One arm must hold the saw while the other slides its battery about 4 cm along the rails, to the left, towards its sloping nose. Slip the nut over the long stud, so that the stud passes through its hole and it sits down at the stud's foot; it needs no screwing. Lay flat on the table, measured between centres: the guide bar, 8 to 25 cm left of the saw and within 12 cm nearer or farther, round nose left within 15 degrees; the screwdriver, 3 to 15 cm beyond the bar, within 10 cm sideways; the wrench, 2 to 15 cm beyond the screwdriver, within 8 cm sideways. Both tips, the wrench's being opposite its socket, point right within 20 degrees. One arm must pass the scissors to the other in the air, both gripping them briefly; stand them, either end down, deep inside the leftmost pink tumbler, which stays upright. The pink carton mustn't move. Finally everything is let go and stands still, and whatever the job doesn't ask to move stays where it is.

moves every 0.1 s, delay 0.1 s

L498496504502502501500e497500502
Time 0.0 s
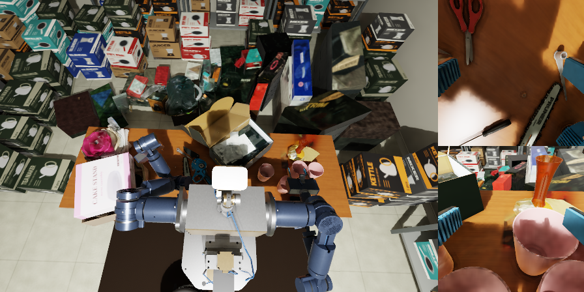C563 R620801366503537593600499497092e615776224 L403810392499595531577480561091e439786339

L494483516506507503500e490498509
L488466531512513506500e479495518
L482448542517518510500e469491525
L479431547521523515500e461485530
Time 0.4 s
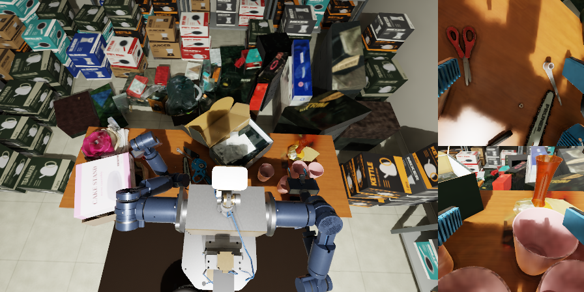C563 R620801366503537593600499497092e615776224 L400801402499590543586479547091e434784344

L479416547523527520500e453478533
L479405540523529524500e447471534
L481398530523529529500e444464532
L484397519522528532500e443459526
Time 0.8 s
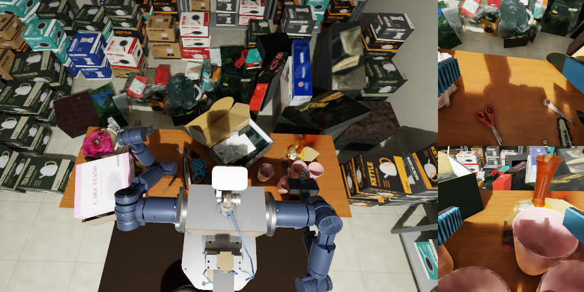C563 R620801366503537593600499497092e615776224 L392764421499570571600499502091e414774357

L487402507519525535500e443454520
L489411496516522535500e446453513
L491424488513519534500e451454506
L492437484510515531500e458459501
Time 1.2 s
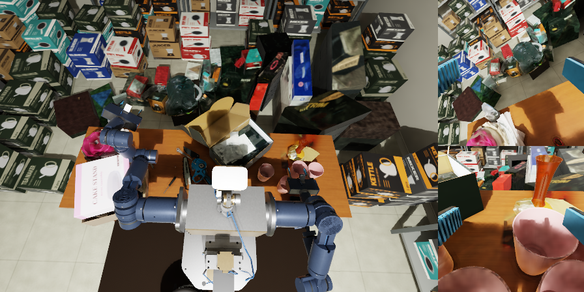C563 R620801366503537593600499497092e615776224 L388725423500547588582550474091e392756366

L493452483508511526500e466465497
L495467486505507520500e475475496
L497482491503503512500e485485497
L499493496501501504500e495495499
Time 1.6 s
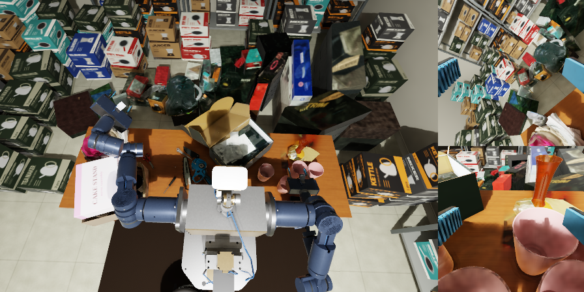C563 R620801366503537593600499497092e615776224 L385707417499537593556577470091e379743365

hold
hold
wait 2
L499503501e498503499
L495509503498499500500e492507495
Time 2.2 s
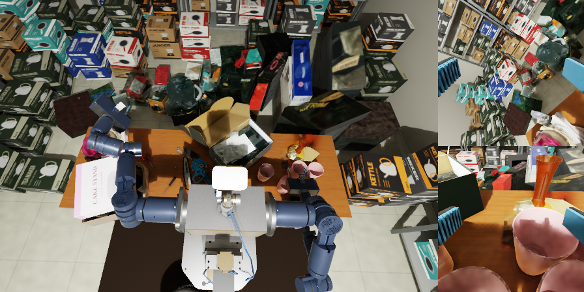C563 R620801366503537593600499497092e615776224 L385706416499537593554578470091e376743364

L489519504496498499500e485513489
L484528506494498498500e477519483
L480537507492498496500e471522475
L477544505490497496500e466524468
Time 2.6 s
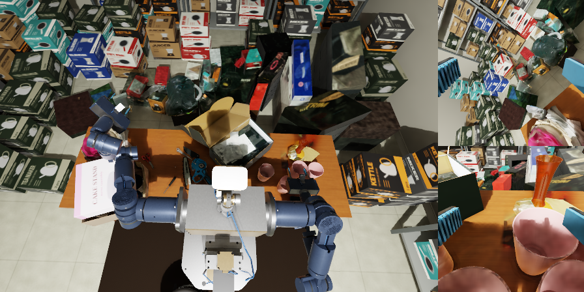C563 R620801366503537593600499497092e615776224 L380715418498543590556575466091e369748359

L475551502489496495500e462522461
L474555498488496494500e460519453
L474558494486496493500e459511448
L476559489485495493500e460502444
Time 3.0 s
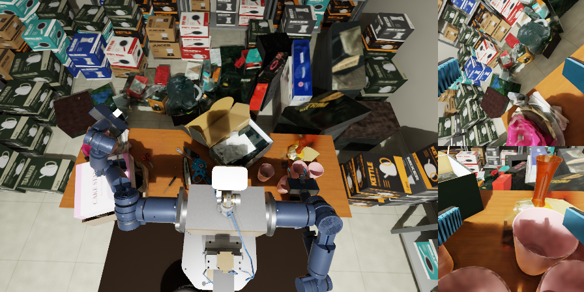C563 R620801366503537593600499497092e615776224 L370736419497557582564564457091e353755343

L478557485485494492500e462491442
L482554481485494491500e466480443
L487549479485493491500e471468448
L494544479485492490500e477458457
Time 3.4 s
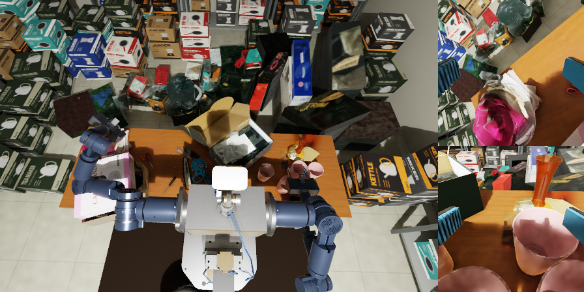C563 R620801366503537593600499497092e615776224 L362759413500574567576544452091e338750321

L500539480485492490500e484450467
L507535483485492490500e490444479
L515532486486492490500e497442492
L523530490486492490500e504443504
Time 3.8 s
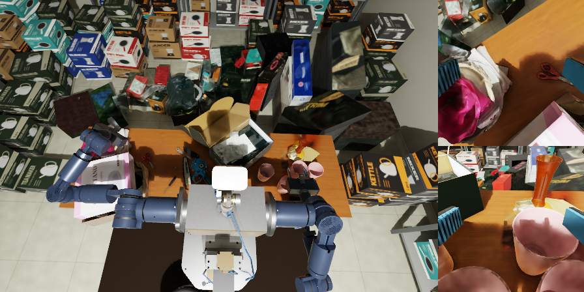C563 R620801366503537593600499497092e615776224 L363774406505586550587521455091e332729309

L530531493486492490500e510446516
L536531496487492491500e514453525
L538529498489492491500e518461530
L542531498489493492500e521469534
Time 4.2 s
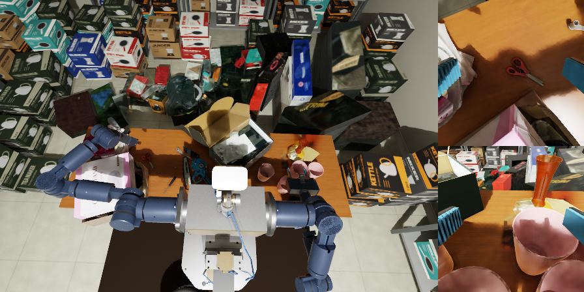C563 R620801366503537593600499497092e615776224 L376786404513593535594500465091e336708315

L542530497490494493500e522477536
L540529496491495493500e522485534
L536526496492495494500e520491531
L530522496493496495500e517495526
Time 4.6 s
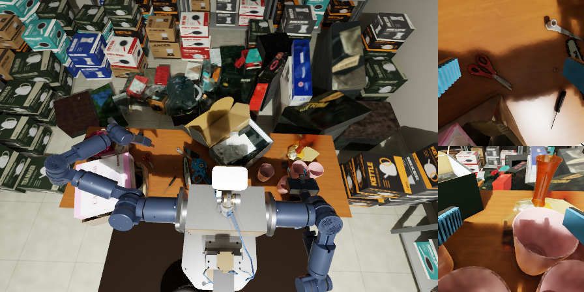C563 R620801366503537593600499497092e615776224 L393798402520595523596486475091e345699328

L523517496495497497500e513498519
L513510498497498498500e508499511
L505504499e503500504
hold
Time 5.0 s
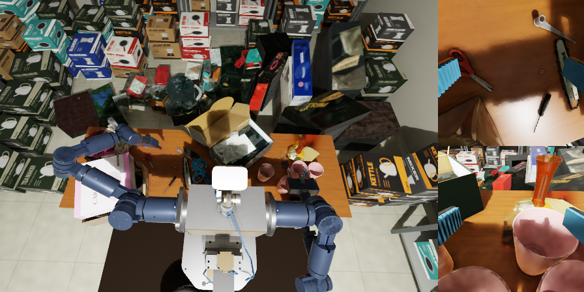C563 R620801366503537593600499497092e615776224 L401803401524596518596480480091e350698335

hold
hold
hold
L505505503499494501460
L511510507498487503460
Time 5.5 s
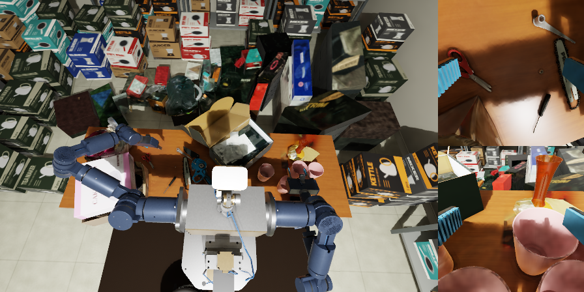C563 R620801366503537593600499497092e615776224 L402804401523596518596480482083e352697337

L524521515495474505465
L535532520492463507484
L541540521489460506493
L542545520488459505500
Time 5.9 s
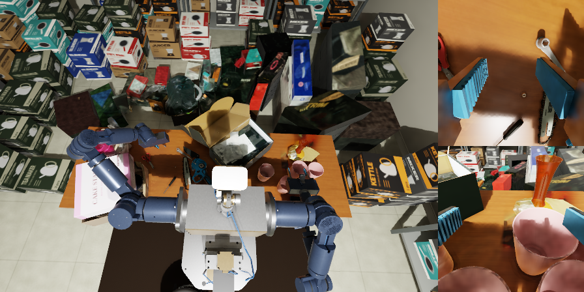C563 R620801366503537593600499497092e615776224 L413814408508598516595487528042e375693353

L540546518489461503500
L538545515489465501500
L526533510492475500500
L517522503495485499500
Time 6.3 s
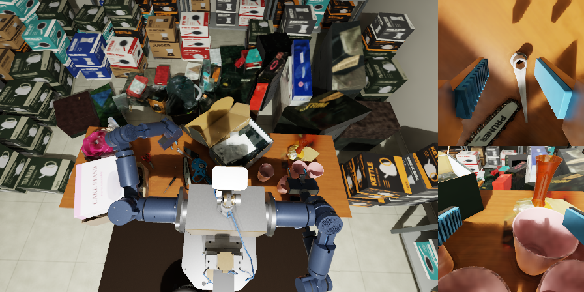C563 R620801366503537593600499497092e615776224 L428831416499600503566498575041e402707368

L507509502498493499500
L502503500
hold
hold
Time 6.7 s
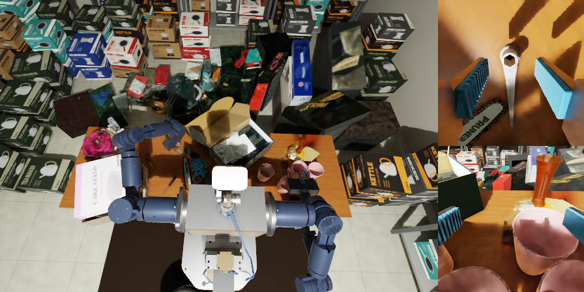C563 R620801366503537593600499497092e615776224 L431835417500600500558500581041e406714370

hold
L500506499
L500511498
L500518498500499501500
L500523499
L500518499
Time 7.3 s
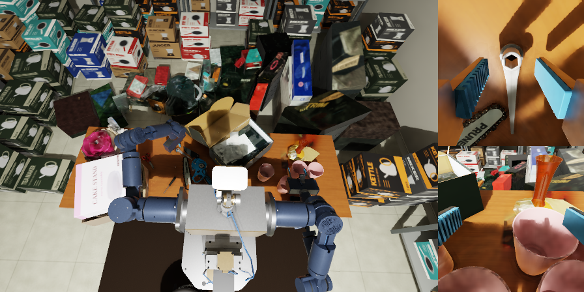C563 R620801366503537593600499497092e615776224 L432840416500600500557500582041e407716371

L500510499
L500504500500500500460
L500502500500500500460
L500500500500500500477
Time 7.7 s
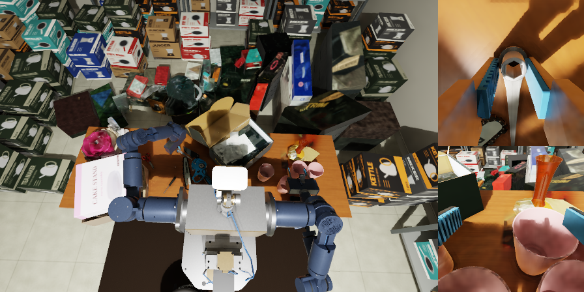C563 R620801366503537593600499497092e615776224 L432844416500600500557500582021e408720371

L500500500500500500482
L500500500500500500482
L501500500500500500482
L500493500
L500485500
L500481501
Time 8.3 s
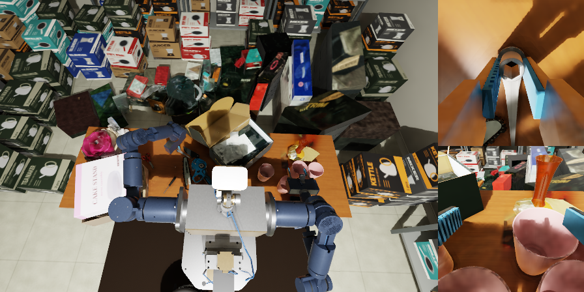C563 R620801366503537593600499497092e615776224 L432842417499600500558500582019e408718371

L500482501
L500490501
L500497500
hold
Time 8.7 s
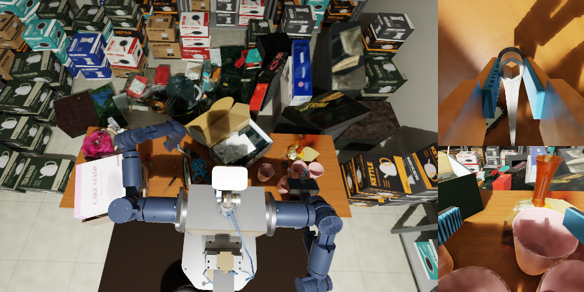C563 R620801366503537593600499497092e615776224 L432837417499600500558500581019e407714370

hold
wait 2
L494499500500496500490
L487498500500492500490
L472496501500483500490
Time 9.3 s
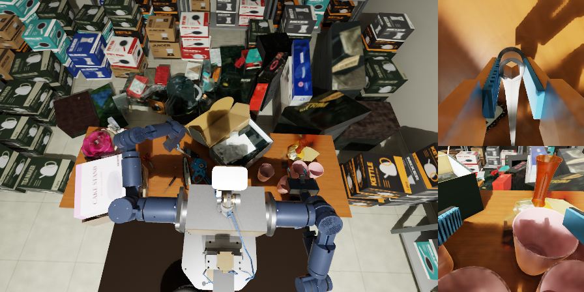C563 R620801366503537593600499497092e615776224 L430837416499600500555500584019e406714370

L459495500500476500490
L451500500500471500490
L447504501500468500490
L463513500500478500490
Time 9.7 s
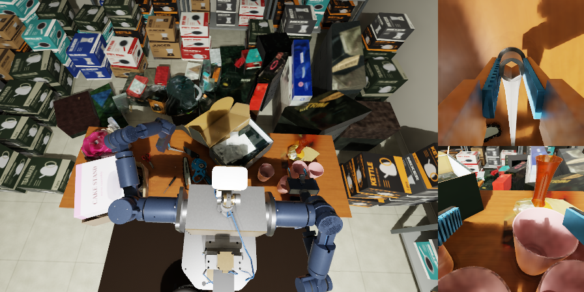C563 R620801366503537593600499497092e615776224 L413836416499600499520501598019e398712369

L480521500500489500490
L492518500500496500490
L498512499
L500505500500500500520
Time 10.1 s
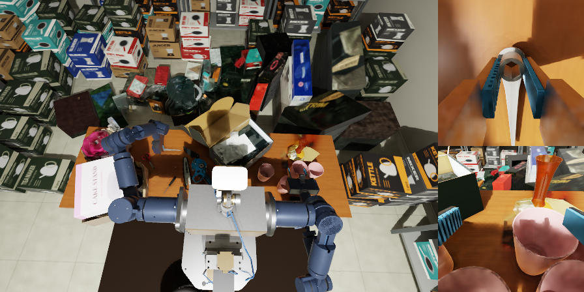C563 R620801366503537593600499497092e615776224 L404843417499600499504501600019e395716370

L500502499500500500520
L500501500500500500512
hold
hold
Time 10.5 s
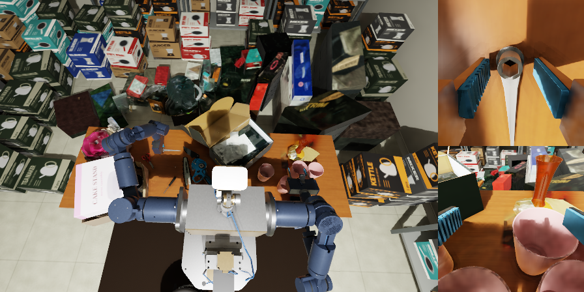C563 R620801366503537593600499497092e615776224 L404843417499600499504501600039e394716370

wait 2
L500492500
L500485500
L487482498500514497537
L475483494500529495537
L460495488498539493521
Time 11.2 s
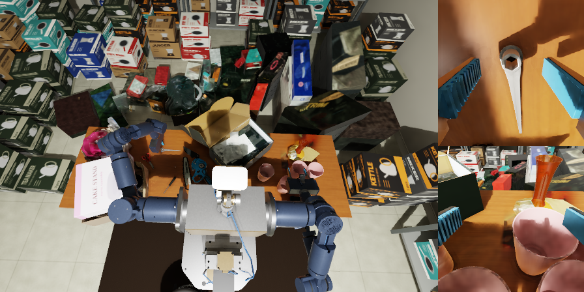C563 R620801366503537593600499497092e615776224 L401838416502600499520500598065e389715368

L452506485496546492500
L449504478496536494500
L454496475497525496500
L468493482498515498500
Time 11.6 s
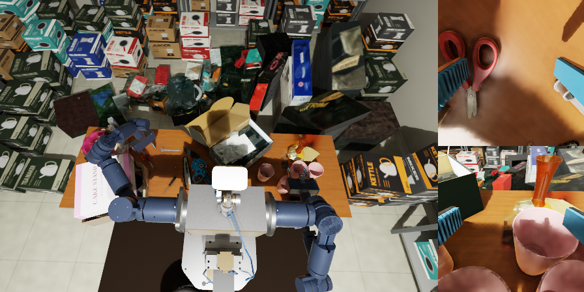C563 R620801366503537593600499497092e615776224 L382838410509599491571500570076e371721361

L480495489499507499500
L491498495499503500500
L498499499
hold
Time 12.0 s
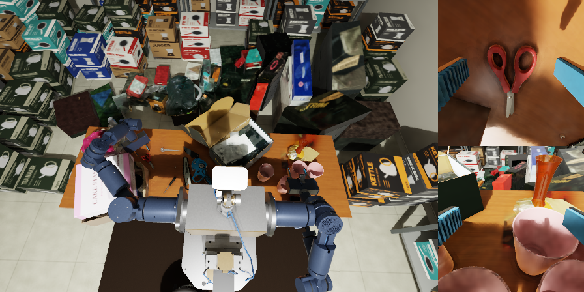C563 R620801366503537593600499497092e615776224 L374836406509599488578500563076e365721358

hold
hold
L502506498501502500500
L504511497501503499500
L505517496
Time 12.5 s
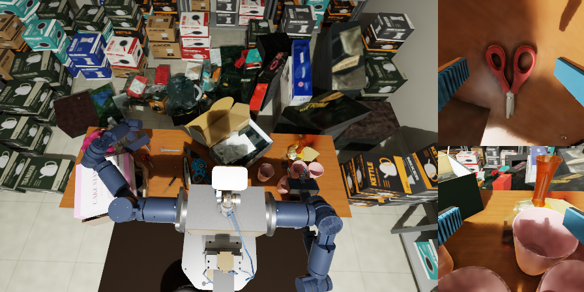C563 R620801366503537593600499497092e615776224 L375837405509599489579500561076e365721358

L505523496500502500500
L503518497
L501510498
L500504500
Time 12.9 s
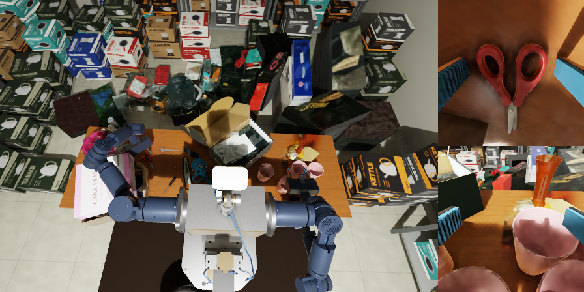C563 R620801366503537593600499497092e615776224 L376845404509599488580500560076e366725358

hold
L500500500500500500460
L500500500500500500460
L501501500500500500460
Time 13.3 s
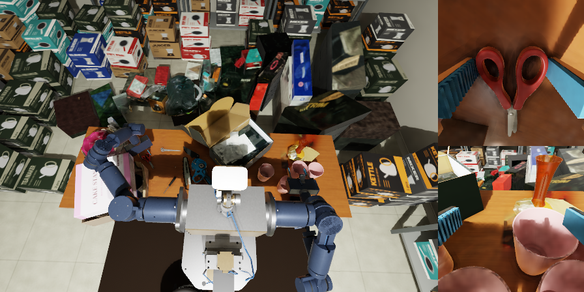C563 R620801366503537593600499497092e615776224 L376845404509599489580500560057e366726359

L500500500500500500460
L500500500500500500460
L500500500500500500460
L499492501
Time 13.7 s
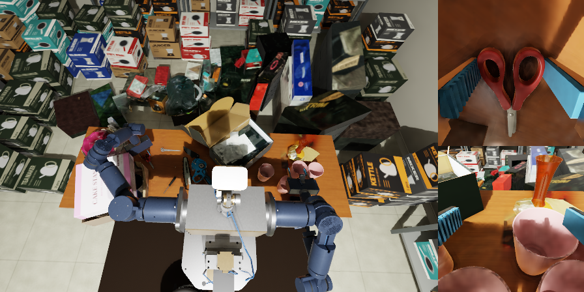C563 R620801366503537593600499497092e615776224 L376845404509599489580500560053e366725359

L499485502
L499482503
L498482502
L498489502
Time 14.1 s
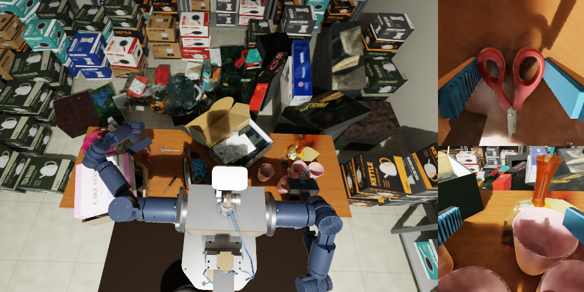C563 R620801366503537593600499497092e615776224 L377840405509599489581499559053e366723358

L500497501
hold
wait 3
L506494502499499499490
L512489504
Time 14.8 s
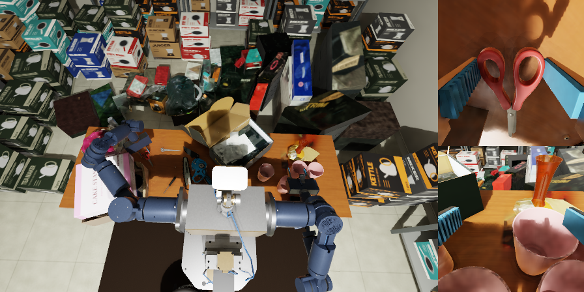C563 R620801366503537593600499497092e616776224 L376838405509599488580500560053e366720358

L526477507499497499490
Re514497500 L538466510498496498490
Re517497500 L545460513498497497490
L548458514498496498490
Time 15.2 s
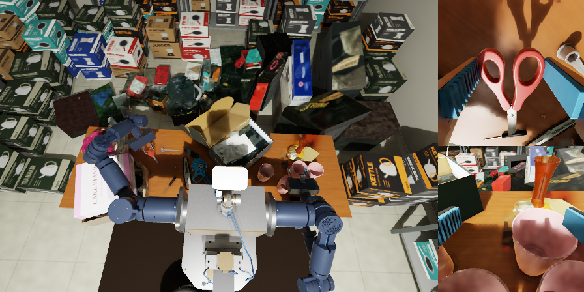C563 R620800366504537593600500496092e618775224 L388827407512598486577500563053e370716360

R493499500500497500460 L549458514497496498490
R486498500500495500460 L550458513497496497490
R469497500501488500465 L554462509498496497490
R455495501501483501484e547494511 L557466506498496497490
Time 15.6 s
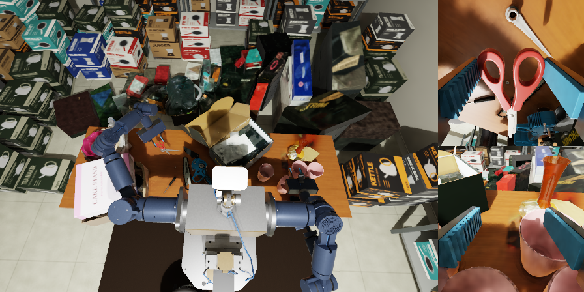C563 R613800366495536593600499505047e625775226 L412808413517597483572499569053e384708364

R446494500501479501493e557497521 L559472501497496497490
R442494500502477501500 L561477497497496497490
R439494499502477501500 L563483492498495497490
R439493499501478500500 L564488489498495497490e519497503
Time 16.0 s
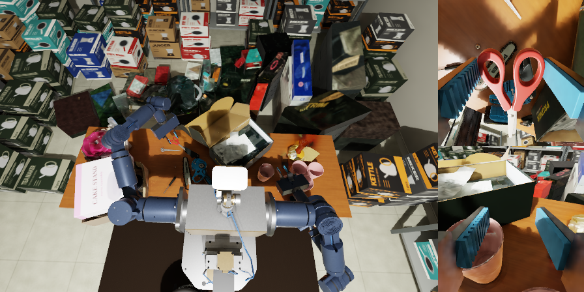C563 R589797367465533587593501537042e644776237 L437798411523595480566500575053e395704366

R441494498501479500500 L564494484498496497490e517502503
R442494498501479501500 L563500481498497497490
R443493498501480501500e531511576 L562504479498497497490
R444493499502480500500e522510581 L562506478498496497490
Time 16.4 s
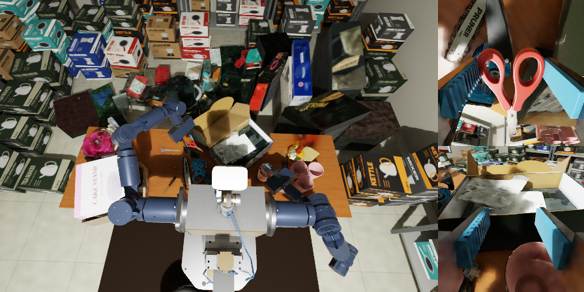C563 R565794367441531575579502561041e657782259 L461797405527594479562499579053e403703367

R445494499502481500500 L562507477498496497490e522509504
R445494500501482500500 L562507477498497497490e523513504
R452498505501486500500 L557508478498497497490
R458502511500490500500 L554507479498497497490
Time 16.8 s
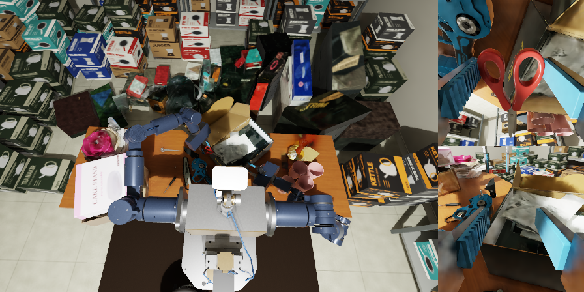C563 R540790366421528555557500582041e660787290 L487799394533592478557499582053e413705367

R473506512499496500500e487501540 L538505485499498498490
R487507512 L524503490
R498507509 L511501496e501508502
R504505506 L503500499e496508503
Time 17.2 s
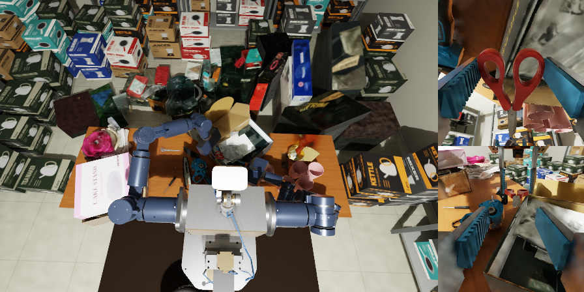C563 R528790369417528548550500586041e654789306 L501801388535591478555499584053e422707367

R507505504499503499500
R506505504499503499500
R506505505
R506505504
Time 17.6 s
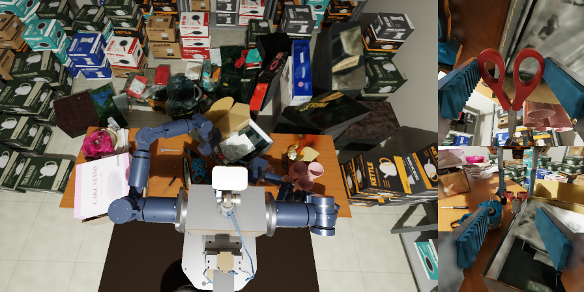C563 R528791370417528549551500586041e653790306 L502801388535591478555499584053e421709367

R504504502
R503502502
R502501501
hold
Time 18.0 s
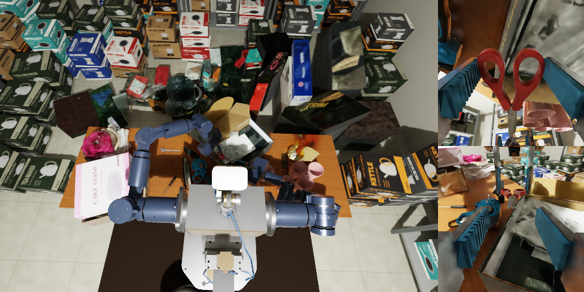C563 R529792371418529550552500585041e654789306 L502801388535591478555499584053e421709367

hold
hold
R494502503
R488504507
R480506511
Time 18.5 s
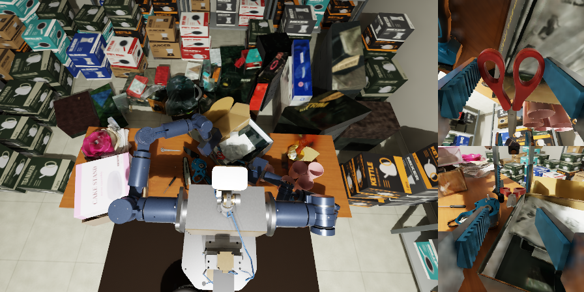C563 R528793371418529550552500585041e652790307 L502801388535591478555499584053e421709367

R475508514
R479506512
R484504508
R492502504501500501460
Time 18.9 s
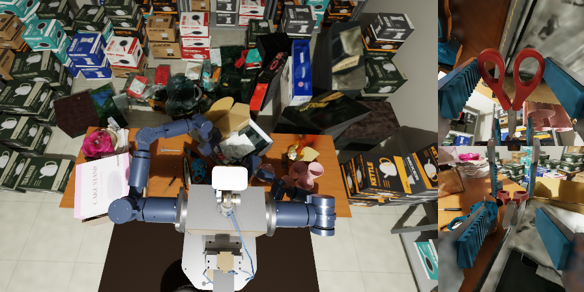C563 R519795377418529550552500585041e645793312 L502801388535591478555499584053e421709367

R498500501501500501460
R500501500500500500477
R500500500500500500491
R500500500500500500491
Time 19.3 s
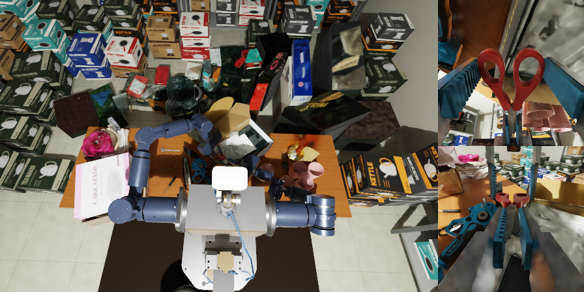C563 R518796378418528551552499585011e643794312 L502801387535591477554500584053e421709367

R500500500500500500491
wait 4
L500500500500500499523
L500500500500500499523
L500500500499498500517
hold
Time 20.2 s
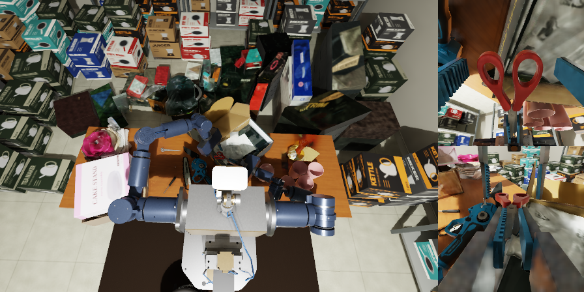C563 R518796378418528551553499585011e643794312 L502801388536591478555499584076e421709368

hold
hold
L497493502
L493485504
R506498502497503498491 L473487500503515503460
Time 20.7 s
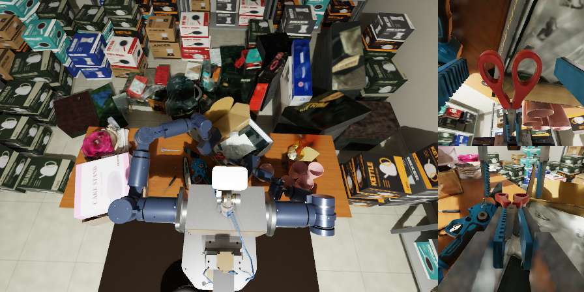C563 R518796378418528551553499585011e643794313 L501800388536591477554499584076e420708368

R513496504493505497491 L454492495505529507460
R528489508486511493491 L443502490508537508477
R541485512480516490491 L438511487510543508495
R550481512475518488491 L436514487512544506500
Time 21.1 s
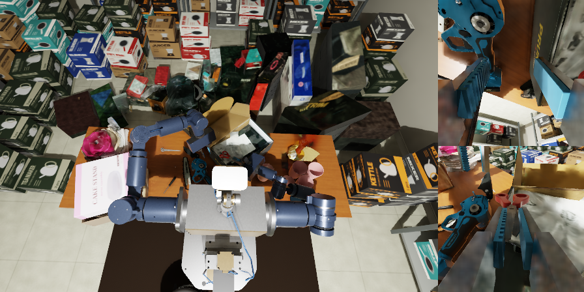C563 R527794380428543555563509577010e642790320 L482798386517595474586498551039e414705367

R555481511472520487491 L437514487512544504500
R557483501472521486491 L439517486512542501500
R559488493472522485491e467465548 L441520483512539499500
R557493484472521486491e469472535 L445526478511534498500
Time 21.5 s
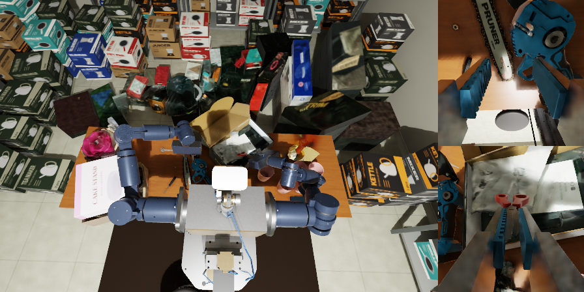C563 R551787381456576548586522545010e635777343 L455805380500599487599499487037e397703365

R554498475472520487491 L449530475509529498500
R550500475475518488491 L459537470505520498500
R545502475477515489491 L468543466503512498500
R531502482484510492491e518480506 L475544464501506499500
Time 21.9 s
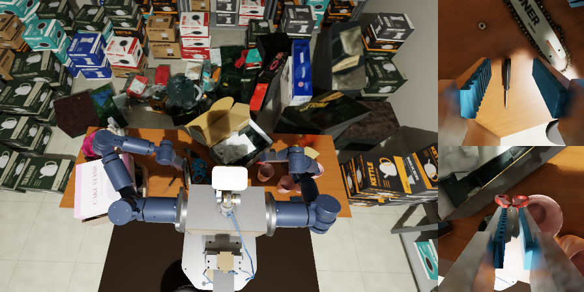C563 R574787371482596521598517509010e629767353 L435819370500600500587500451037e376708360

R519501489491506495491e524479504 L480543465
R510500496496504498491 L486531475
R503500499 L491519484500501500500
Re508493500 L496509493
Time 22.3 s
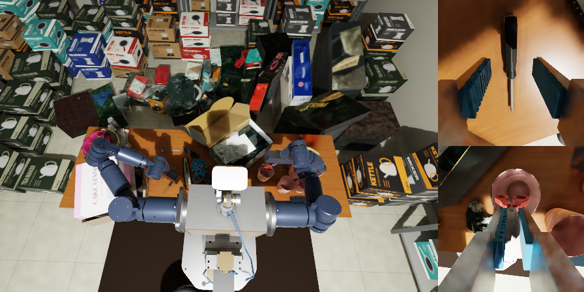C563 R581787367489599510599511498010e634761354 L427835358500600500585500448037e367722359

Re507493501 L499503497
hold
hold
hold
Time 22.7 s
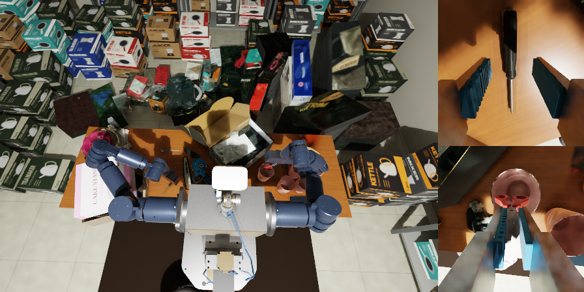C563 R581787367489599510599511498010e636760354 L426836357500600500585500448037e366724358

hold
R500508500
R500516501
R501531501
R501544502e516524478
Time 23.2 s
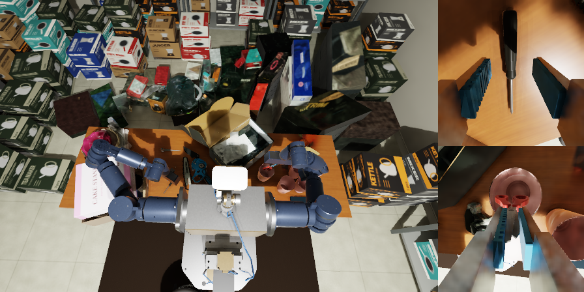C563 R581792367489599510599511498010e637763352 L426836357500600500585500448037e366724358

R502550501e517526474
R503550501
R502540501
R501531501
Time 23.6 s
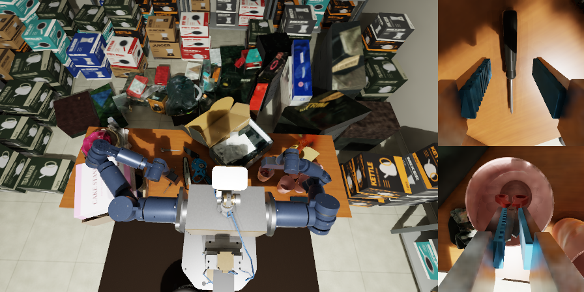C563 R581813368489599510599512498010e643774341 L426836357500600500585500448037e366724358

R501520500
R501513499
R500506500500500500514
R500502500500500500513
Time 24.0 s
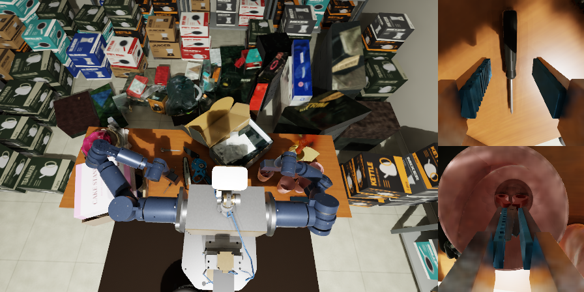C563 R581819368489599510599512498014e644777338 L426836357500600500585500448037e366724358

R500500500500500500505
hold
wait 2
R500492500
R500484500
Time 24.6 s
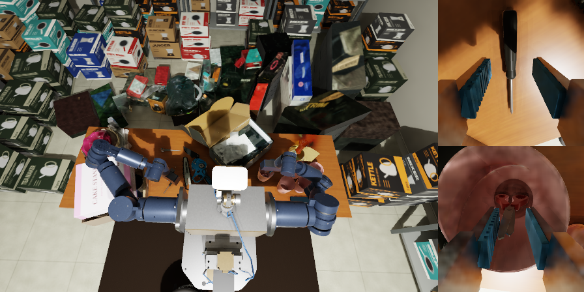C563 R581819368489599510599512498024e644777338 L426836357500600500585500448037e366724358

R493471497
R487461493
R487468493
R490480495
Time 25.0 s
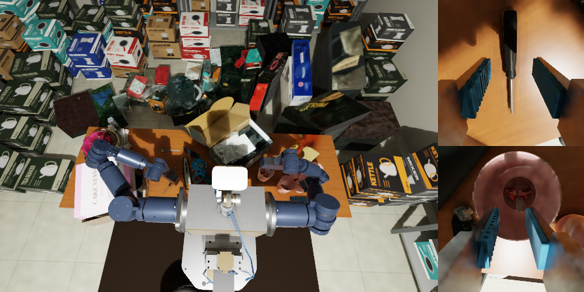C563 R578807366489599510599511497024e639772345 L426836357500600500585500448037e366724358

R495491497
R498497499
hold
hold
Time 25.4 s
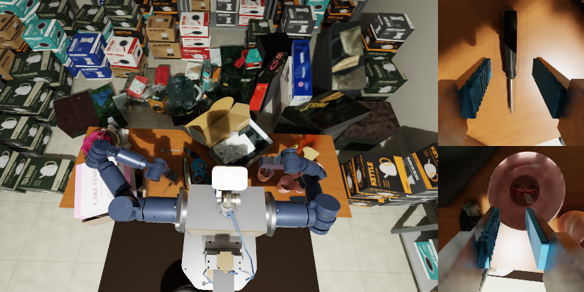C563 R576803365489599510599511498024e636770348 L426836357500600500585500448037e366724358

hold
L501505502
L502510504
L501518503
L501523501
L501517500
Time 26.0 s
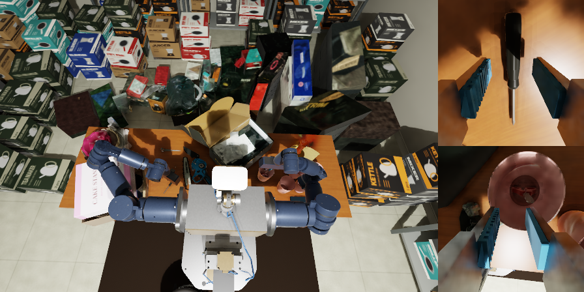C563 R576803365489599510599511498024e636770348 L426841358500600500586500448037e367727359

L500510499e498514498
L500505500500500500463e497510497
L500502499500500500463
L500500500500500500481
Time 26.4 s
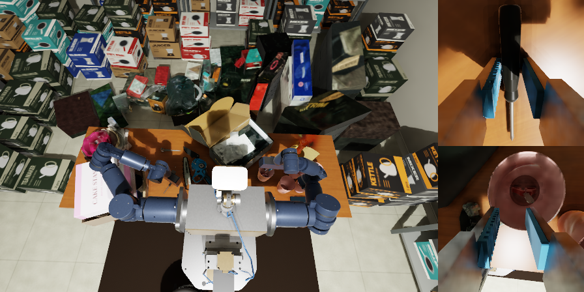C563 R576803365489599510599511498024e636770348 L427845357500600500585500448016e367732359

L500500500500500500488
L500500500500500500488
L500500500500500500488
L500492500
L500485500
L500482501
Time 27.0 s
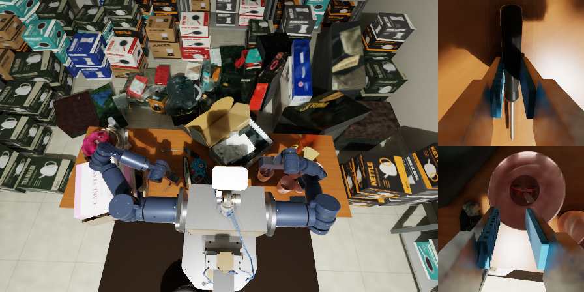C563 R576803365489599510599511498024e636770348 L427844358500600500585500448012e367731359

L500482501
L500489500
L500497500e497502498
Le497504498
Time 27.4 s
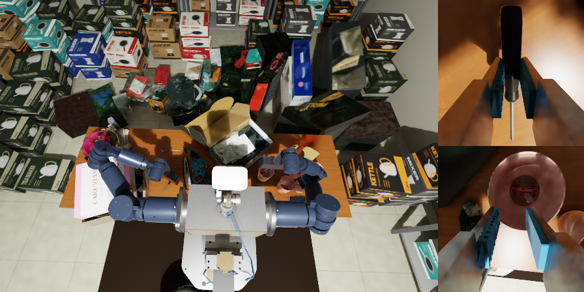C563 R576803365489599510599511498024e636770348 L427838358500600500585500448012e366727358

hold
hold
hold
L498499505500494500490
L496499510500487500490
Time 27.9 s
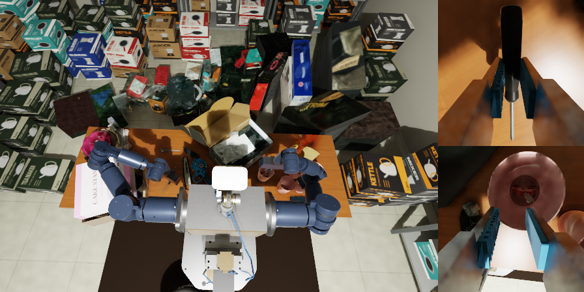C563 R576803365489599510599511498024e636770348 L427838358500600500586500449012e365727358

L491498520500473500490
L487496529500462500490
L485495534500454500490
L484495537500450500490
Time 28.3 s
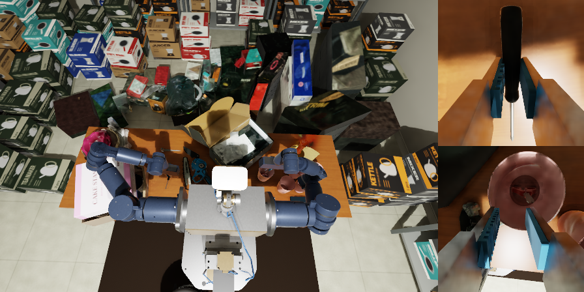C563 R576803365489599510599511498024e636770348 L422837368499600500600501492012e363726356

L483497538500449500490
L482499538500449500490
L483501538500449500490
L483502538500449500490
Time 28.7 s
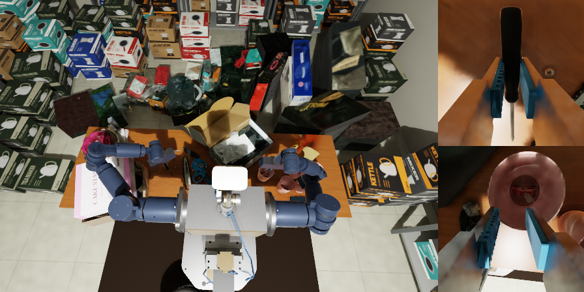C563 R576803365489599510599511498024e636770348 L415836384499600500576501565012e362726355

L484504537500450500490
L484506537500450500490
L488514527500464500490
L493522517500478500490
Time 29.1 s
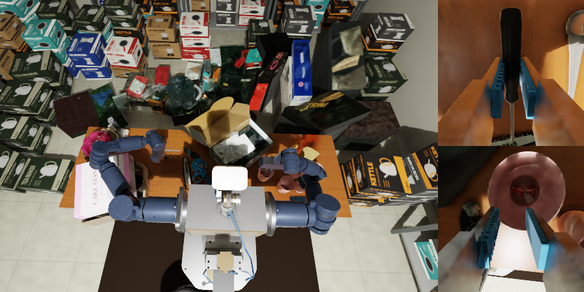C563 R576803365489599510599511498024e636770348 L408838400499600500513500599012e365727358

L497518507500489500490
L500512500
L500506499500500500522
L500502499500500500522
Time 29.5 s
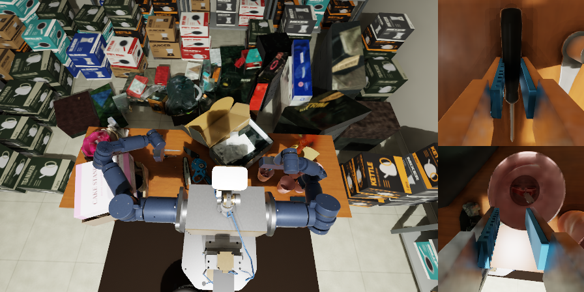C563 R576803365489599510599511498024e636770348 L407844403500600500498500600017e368730359

L500500500500500500513
hold
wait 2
L500494500
L500488500
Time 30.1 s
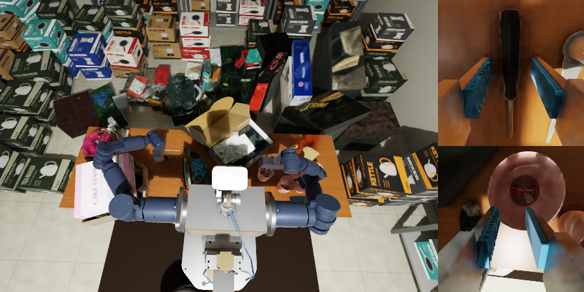C563 R576803365489599510599511498024e636770348 L407844403500600500498500600034e368730359

L508480494500509500490
L516473487500518500490
L529482477500531500500
L539493469500542500500
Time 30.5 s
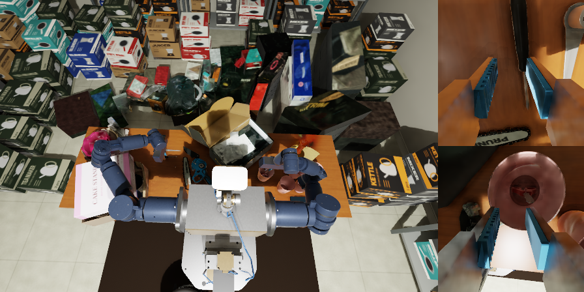C563 R576803365489599510599511498024e636770348 L413836399500600500518500598026e367726359

L538501469500540500500
L533504472500536500500
L523504481500525500500
L514503488500514500500
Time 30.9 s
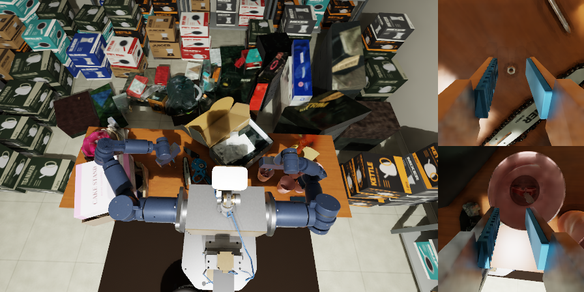C563 R576803365489599510599511498024e636770348 L427836386500600500567500574025e371725361

L506501495500507500500
L502500498
hold
hold
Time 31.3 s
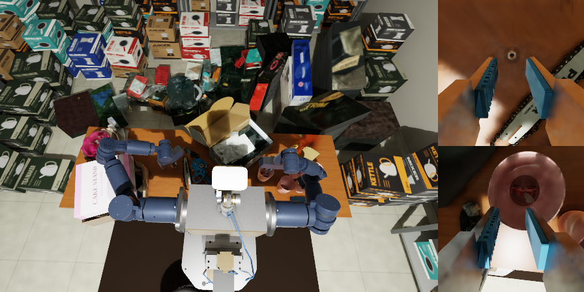C563 R576803365489599510599511498024e636770348 L429836384500600500574500567025e373726362

L500506501500499500500
L500511502
L500518501500499500500
L500522500
L500517499
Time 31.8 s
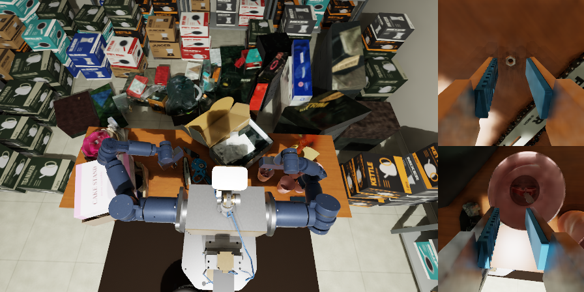C563 R576803365489599510599511498024e636770348 L429842385500600500573500568025e373728362

L500510499
L500504500
hold
L500500500499499500481
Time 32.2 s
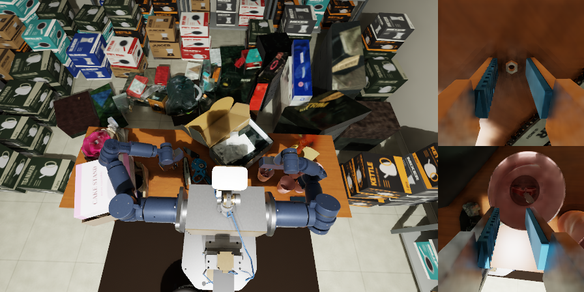C563 R576803365489599510599511498024e636770348 L429845384500600500573500568025e374731363

L500501500499499500482
hold
hold
hold
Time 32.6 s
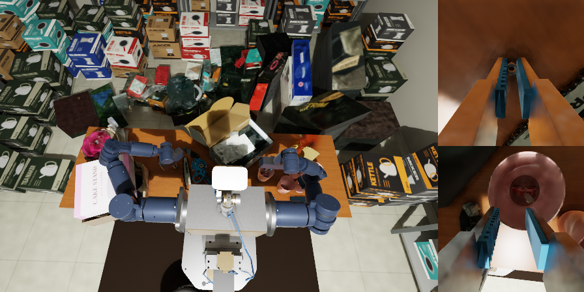C563 R576803365489599510599511498024e636770348 L429845385500600500572500569009e375731363

hold
L500492500
L500485500
L500482500
L500482500
L500489501
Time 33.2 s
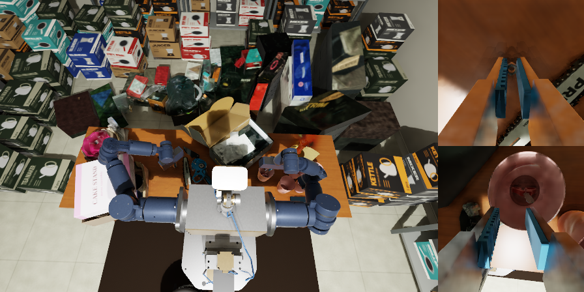C563 R576803365489599510599511498024e636770348 L429840385500600500573501569009e374728363

L500497501
hold
hold
L504496500500505500500
L508491500500509501500
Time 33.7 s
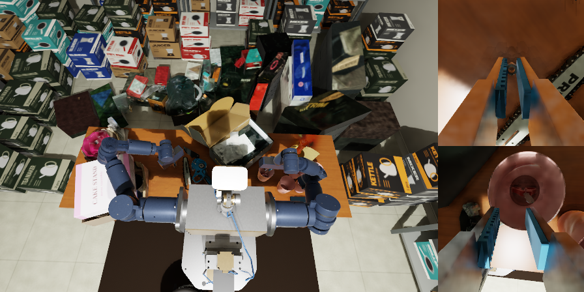C563 R576803365489599510599511498024e636770348 L429838385500600500573500568009e375726363

L517481502500519502500
L526473504501528503500
L534466503501534503500
L539463503501538504500
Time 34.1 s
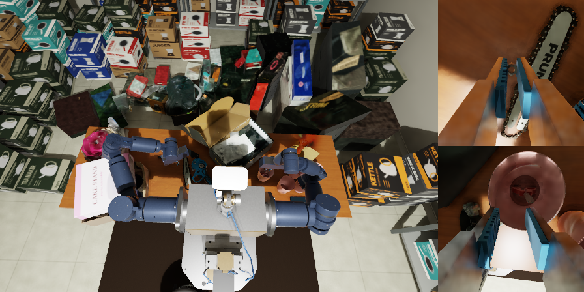C563 R576803365489599510599511498024e636770348 L438829385497600501592503540009e382720365

L543465502502537504500
L546469499502536503500
L544476498502531502500
L540482497502526502500e537485501
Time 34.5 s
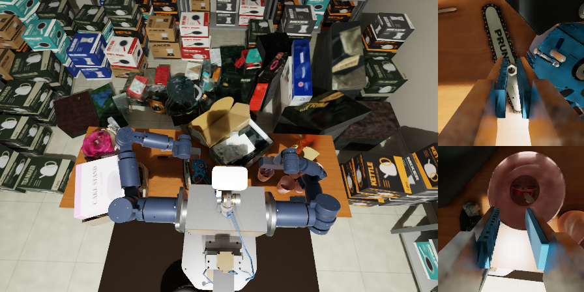C563 R576803365489599510599511498024e636770348 L456816385494600506599507486009e398712368

L524496498502515502500e525492501
L510506500501506501500
L503506500
hold
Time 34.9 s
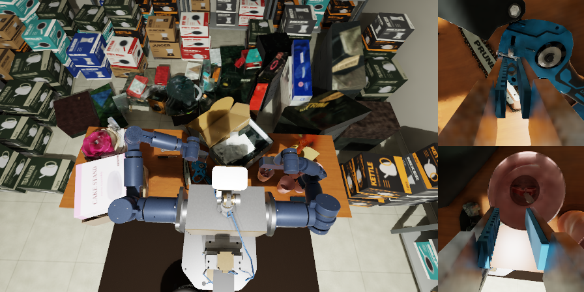C563 R576803365489599510599511498024e636770348 L465814384493599509594509467009e407710369

hold
hold
L501501504
L502502507
L501505504
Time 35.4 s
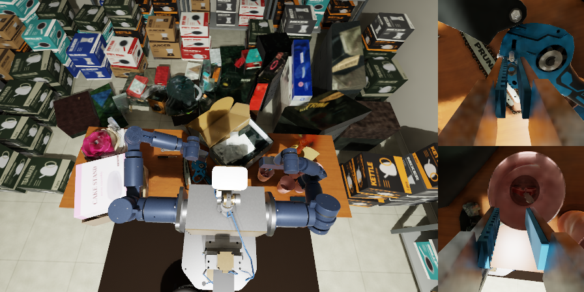C563 R576803365489599510599511498024e636770348 L465814385493599509594509467009e407710369

L500507501
L500505500
L499503501
hold
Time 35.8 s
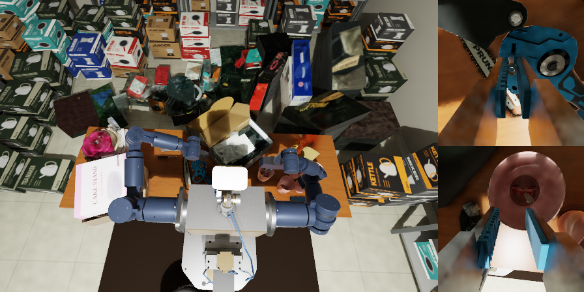C563 R576803365489599510599511498024e636770348 L465816386493599509594509467009e408712369

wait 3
L500501499
L500503499
L500503500
L500503500
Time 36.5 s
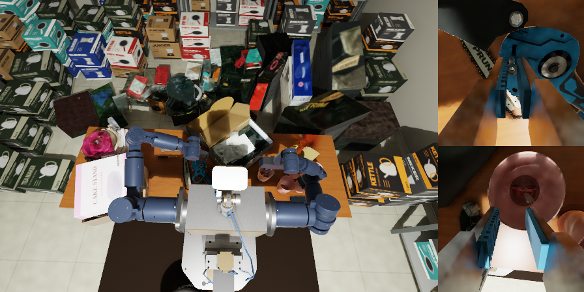C563 R576803365489599510599511498024e636770348 L465817386493599509594509467009e408712369

hold
hold
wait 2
L500503500
L500506500
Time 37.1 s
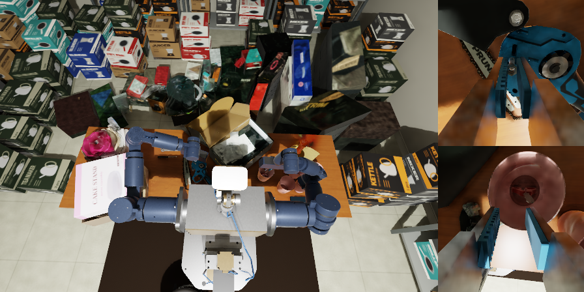C563 R576803365489599510599511498024e636770348 L465818386493599509594509467009e408712369

L500504500
hold
hold
hold
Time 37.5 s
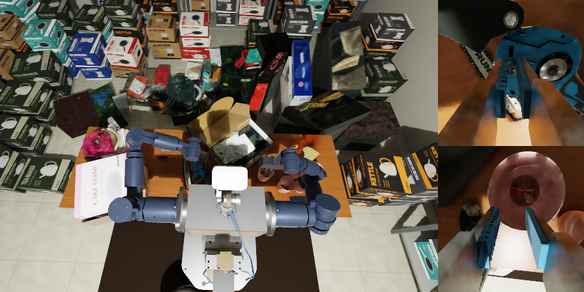C563 R576803365489599510599511498024e636770348 L465819386493599509594509467009e408713369

L500497500
L501493499
L501492499
L500493500
L500498500
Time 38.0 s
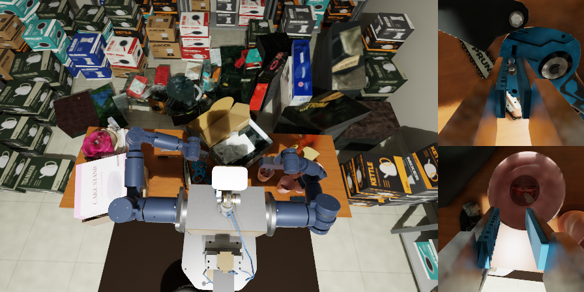C563 R576803365489599510599511498024e636770348 L465817386493599509594509467009e408712369

L500502500
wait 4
L500501500
L499502500
hold
L500502500
hold
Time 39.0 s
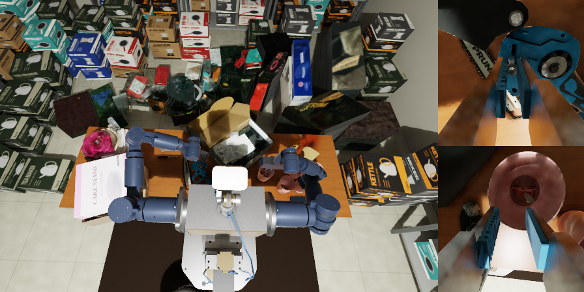C563 R576803365489599510599511498024e636770348 L465817386493599509594509467009e408712369

hold
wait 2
L500503500
L499506500
L499505500
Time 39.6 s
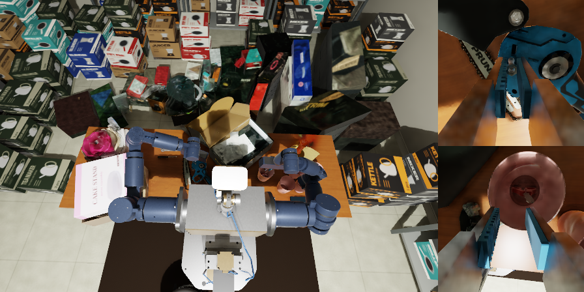C563 R576803365489599510599511498024e636770348 L465818386493599509594509467009e408713369

hold
hold
hold
L500502500
L500505501
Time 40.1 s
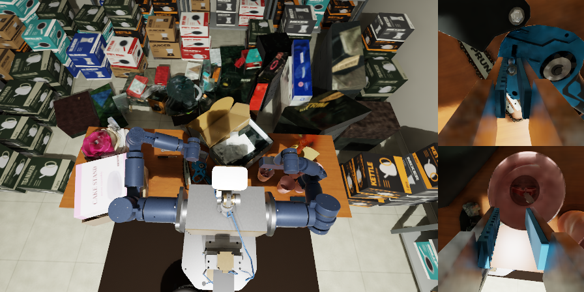C563 R576803365489599510599511498024e636770348 L465820386493599509594509467009e408714370

L500506501
L500506500
L500504500500500500510
L500501500500500500510
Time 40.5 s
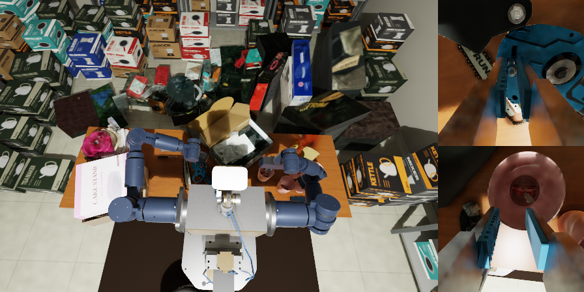C563 R576803365489599510599511498024e636770348 L465822386493599509594509467011e408715370

hold
hold
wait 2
L500493500
L501485499
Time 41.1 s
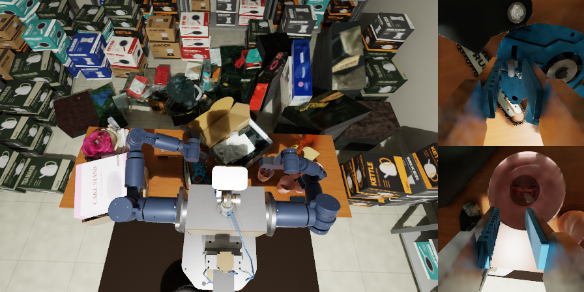C563 R576803365489599510599511498024e636770348 L465822386493599509594509467019e408714370

L498473497497492500500
L495464496495484500500
L488481498490469500500
L482502499485458500500
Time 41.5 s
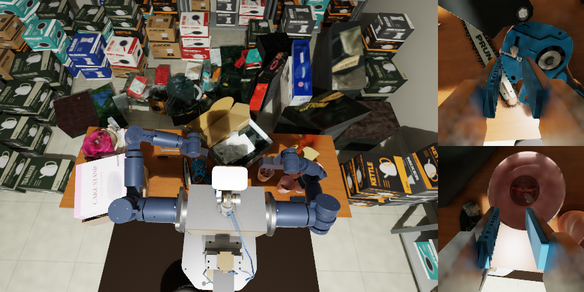C563 R576803365489599510599511498024e636770348 L464811385492600502598508484019e407710369

L479513499483455497481
L480516499484454493481
L481517500487455490500
L482517501489456488500e447514488
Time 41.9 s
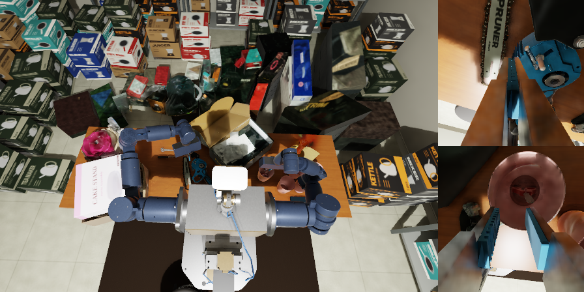C563 R576803365489599510599511498024e636770348 L456816385506597477588506547000e396716368

L483518503491456487500e443514482
L485518505493456486500
L489521506495457485500
L491523508496457485500
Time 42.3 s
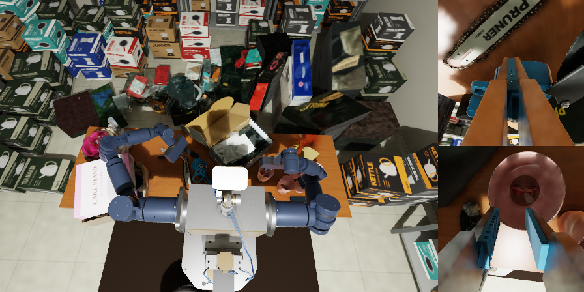C563 R576803365489599510599511498024e636770348 L450823387540589480541502591000e373724361

L497524511499461485500
L502525512502465487500
L502519509502476492500e491502493
L501511506502486495500
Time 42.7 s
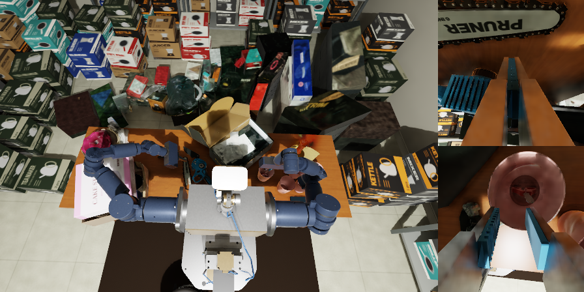C563 R576803365489599510599511498024e636770348 L449834391561579507487501599000e357731352

L501504504502493497500
hold
hold
hold
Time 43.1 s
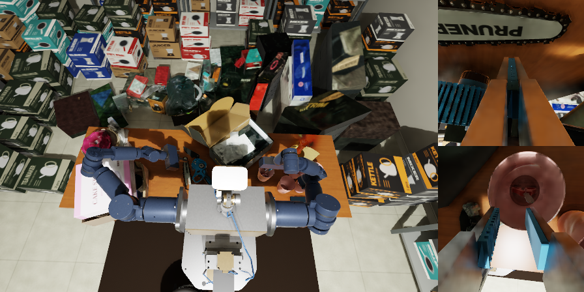C563 R576803365489599510599511498024e636770348 L449836392563577514477501597000e358730352

hold
L504506502
L508512504499501500500
L511517505499502500500
L513520504
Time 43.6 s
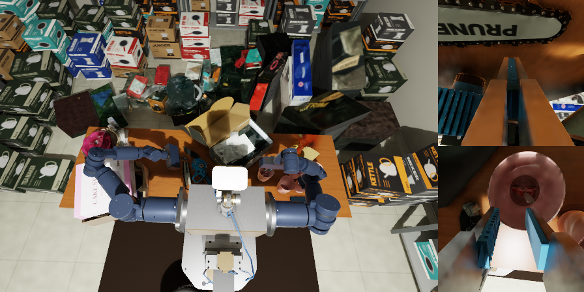C563 R576803365489599510599511498024e636770348 L451839394563576514479500598000e359733353

L504514500502504502500
L493508497504507505500
L482503495507512508500
L475500493510516511500
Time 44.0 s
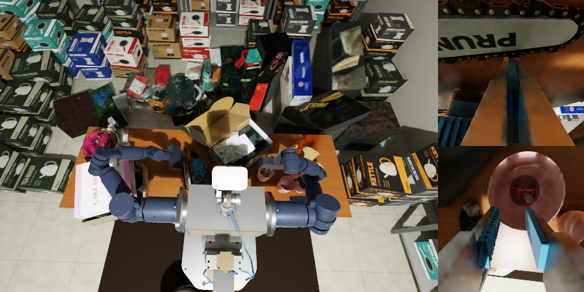C563 R576803365489599510599511498024e636770348 L452843394561579512487495599000e362735355

L473500493510518512500
L473499495510518511500
L477500496508515509500
L481500497506512507500
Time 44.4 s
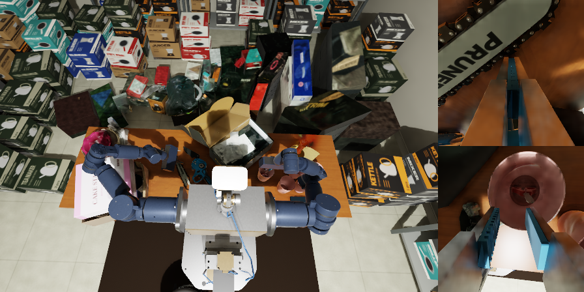C563 R576803365489599510599511498024e636770348 L441844391550586510514480597000e361728355

L491492499503506504500
L499484500e500485499
L502482496500518502540
L501483491500535505540
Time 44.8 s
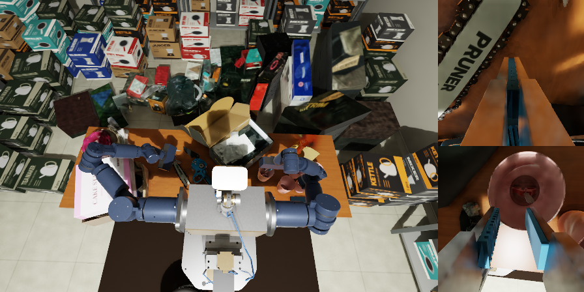C563 R576803365489599510599511498024e636770348 L437840391546589508529477593007e361724355

L503486483499543505540
L502490482500546506526
L501494484502547506512
L501495487503548505500
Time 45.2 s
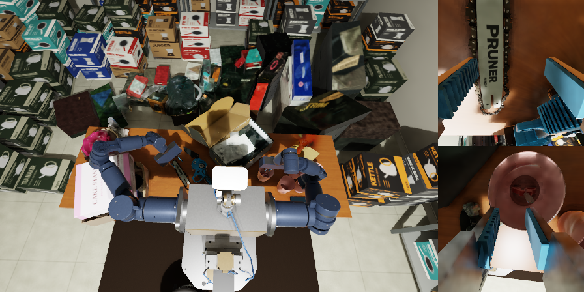C563 R576803365489599510599511498024e636770348 L436835385534592483581480555060e367726359

L500496489504549505500
L501496490506550504500
L502496492507550502500
L501496494507550502500
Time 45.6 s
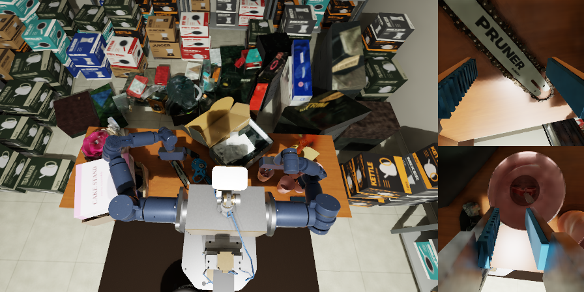C563 R576803365489599510599511498024e636770348 L437833380511596473597484484061e380725365

L501496495507550501500e523488508
L502496496507550500500e518487505
L502496497507550499500
L503496497507550498500
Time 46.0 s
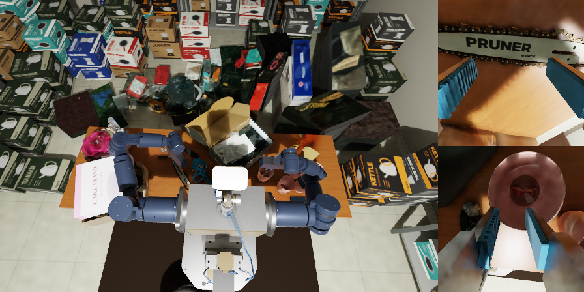C563 R576803365489599510599511498024e636770348 L438831378493598482558489419061e387721368

L504496498505551495500
L504497498504551494500
L503498497503551493500
L503499497502551493500
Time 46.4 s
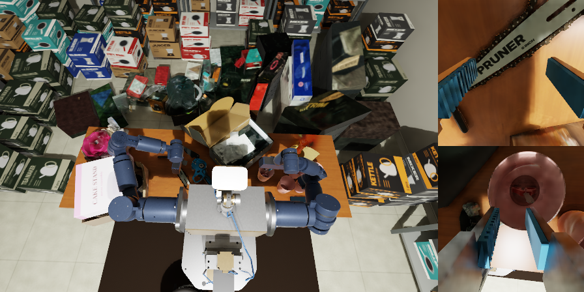C563 R576803365489599510599511498024e636770348 L439830376492600496483494402061e386720367

L503504498502546493500
L503509497501542494500e490501496
L502514498500523497500e498504500
L500517500500505499500
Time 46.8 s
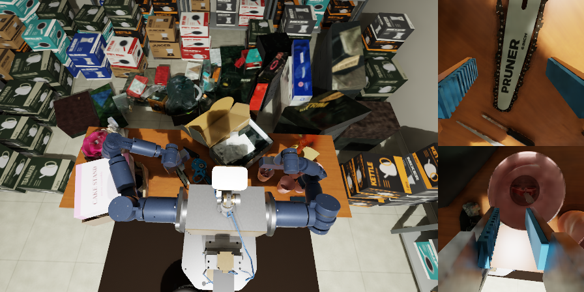C563 R576803365489599510599511498024e636770348 L440832375500600500427500432061e381721365

L500511499
L500503499
hold
hold
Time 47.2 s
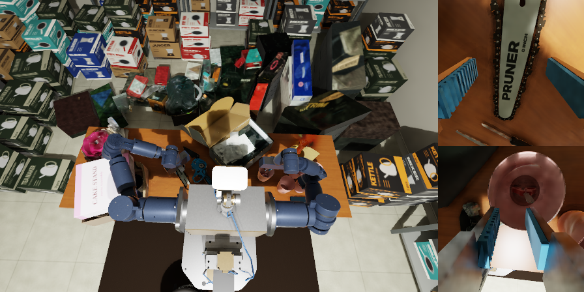C563 R576803365489599510599511498024e636770348 L440836375501600500425500434061e381723366

L499506498500504500500
L499511497500508500500
L499518497500508501500
L499523498500506501500
L499518499499503500500
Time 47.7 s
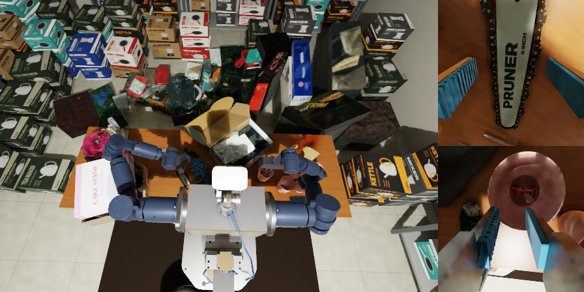C563 R576803365489599510599511498024e636770348 L440841374500600500419500441061e381726366

L500511499
L500505499500500500460
L500501499500500500460
L500500500500500500460
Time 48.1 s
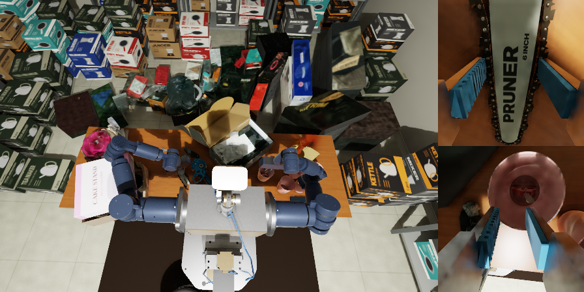C563 R576803365489599510599511498024e636770348 L440845374500600500418500442040e382729366

L500500500500500500466
L500500500500500500466
L500500500500500500466
L500493500
L500485500
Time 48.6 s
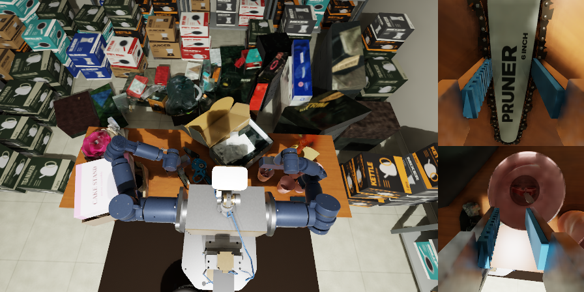C563 R576803365489599510599511498024e636770348 L440845374500600500418500442035e382728366

L500482500
L500482501
L500489501
L500497501
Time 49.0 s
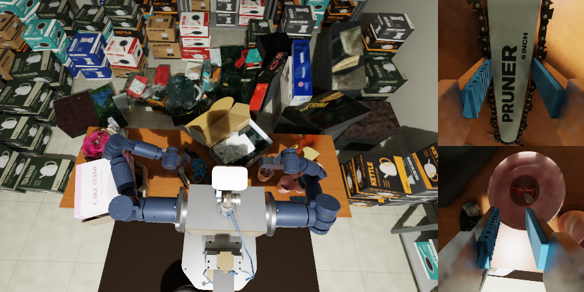C563 R576803365489599510599511498024e636770348 L440838374500600500418500443035e381724366

hold
hold
L493502499500495500490
L487505499500489500490
L477507498500476500490
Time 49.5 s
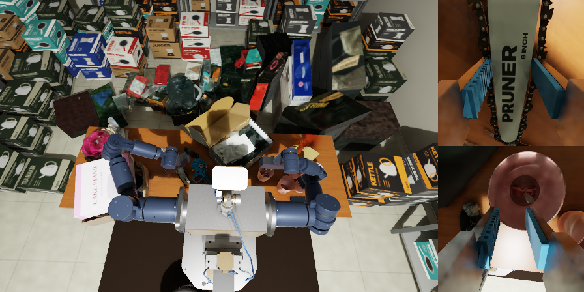C563 R576803365489599510599511498024e636770348 L438838374501600500421500438035e379725365

L468508497500464500490
L472501497500457500490
L479493498500452500490
L488502499500465500490
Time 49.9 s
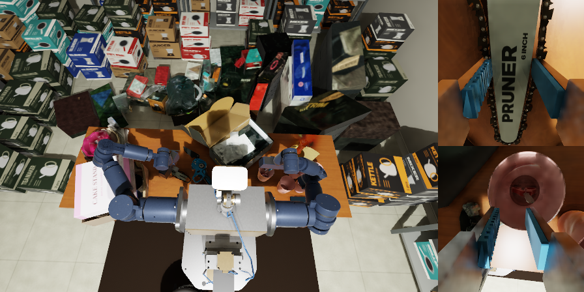C563 R576803365489599510599511498024e636770348 L427840373500600500468500405035e369728360

L493514499500479500490
L497515499500491500490
L499511499
L500506499500500500526
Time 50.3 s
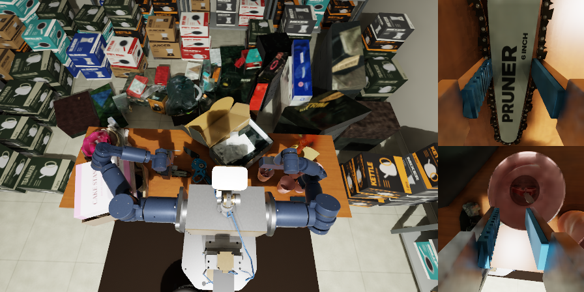C563 R576803365489599510599511498024e636770348 L425843373500600500494500400035e366731358

L500502500500500500526
L500500500500500500519
hold
hold
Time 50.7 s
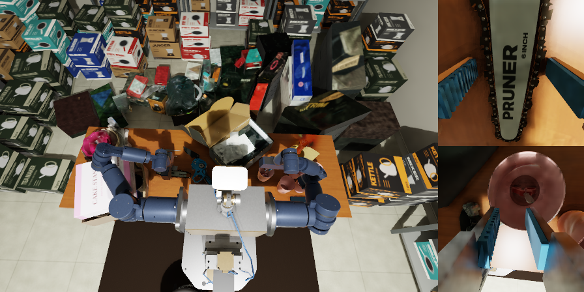C563 R576803365489599510599511498024e636771348 L424844373500600500494500400061e366731358

hold
R494501498500498505477 L500493500
R488502495500497510477 L500485500
R475504488500496521494 L505468499500502499500
R464506483499494530500 L511454499500504498500
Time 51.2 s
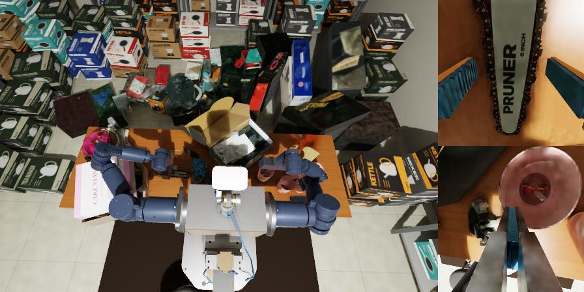C563 R572803364477597510597523501000e639775343 L425840373501600500494500400061e366729358

R453510479499494533500 L531460495500510496500
R446513476499494532500 L550470490499516494500
R443517475499496523500 L558475487498518493500
R442519476498498515500e471532460 L558477487498518492500
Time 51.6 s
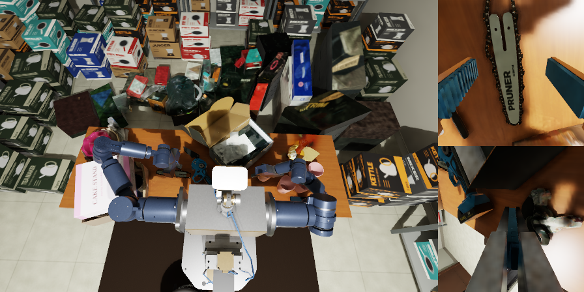C563 R550808355436576506577563511000e643791320 L439825369507600498477499403061e372720361

R441521476499498508500e460526475 L559480486497519492500
R441522477 L560483486497520492500
R445522480 L561493485496522492500
R449521481 L562502485495523492500
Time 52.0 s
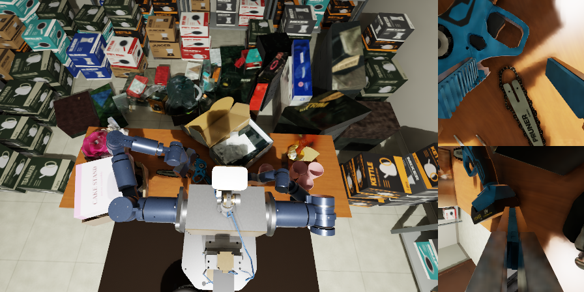C563 R526817347429570505570571512000e629801309 L465817363517598490449500414061e387718366

R469519488 L554516485494521493500
R487517495 L546526486494520494500
R496510499 L530522489495514496500
R499503500 L518514492496508498500
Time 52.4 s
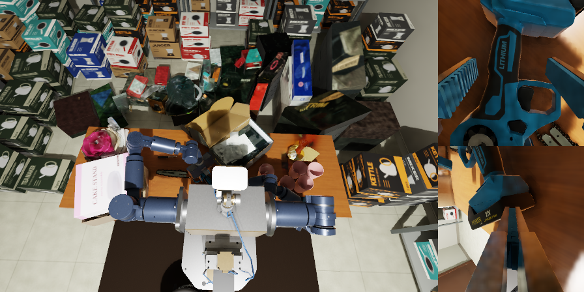C563 R515824343428569505569571511000e621804306 L486823358521595476425501434061e403726371

L508507496498504499500
L502502499
Le501495500
Le501495500
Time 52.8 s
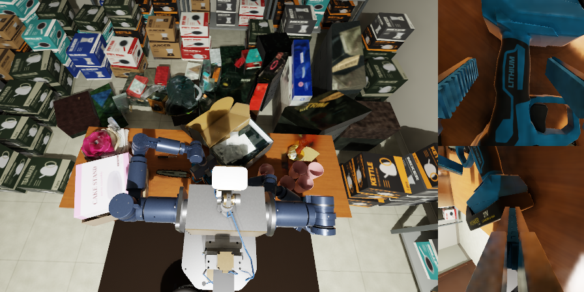C563 R514825343428570505570571511000e621804306 L489826357522594473422500437061e408730371

hold
hold
hold
R498507501 L501505499
R495515503 L502510498
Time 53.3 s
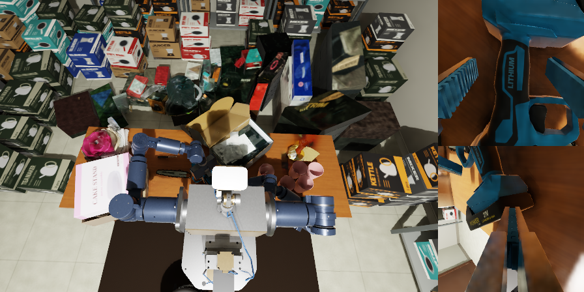C563 R514825343428569505569571511000e621804305 L489826356522594473422500437061e408730371

R494518503500501500500 L504520494
R494518503 L506528492
R497511502 L505523493
R499503500 L503515495
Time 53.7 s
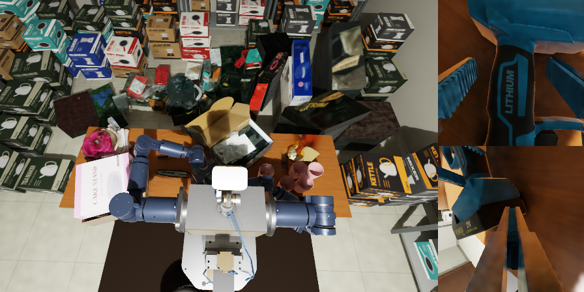C563 R513832345428570505570571511000e621804303 L491834354522594472422500438061e411734371

R500500500 L501507498501500500460
L500502499501501500460
L500500500500501500460
L500500500500500500465
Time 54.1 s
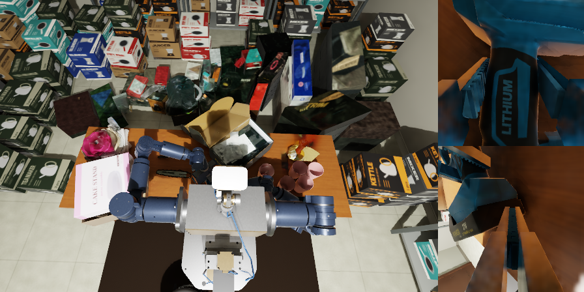C563 R512833345429570505570571510000e621804303 L491837353521594473422500438035e412736371

L500500500500500500465
L500500500500499500465
R500498500 L500496500
R500497500 L500491500
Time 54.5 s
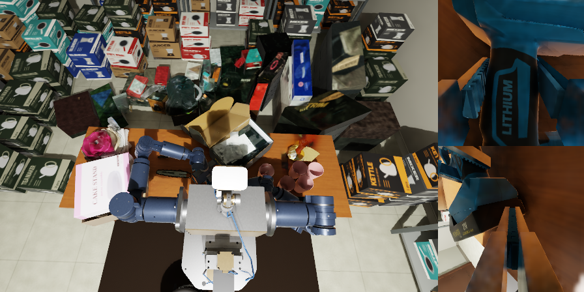C563 R512833345428570505570571511000e621804303 L491837353521594473422500438035e412735371

R500498500 L500494500
hold
hold
hold
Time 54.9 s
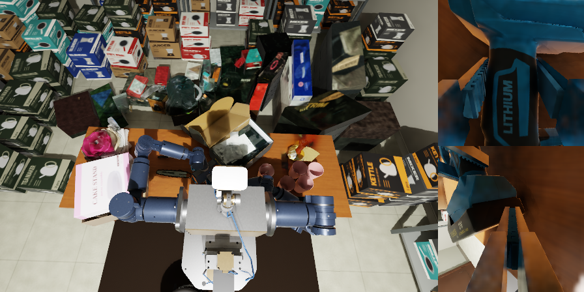C563 R512832344428570505570571511000e620804303 L491836353521594474421500438035e412734371

R495500498
R491500496
R489499493
R488499492
R487499492
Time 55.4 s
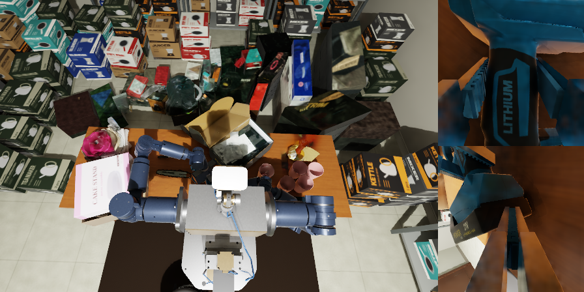C563 R509832343429570506570570512000e618805303 L490836353520594473421500439035e412734371

R487499491
R487500490 L502499500
R486499491 L502499500
R486499491 L502499501
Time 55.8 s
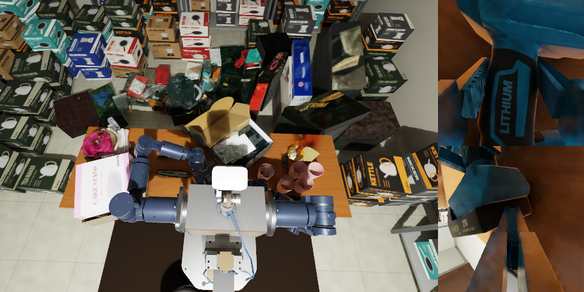C563 R504833340429570506571570511000e613805302 L489836352519594473420499440036e411734371

R486499490 L502499501
R488499491 L502500501
R490499493 L502500500
R494499496 L502499500499498500463
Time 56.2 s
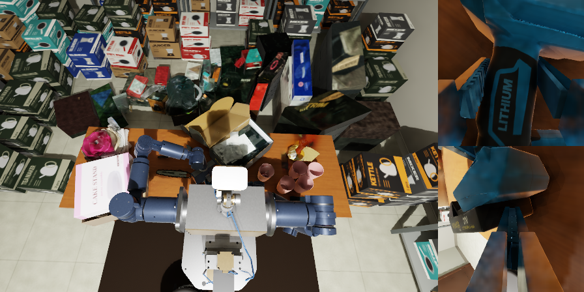C563 R499832337429570506570570512000e610806300 L489836353519594473420500440037e412734371

R497498498 L502499501499498500463
L502499500500498500463
L502499500
L502499501
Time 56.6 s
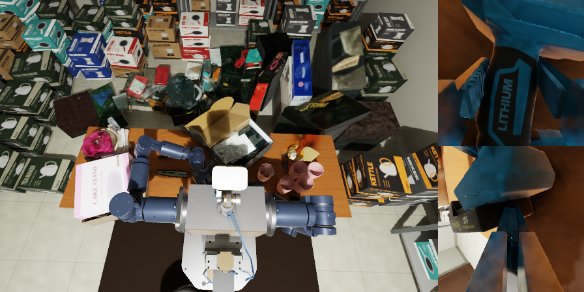C563 R499832337429570506570570511000e609806300 L489836352519594473420499440038e412734371

L502500500
L502500500
L502499501
L502499501
L502499500
L502499500
L502500501
L502500501
L502499500
L502499500
R497499498 L502498500
R495499497 L502497501
R494499496 L502498501
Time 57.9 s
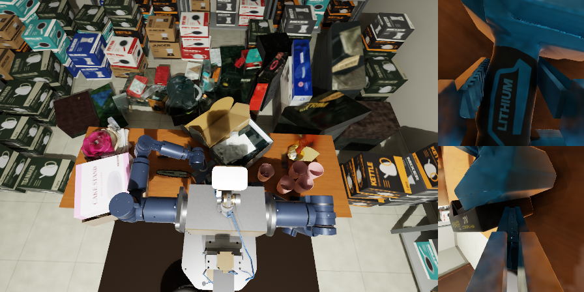C563 R498832336429570506570570512000e608806300 L489836352519594473420500441038e412734371

R493499496 L502499500
R495499497 L502499500
R498499499 L502499501
L502499501
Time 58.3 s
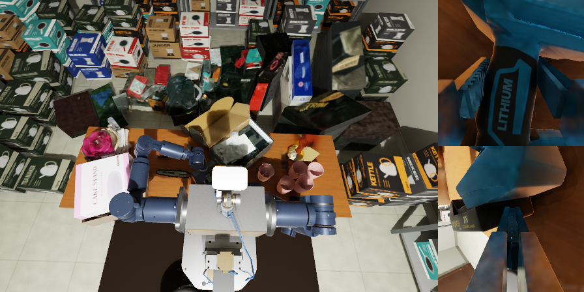C563 R496832335429570506570570512000e607806300 L489836352519594473419500441038e412734371

L502499501
L502499500
L502499500
R499499498 L502499501
L502500501
L502499500
L503499500
L502499500
L502499500
L502499501
R503499502 L502502501
R508499505 L502505500
R510500506 L502505500
R510500506 L501505500
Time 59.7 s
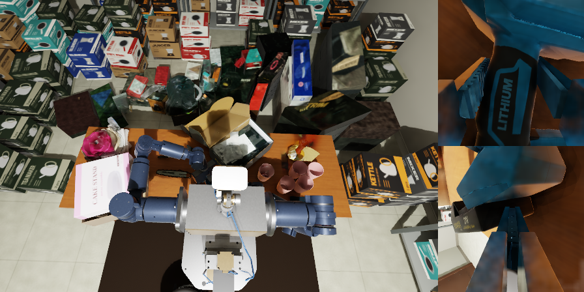C563 R498832336429570505570571510000e608806300 L490836353521594473421500439038e412734371

R505500504 L500504500500500500521
R502500501 L500501500500500500521
R500500500 L500501500500500500516
hold
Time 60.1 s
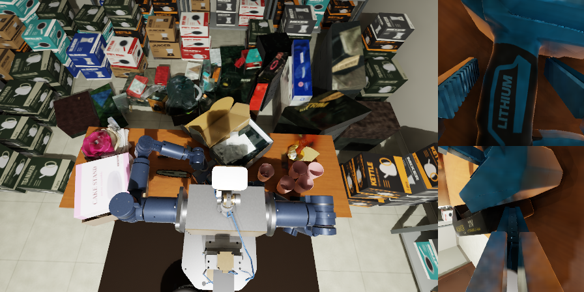C563 R500832337429570505570571510000e610805301 L491837353522594474421501438058e412735371

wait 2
R506500504 L498493501
R513500508 L497486503
R522492515500501500540 L494474508
R529483519500501500540 L491464511
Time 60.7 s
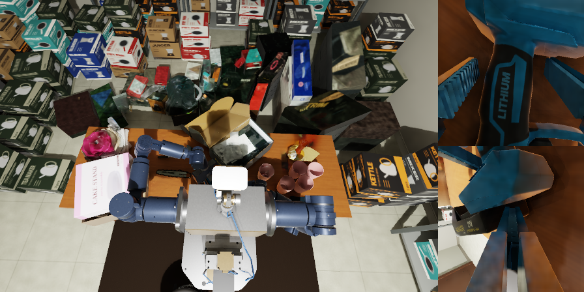C563 R504831339428570505570571510007e613805302 L491833354521594474421501438058e411733371

R522482515500500500536 L493470510
R512485508500500500514 L495480506
R505492503 L498491503
R501498501 L500497501
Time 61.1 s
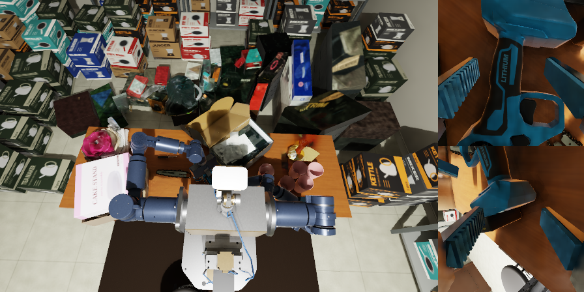C563 R511824344428569506569571511050e617804306 L488823357521594474421501438058e407727371

hold
hold
hold
hold
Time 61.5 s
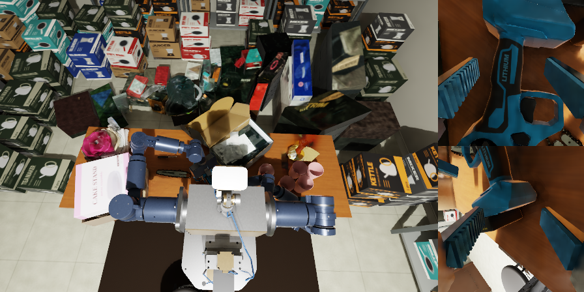C563 R511824344428569506569571511050e617804306 L488822357522594474421501438058e407726371

hold
hold
hold
hold
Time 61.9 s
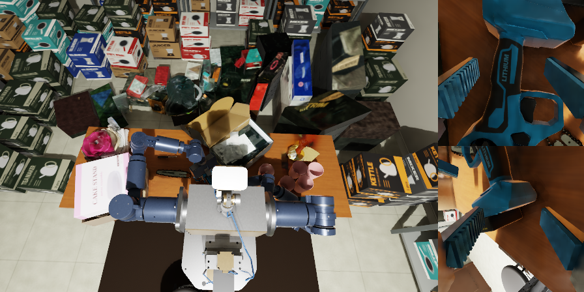C563 R511824344428569506569571511050e617804306 L488822357522594474421501438058e407726371

hold
hold
hold
hold
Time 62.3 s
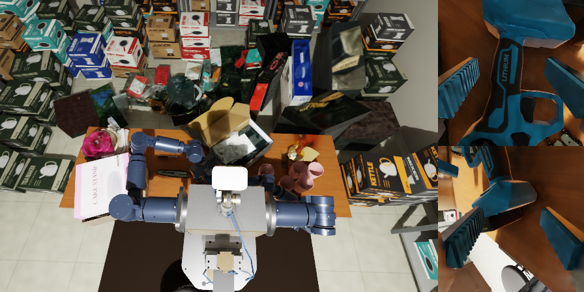C563 R511824344428569506569571511050e617804306 L488822357522594474421501438058e407726371

done
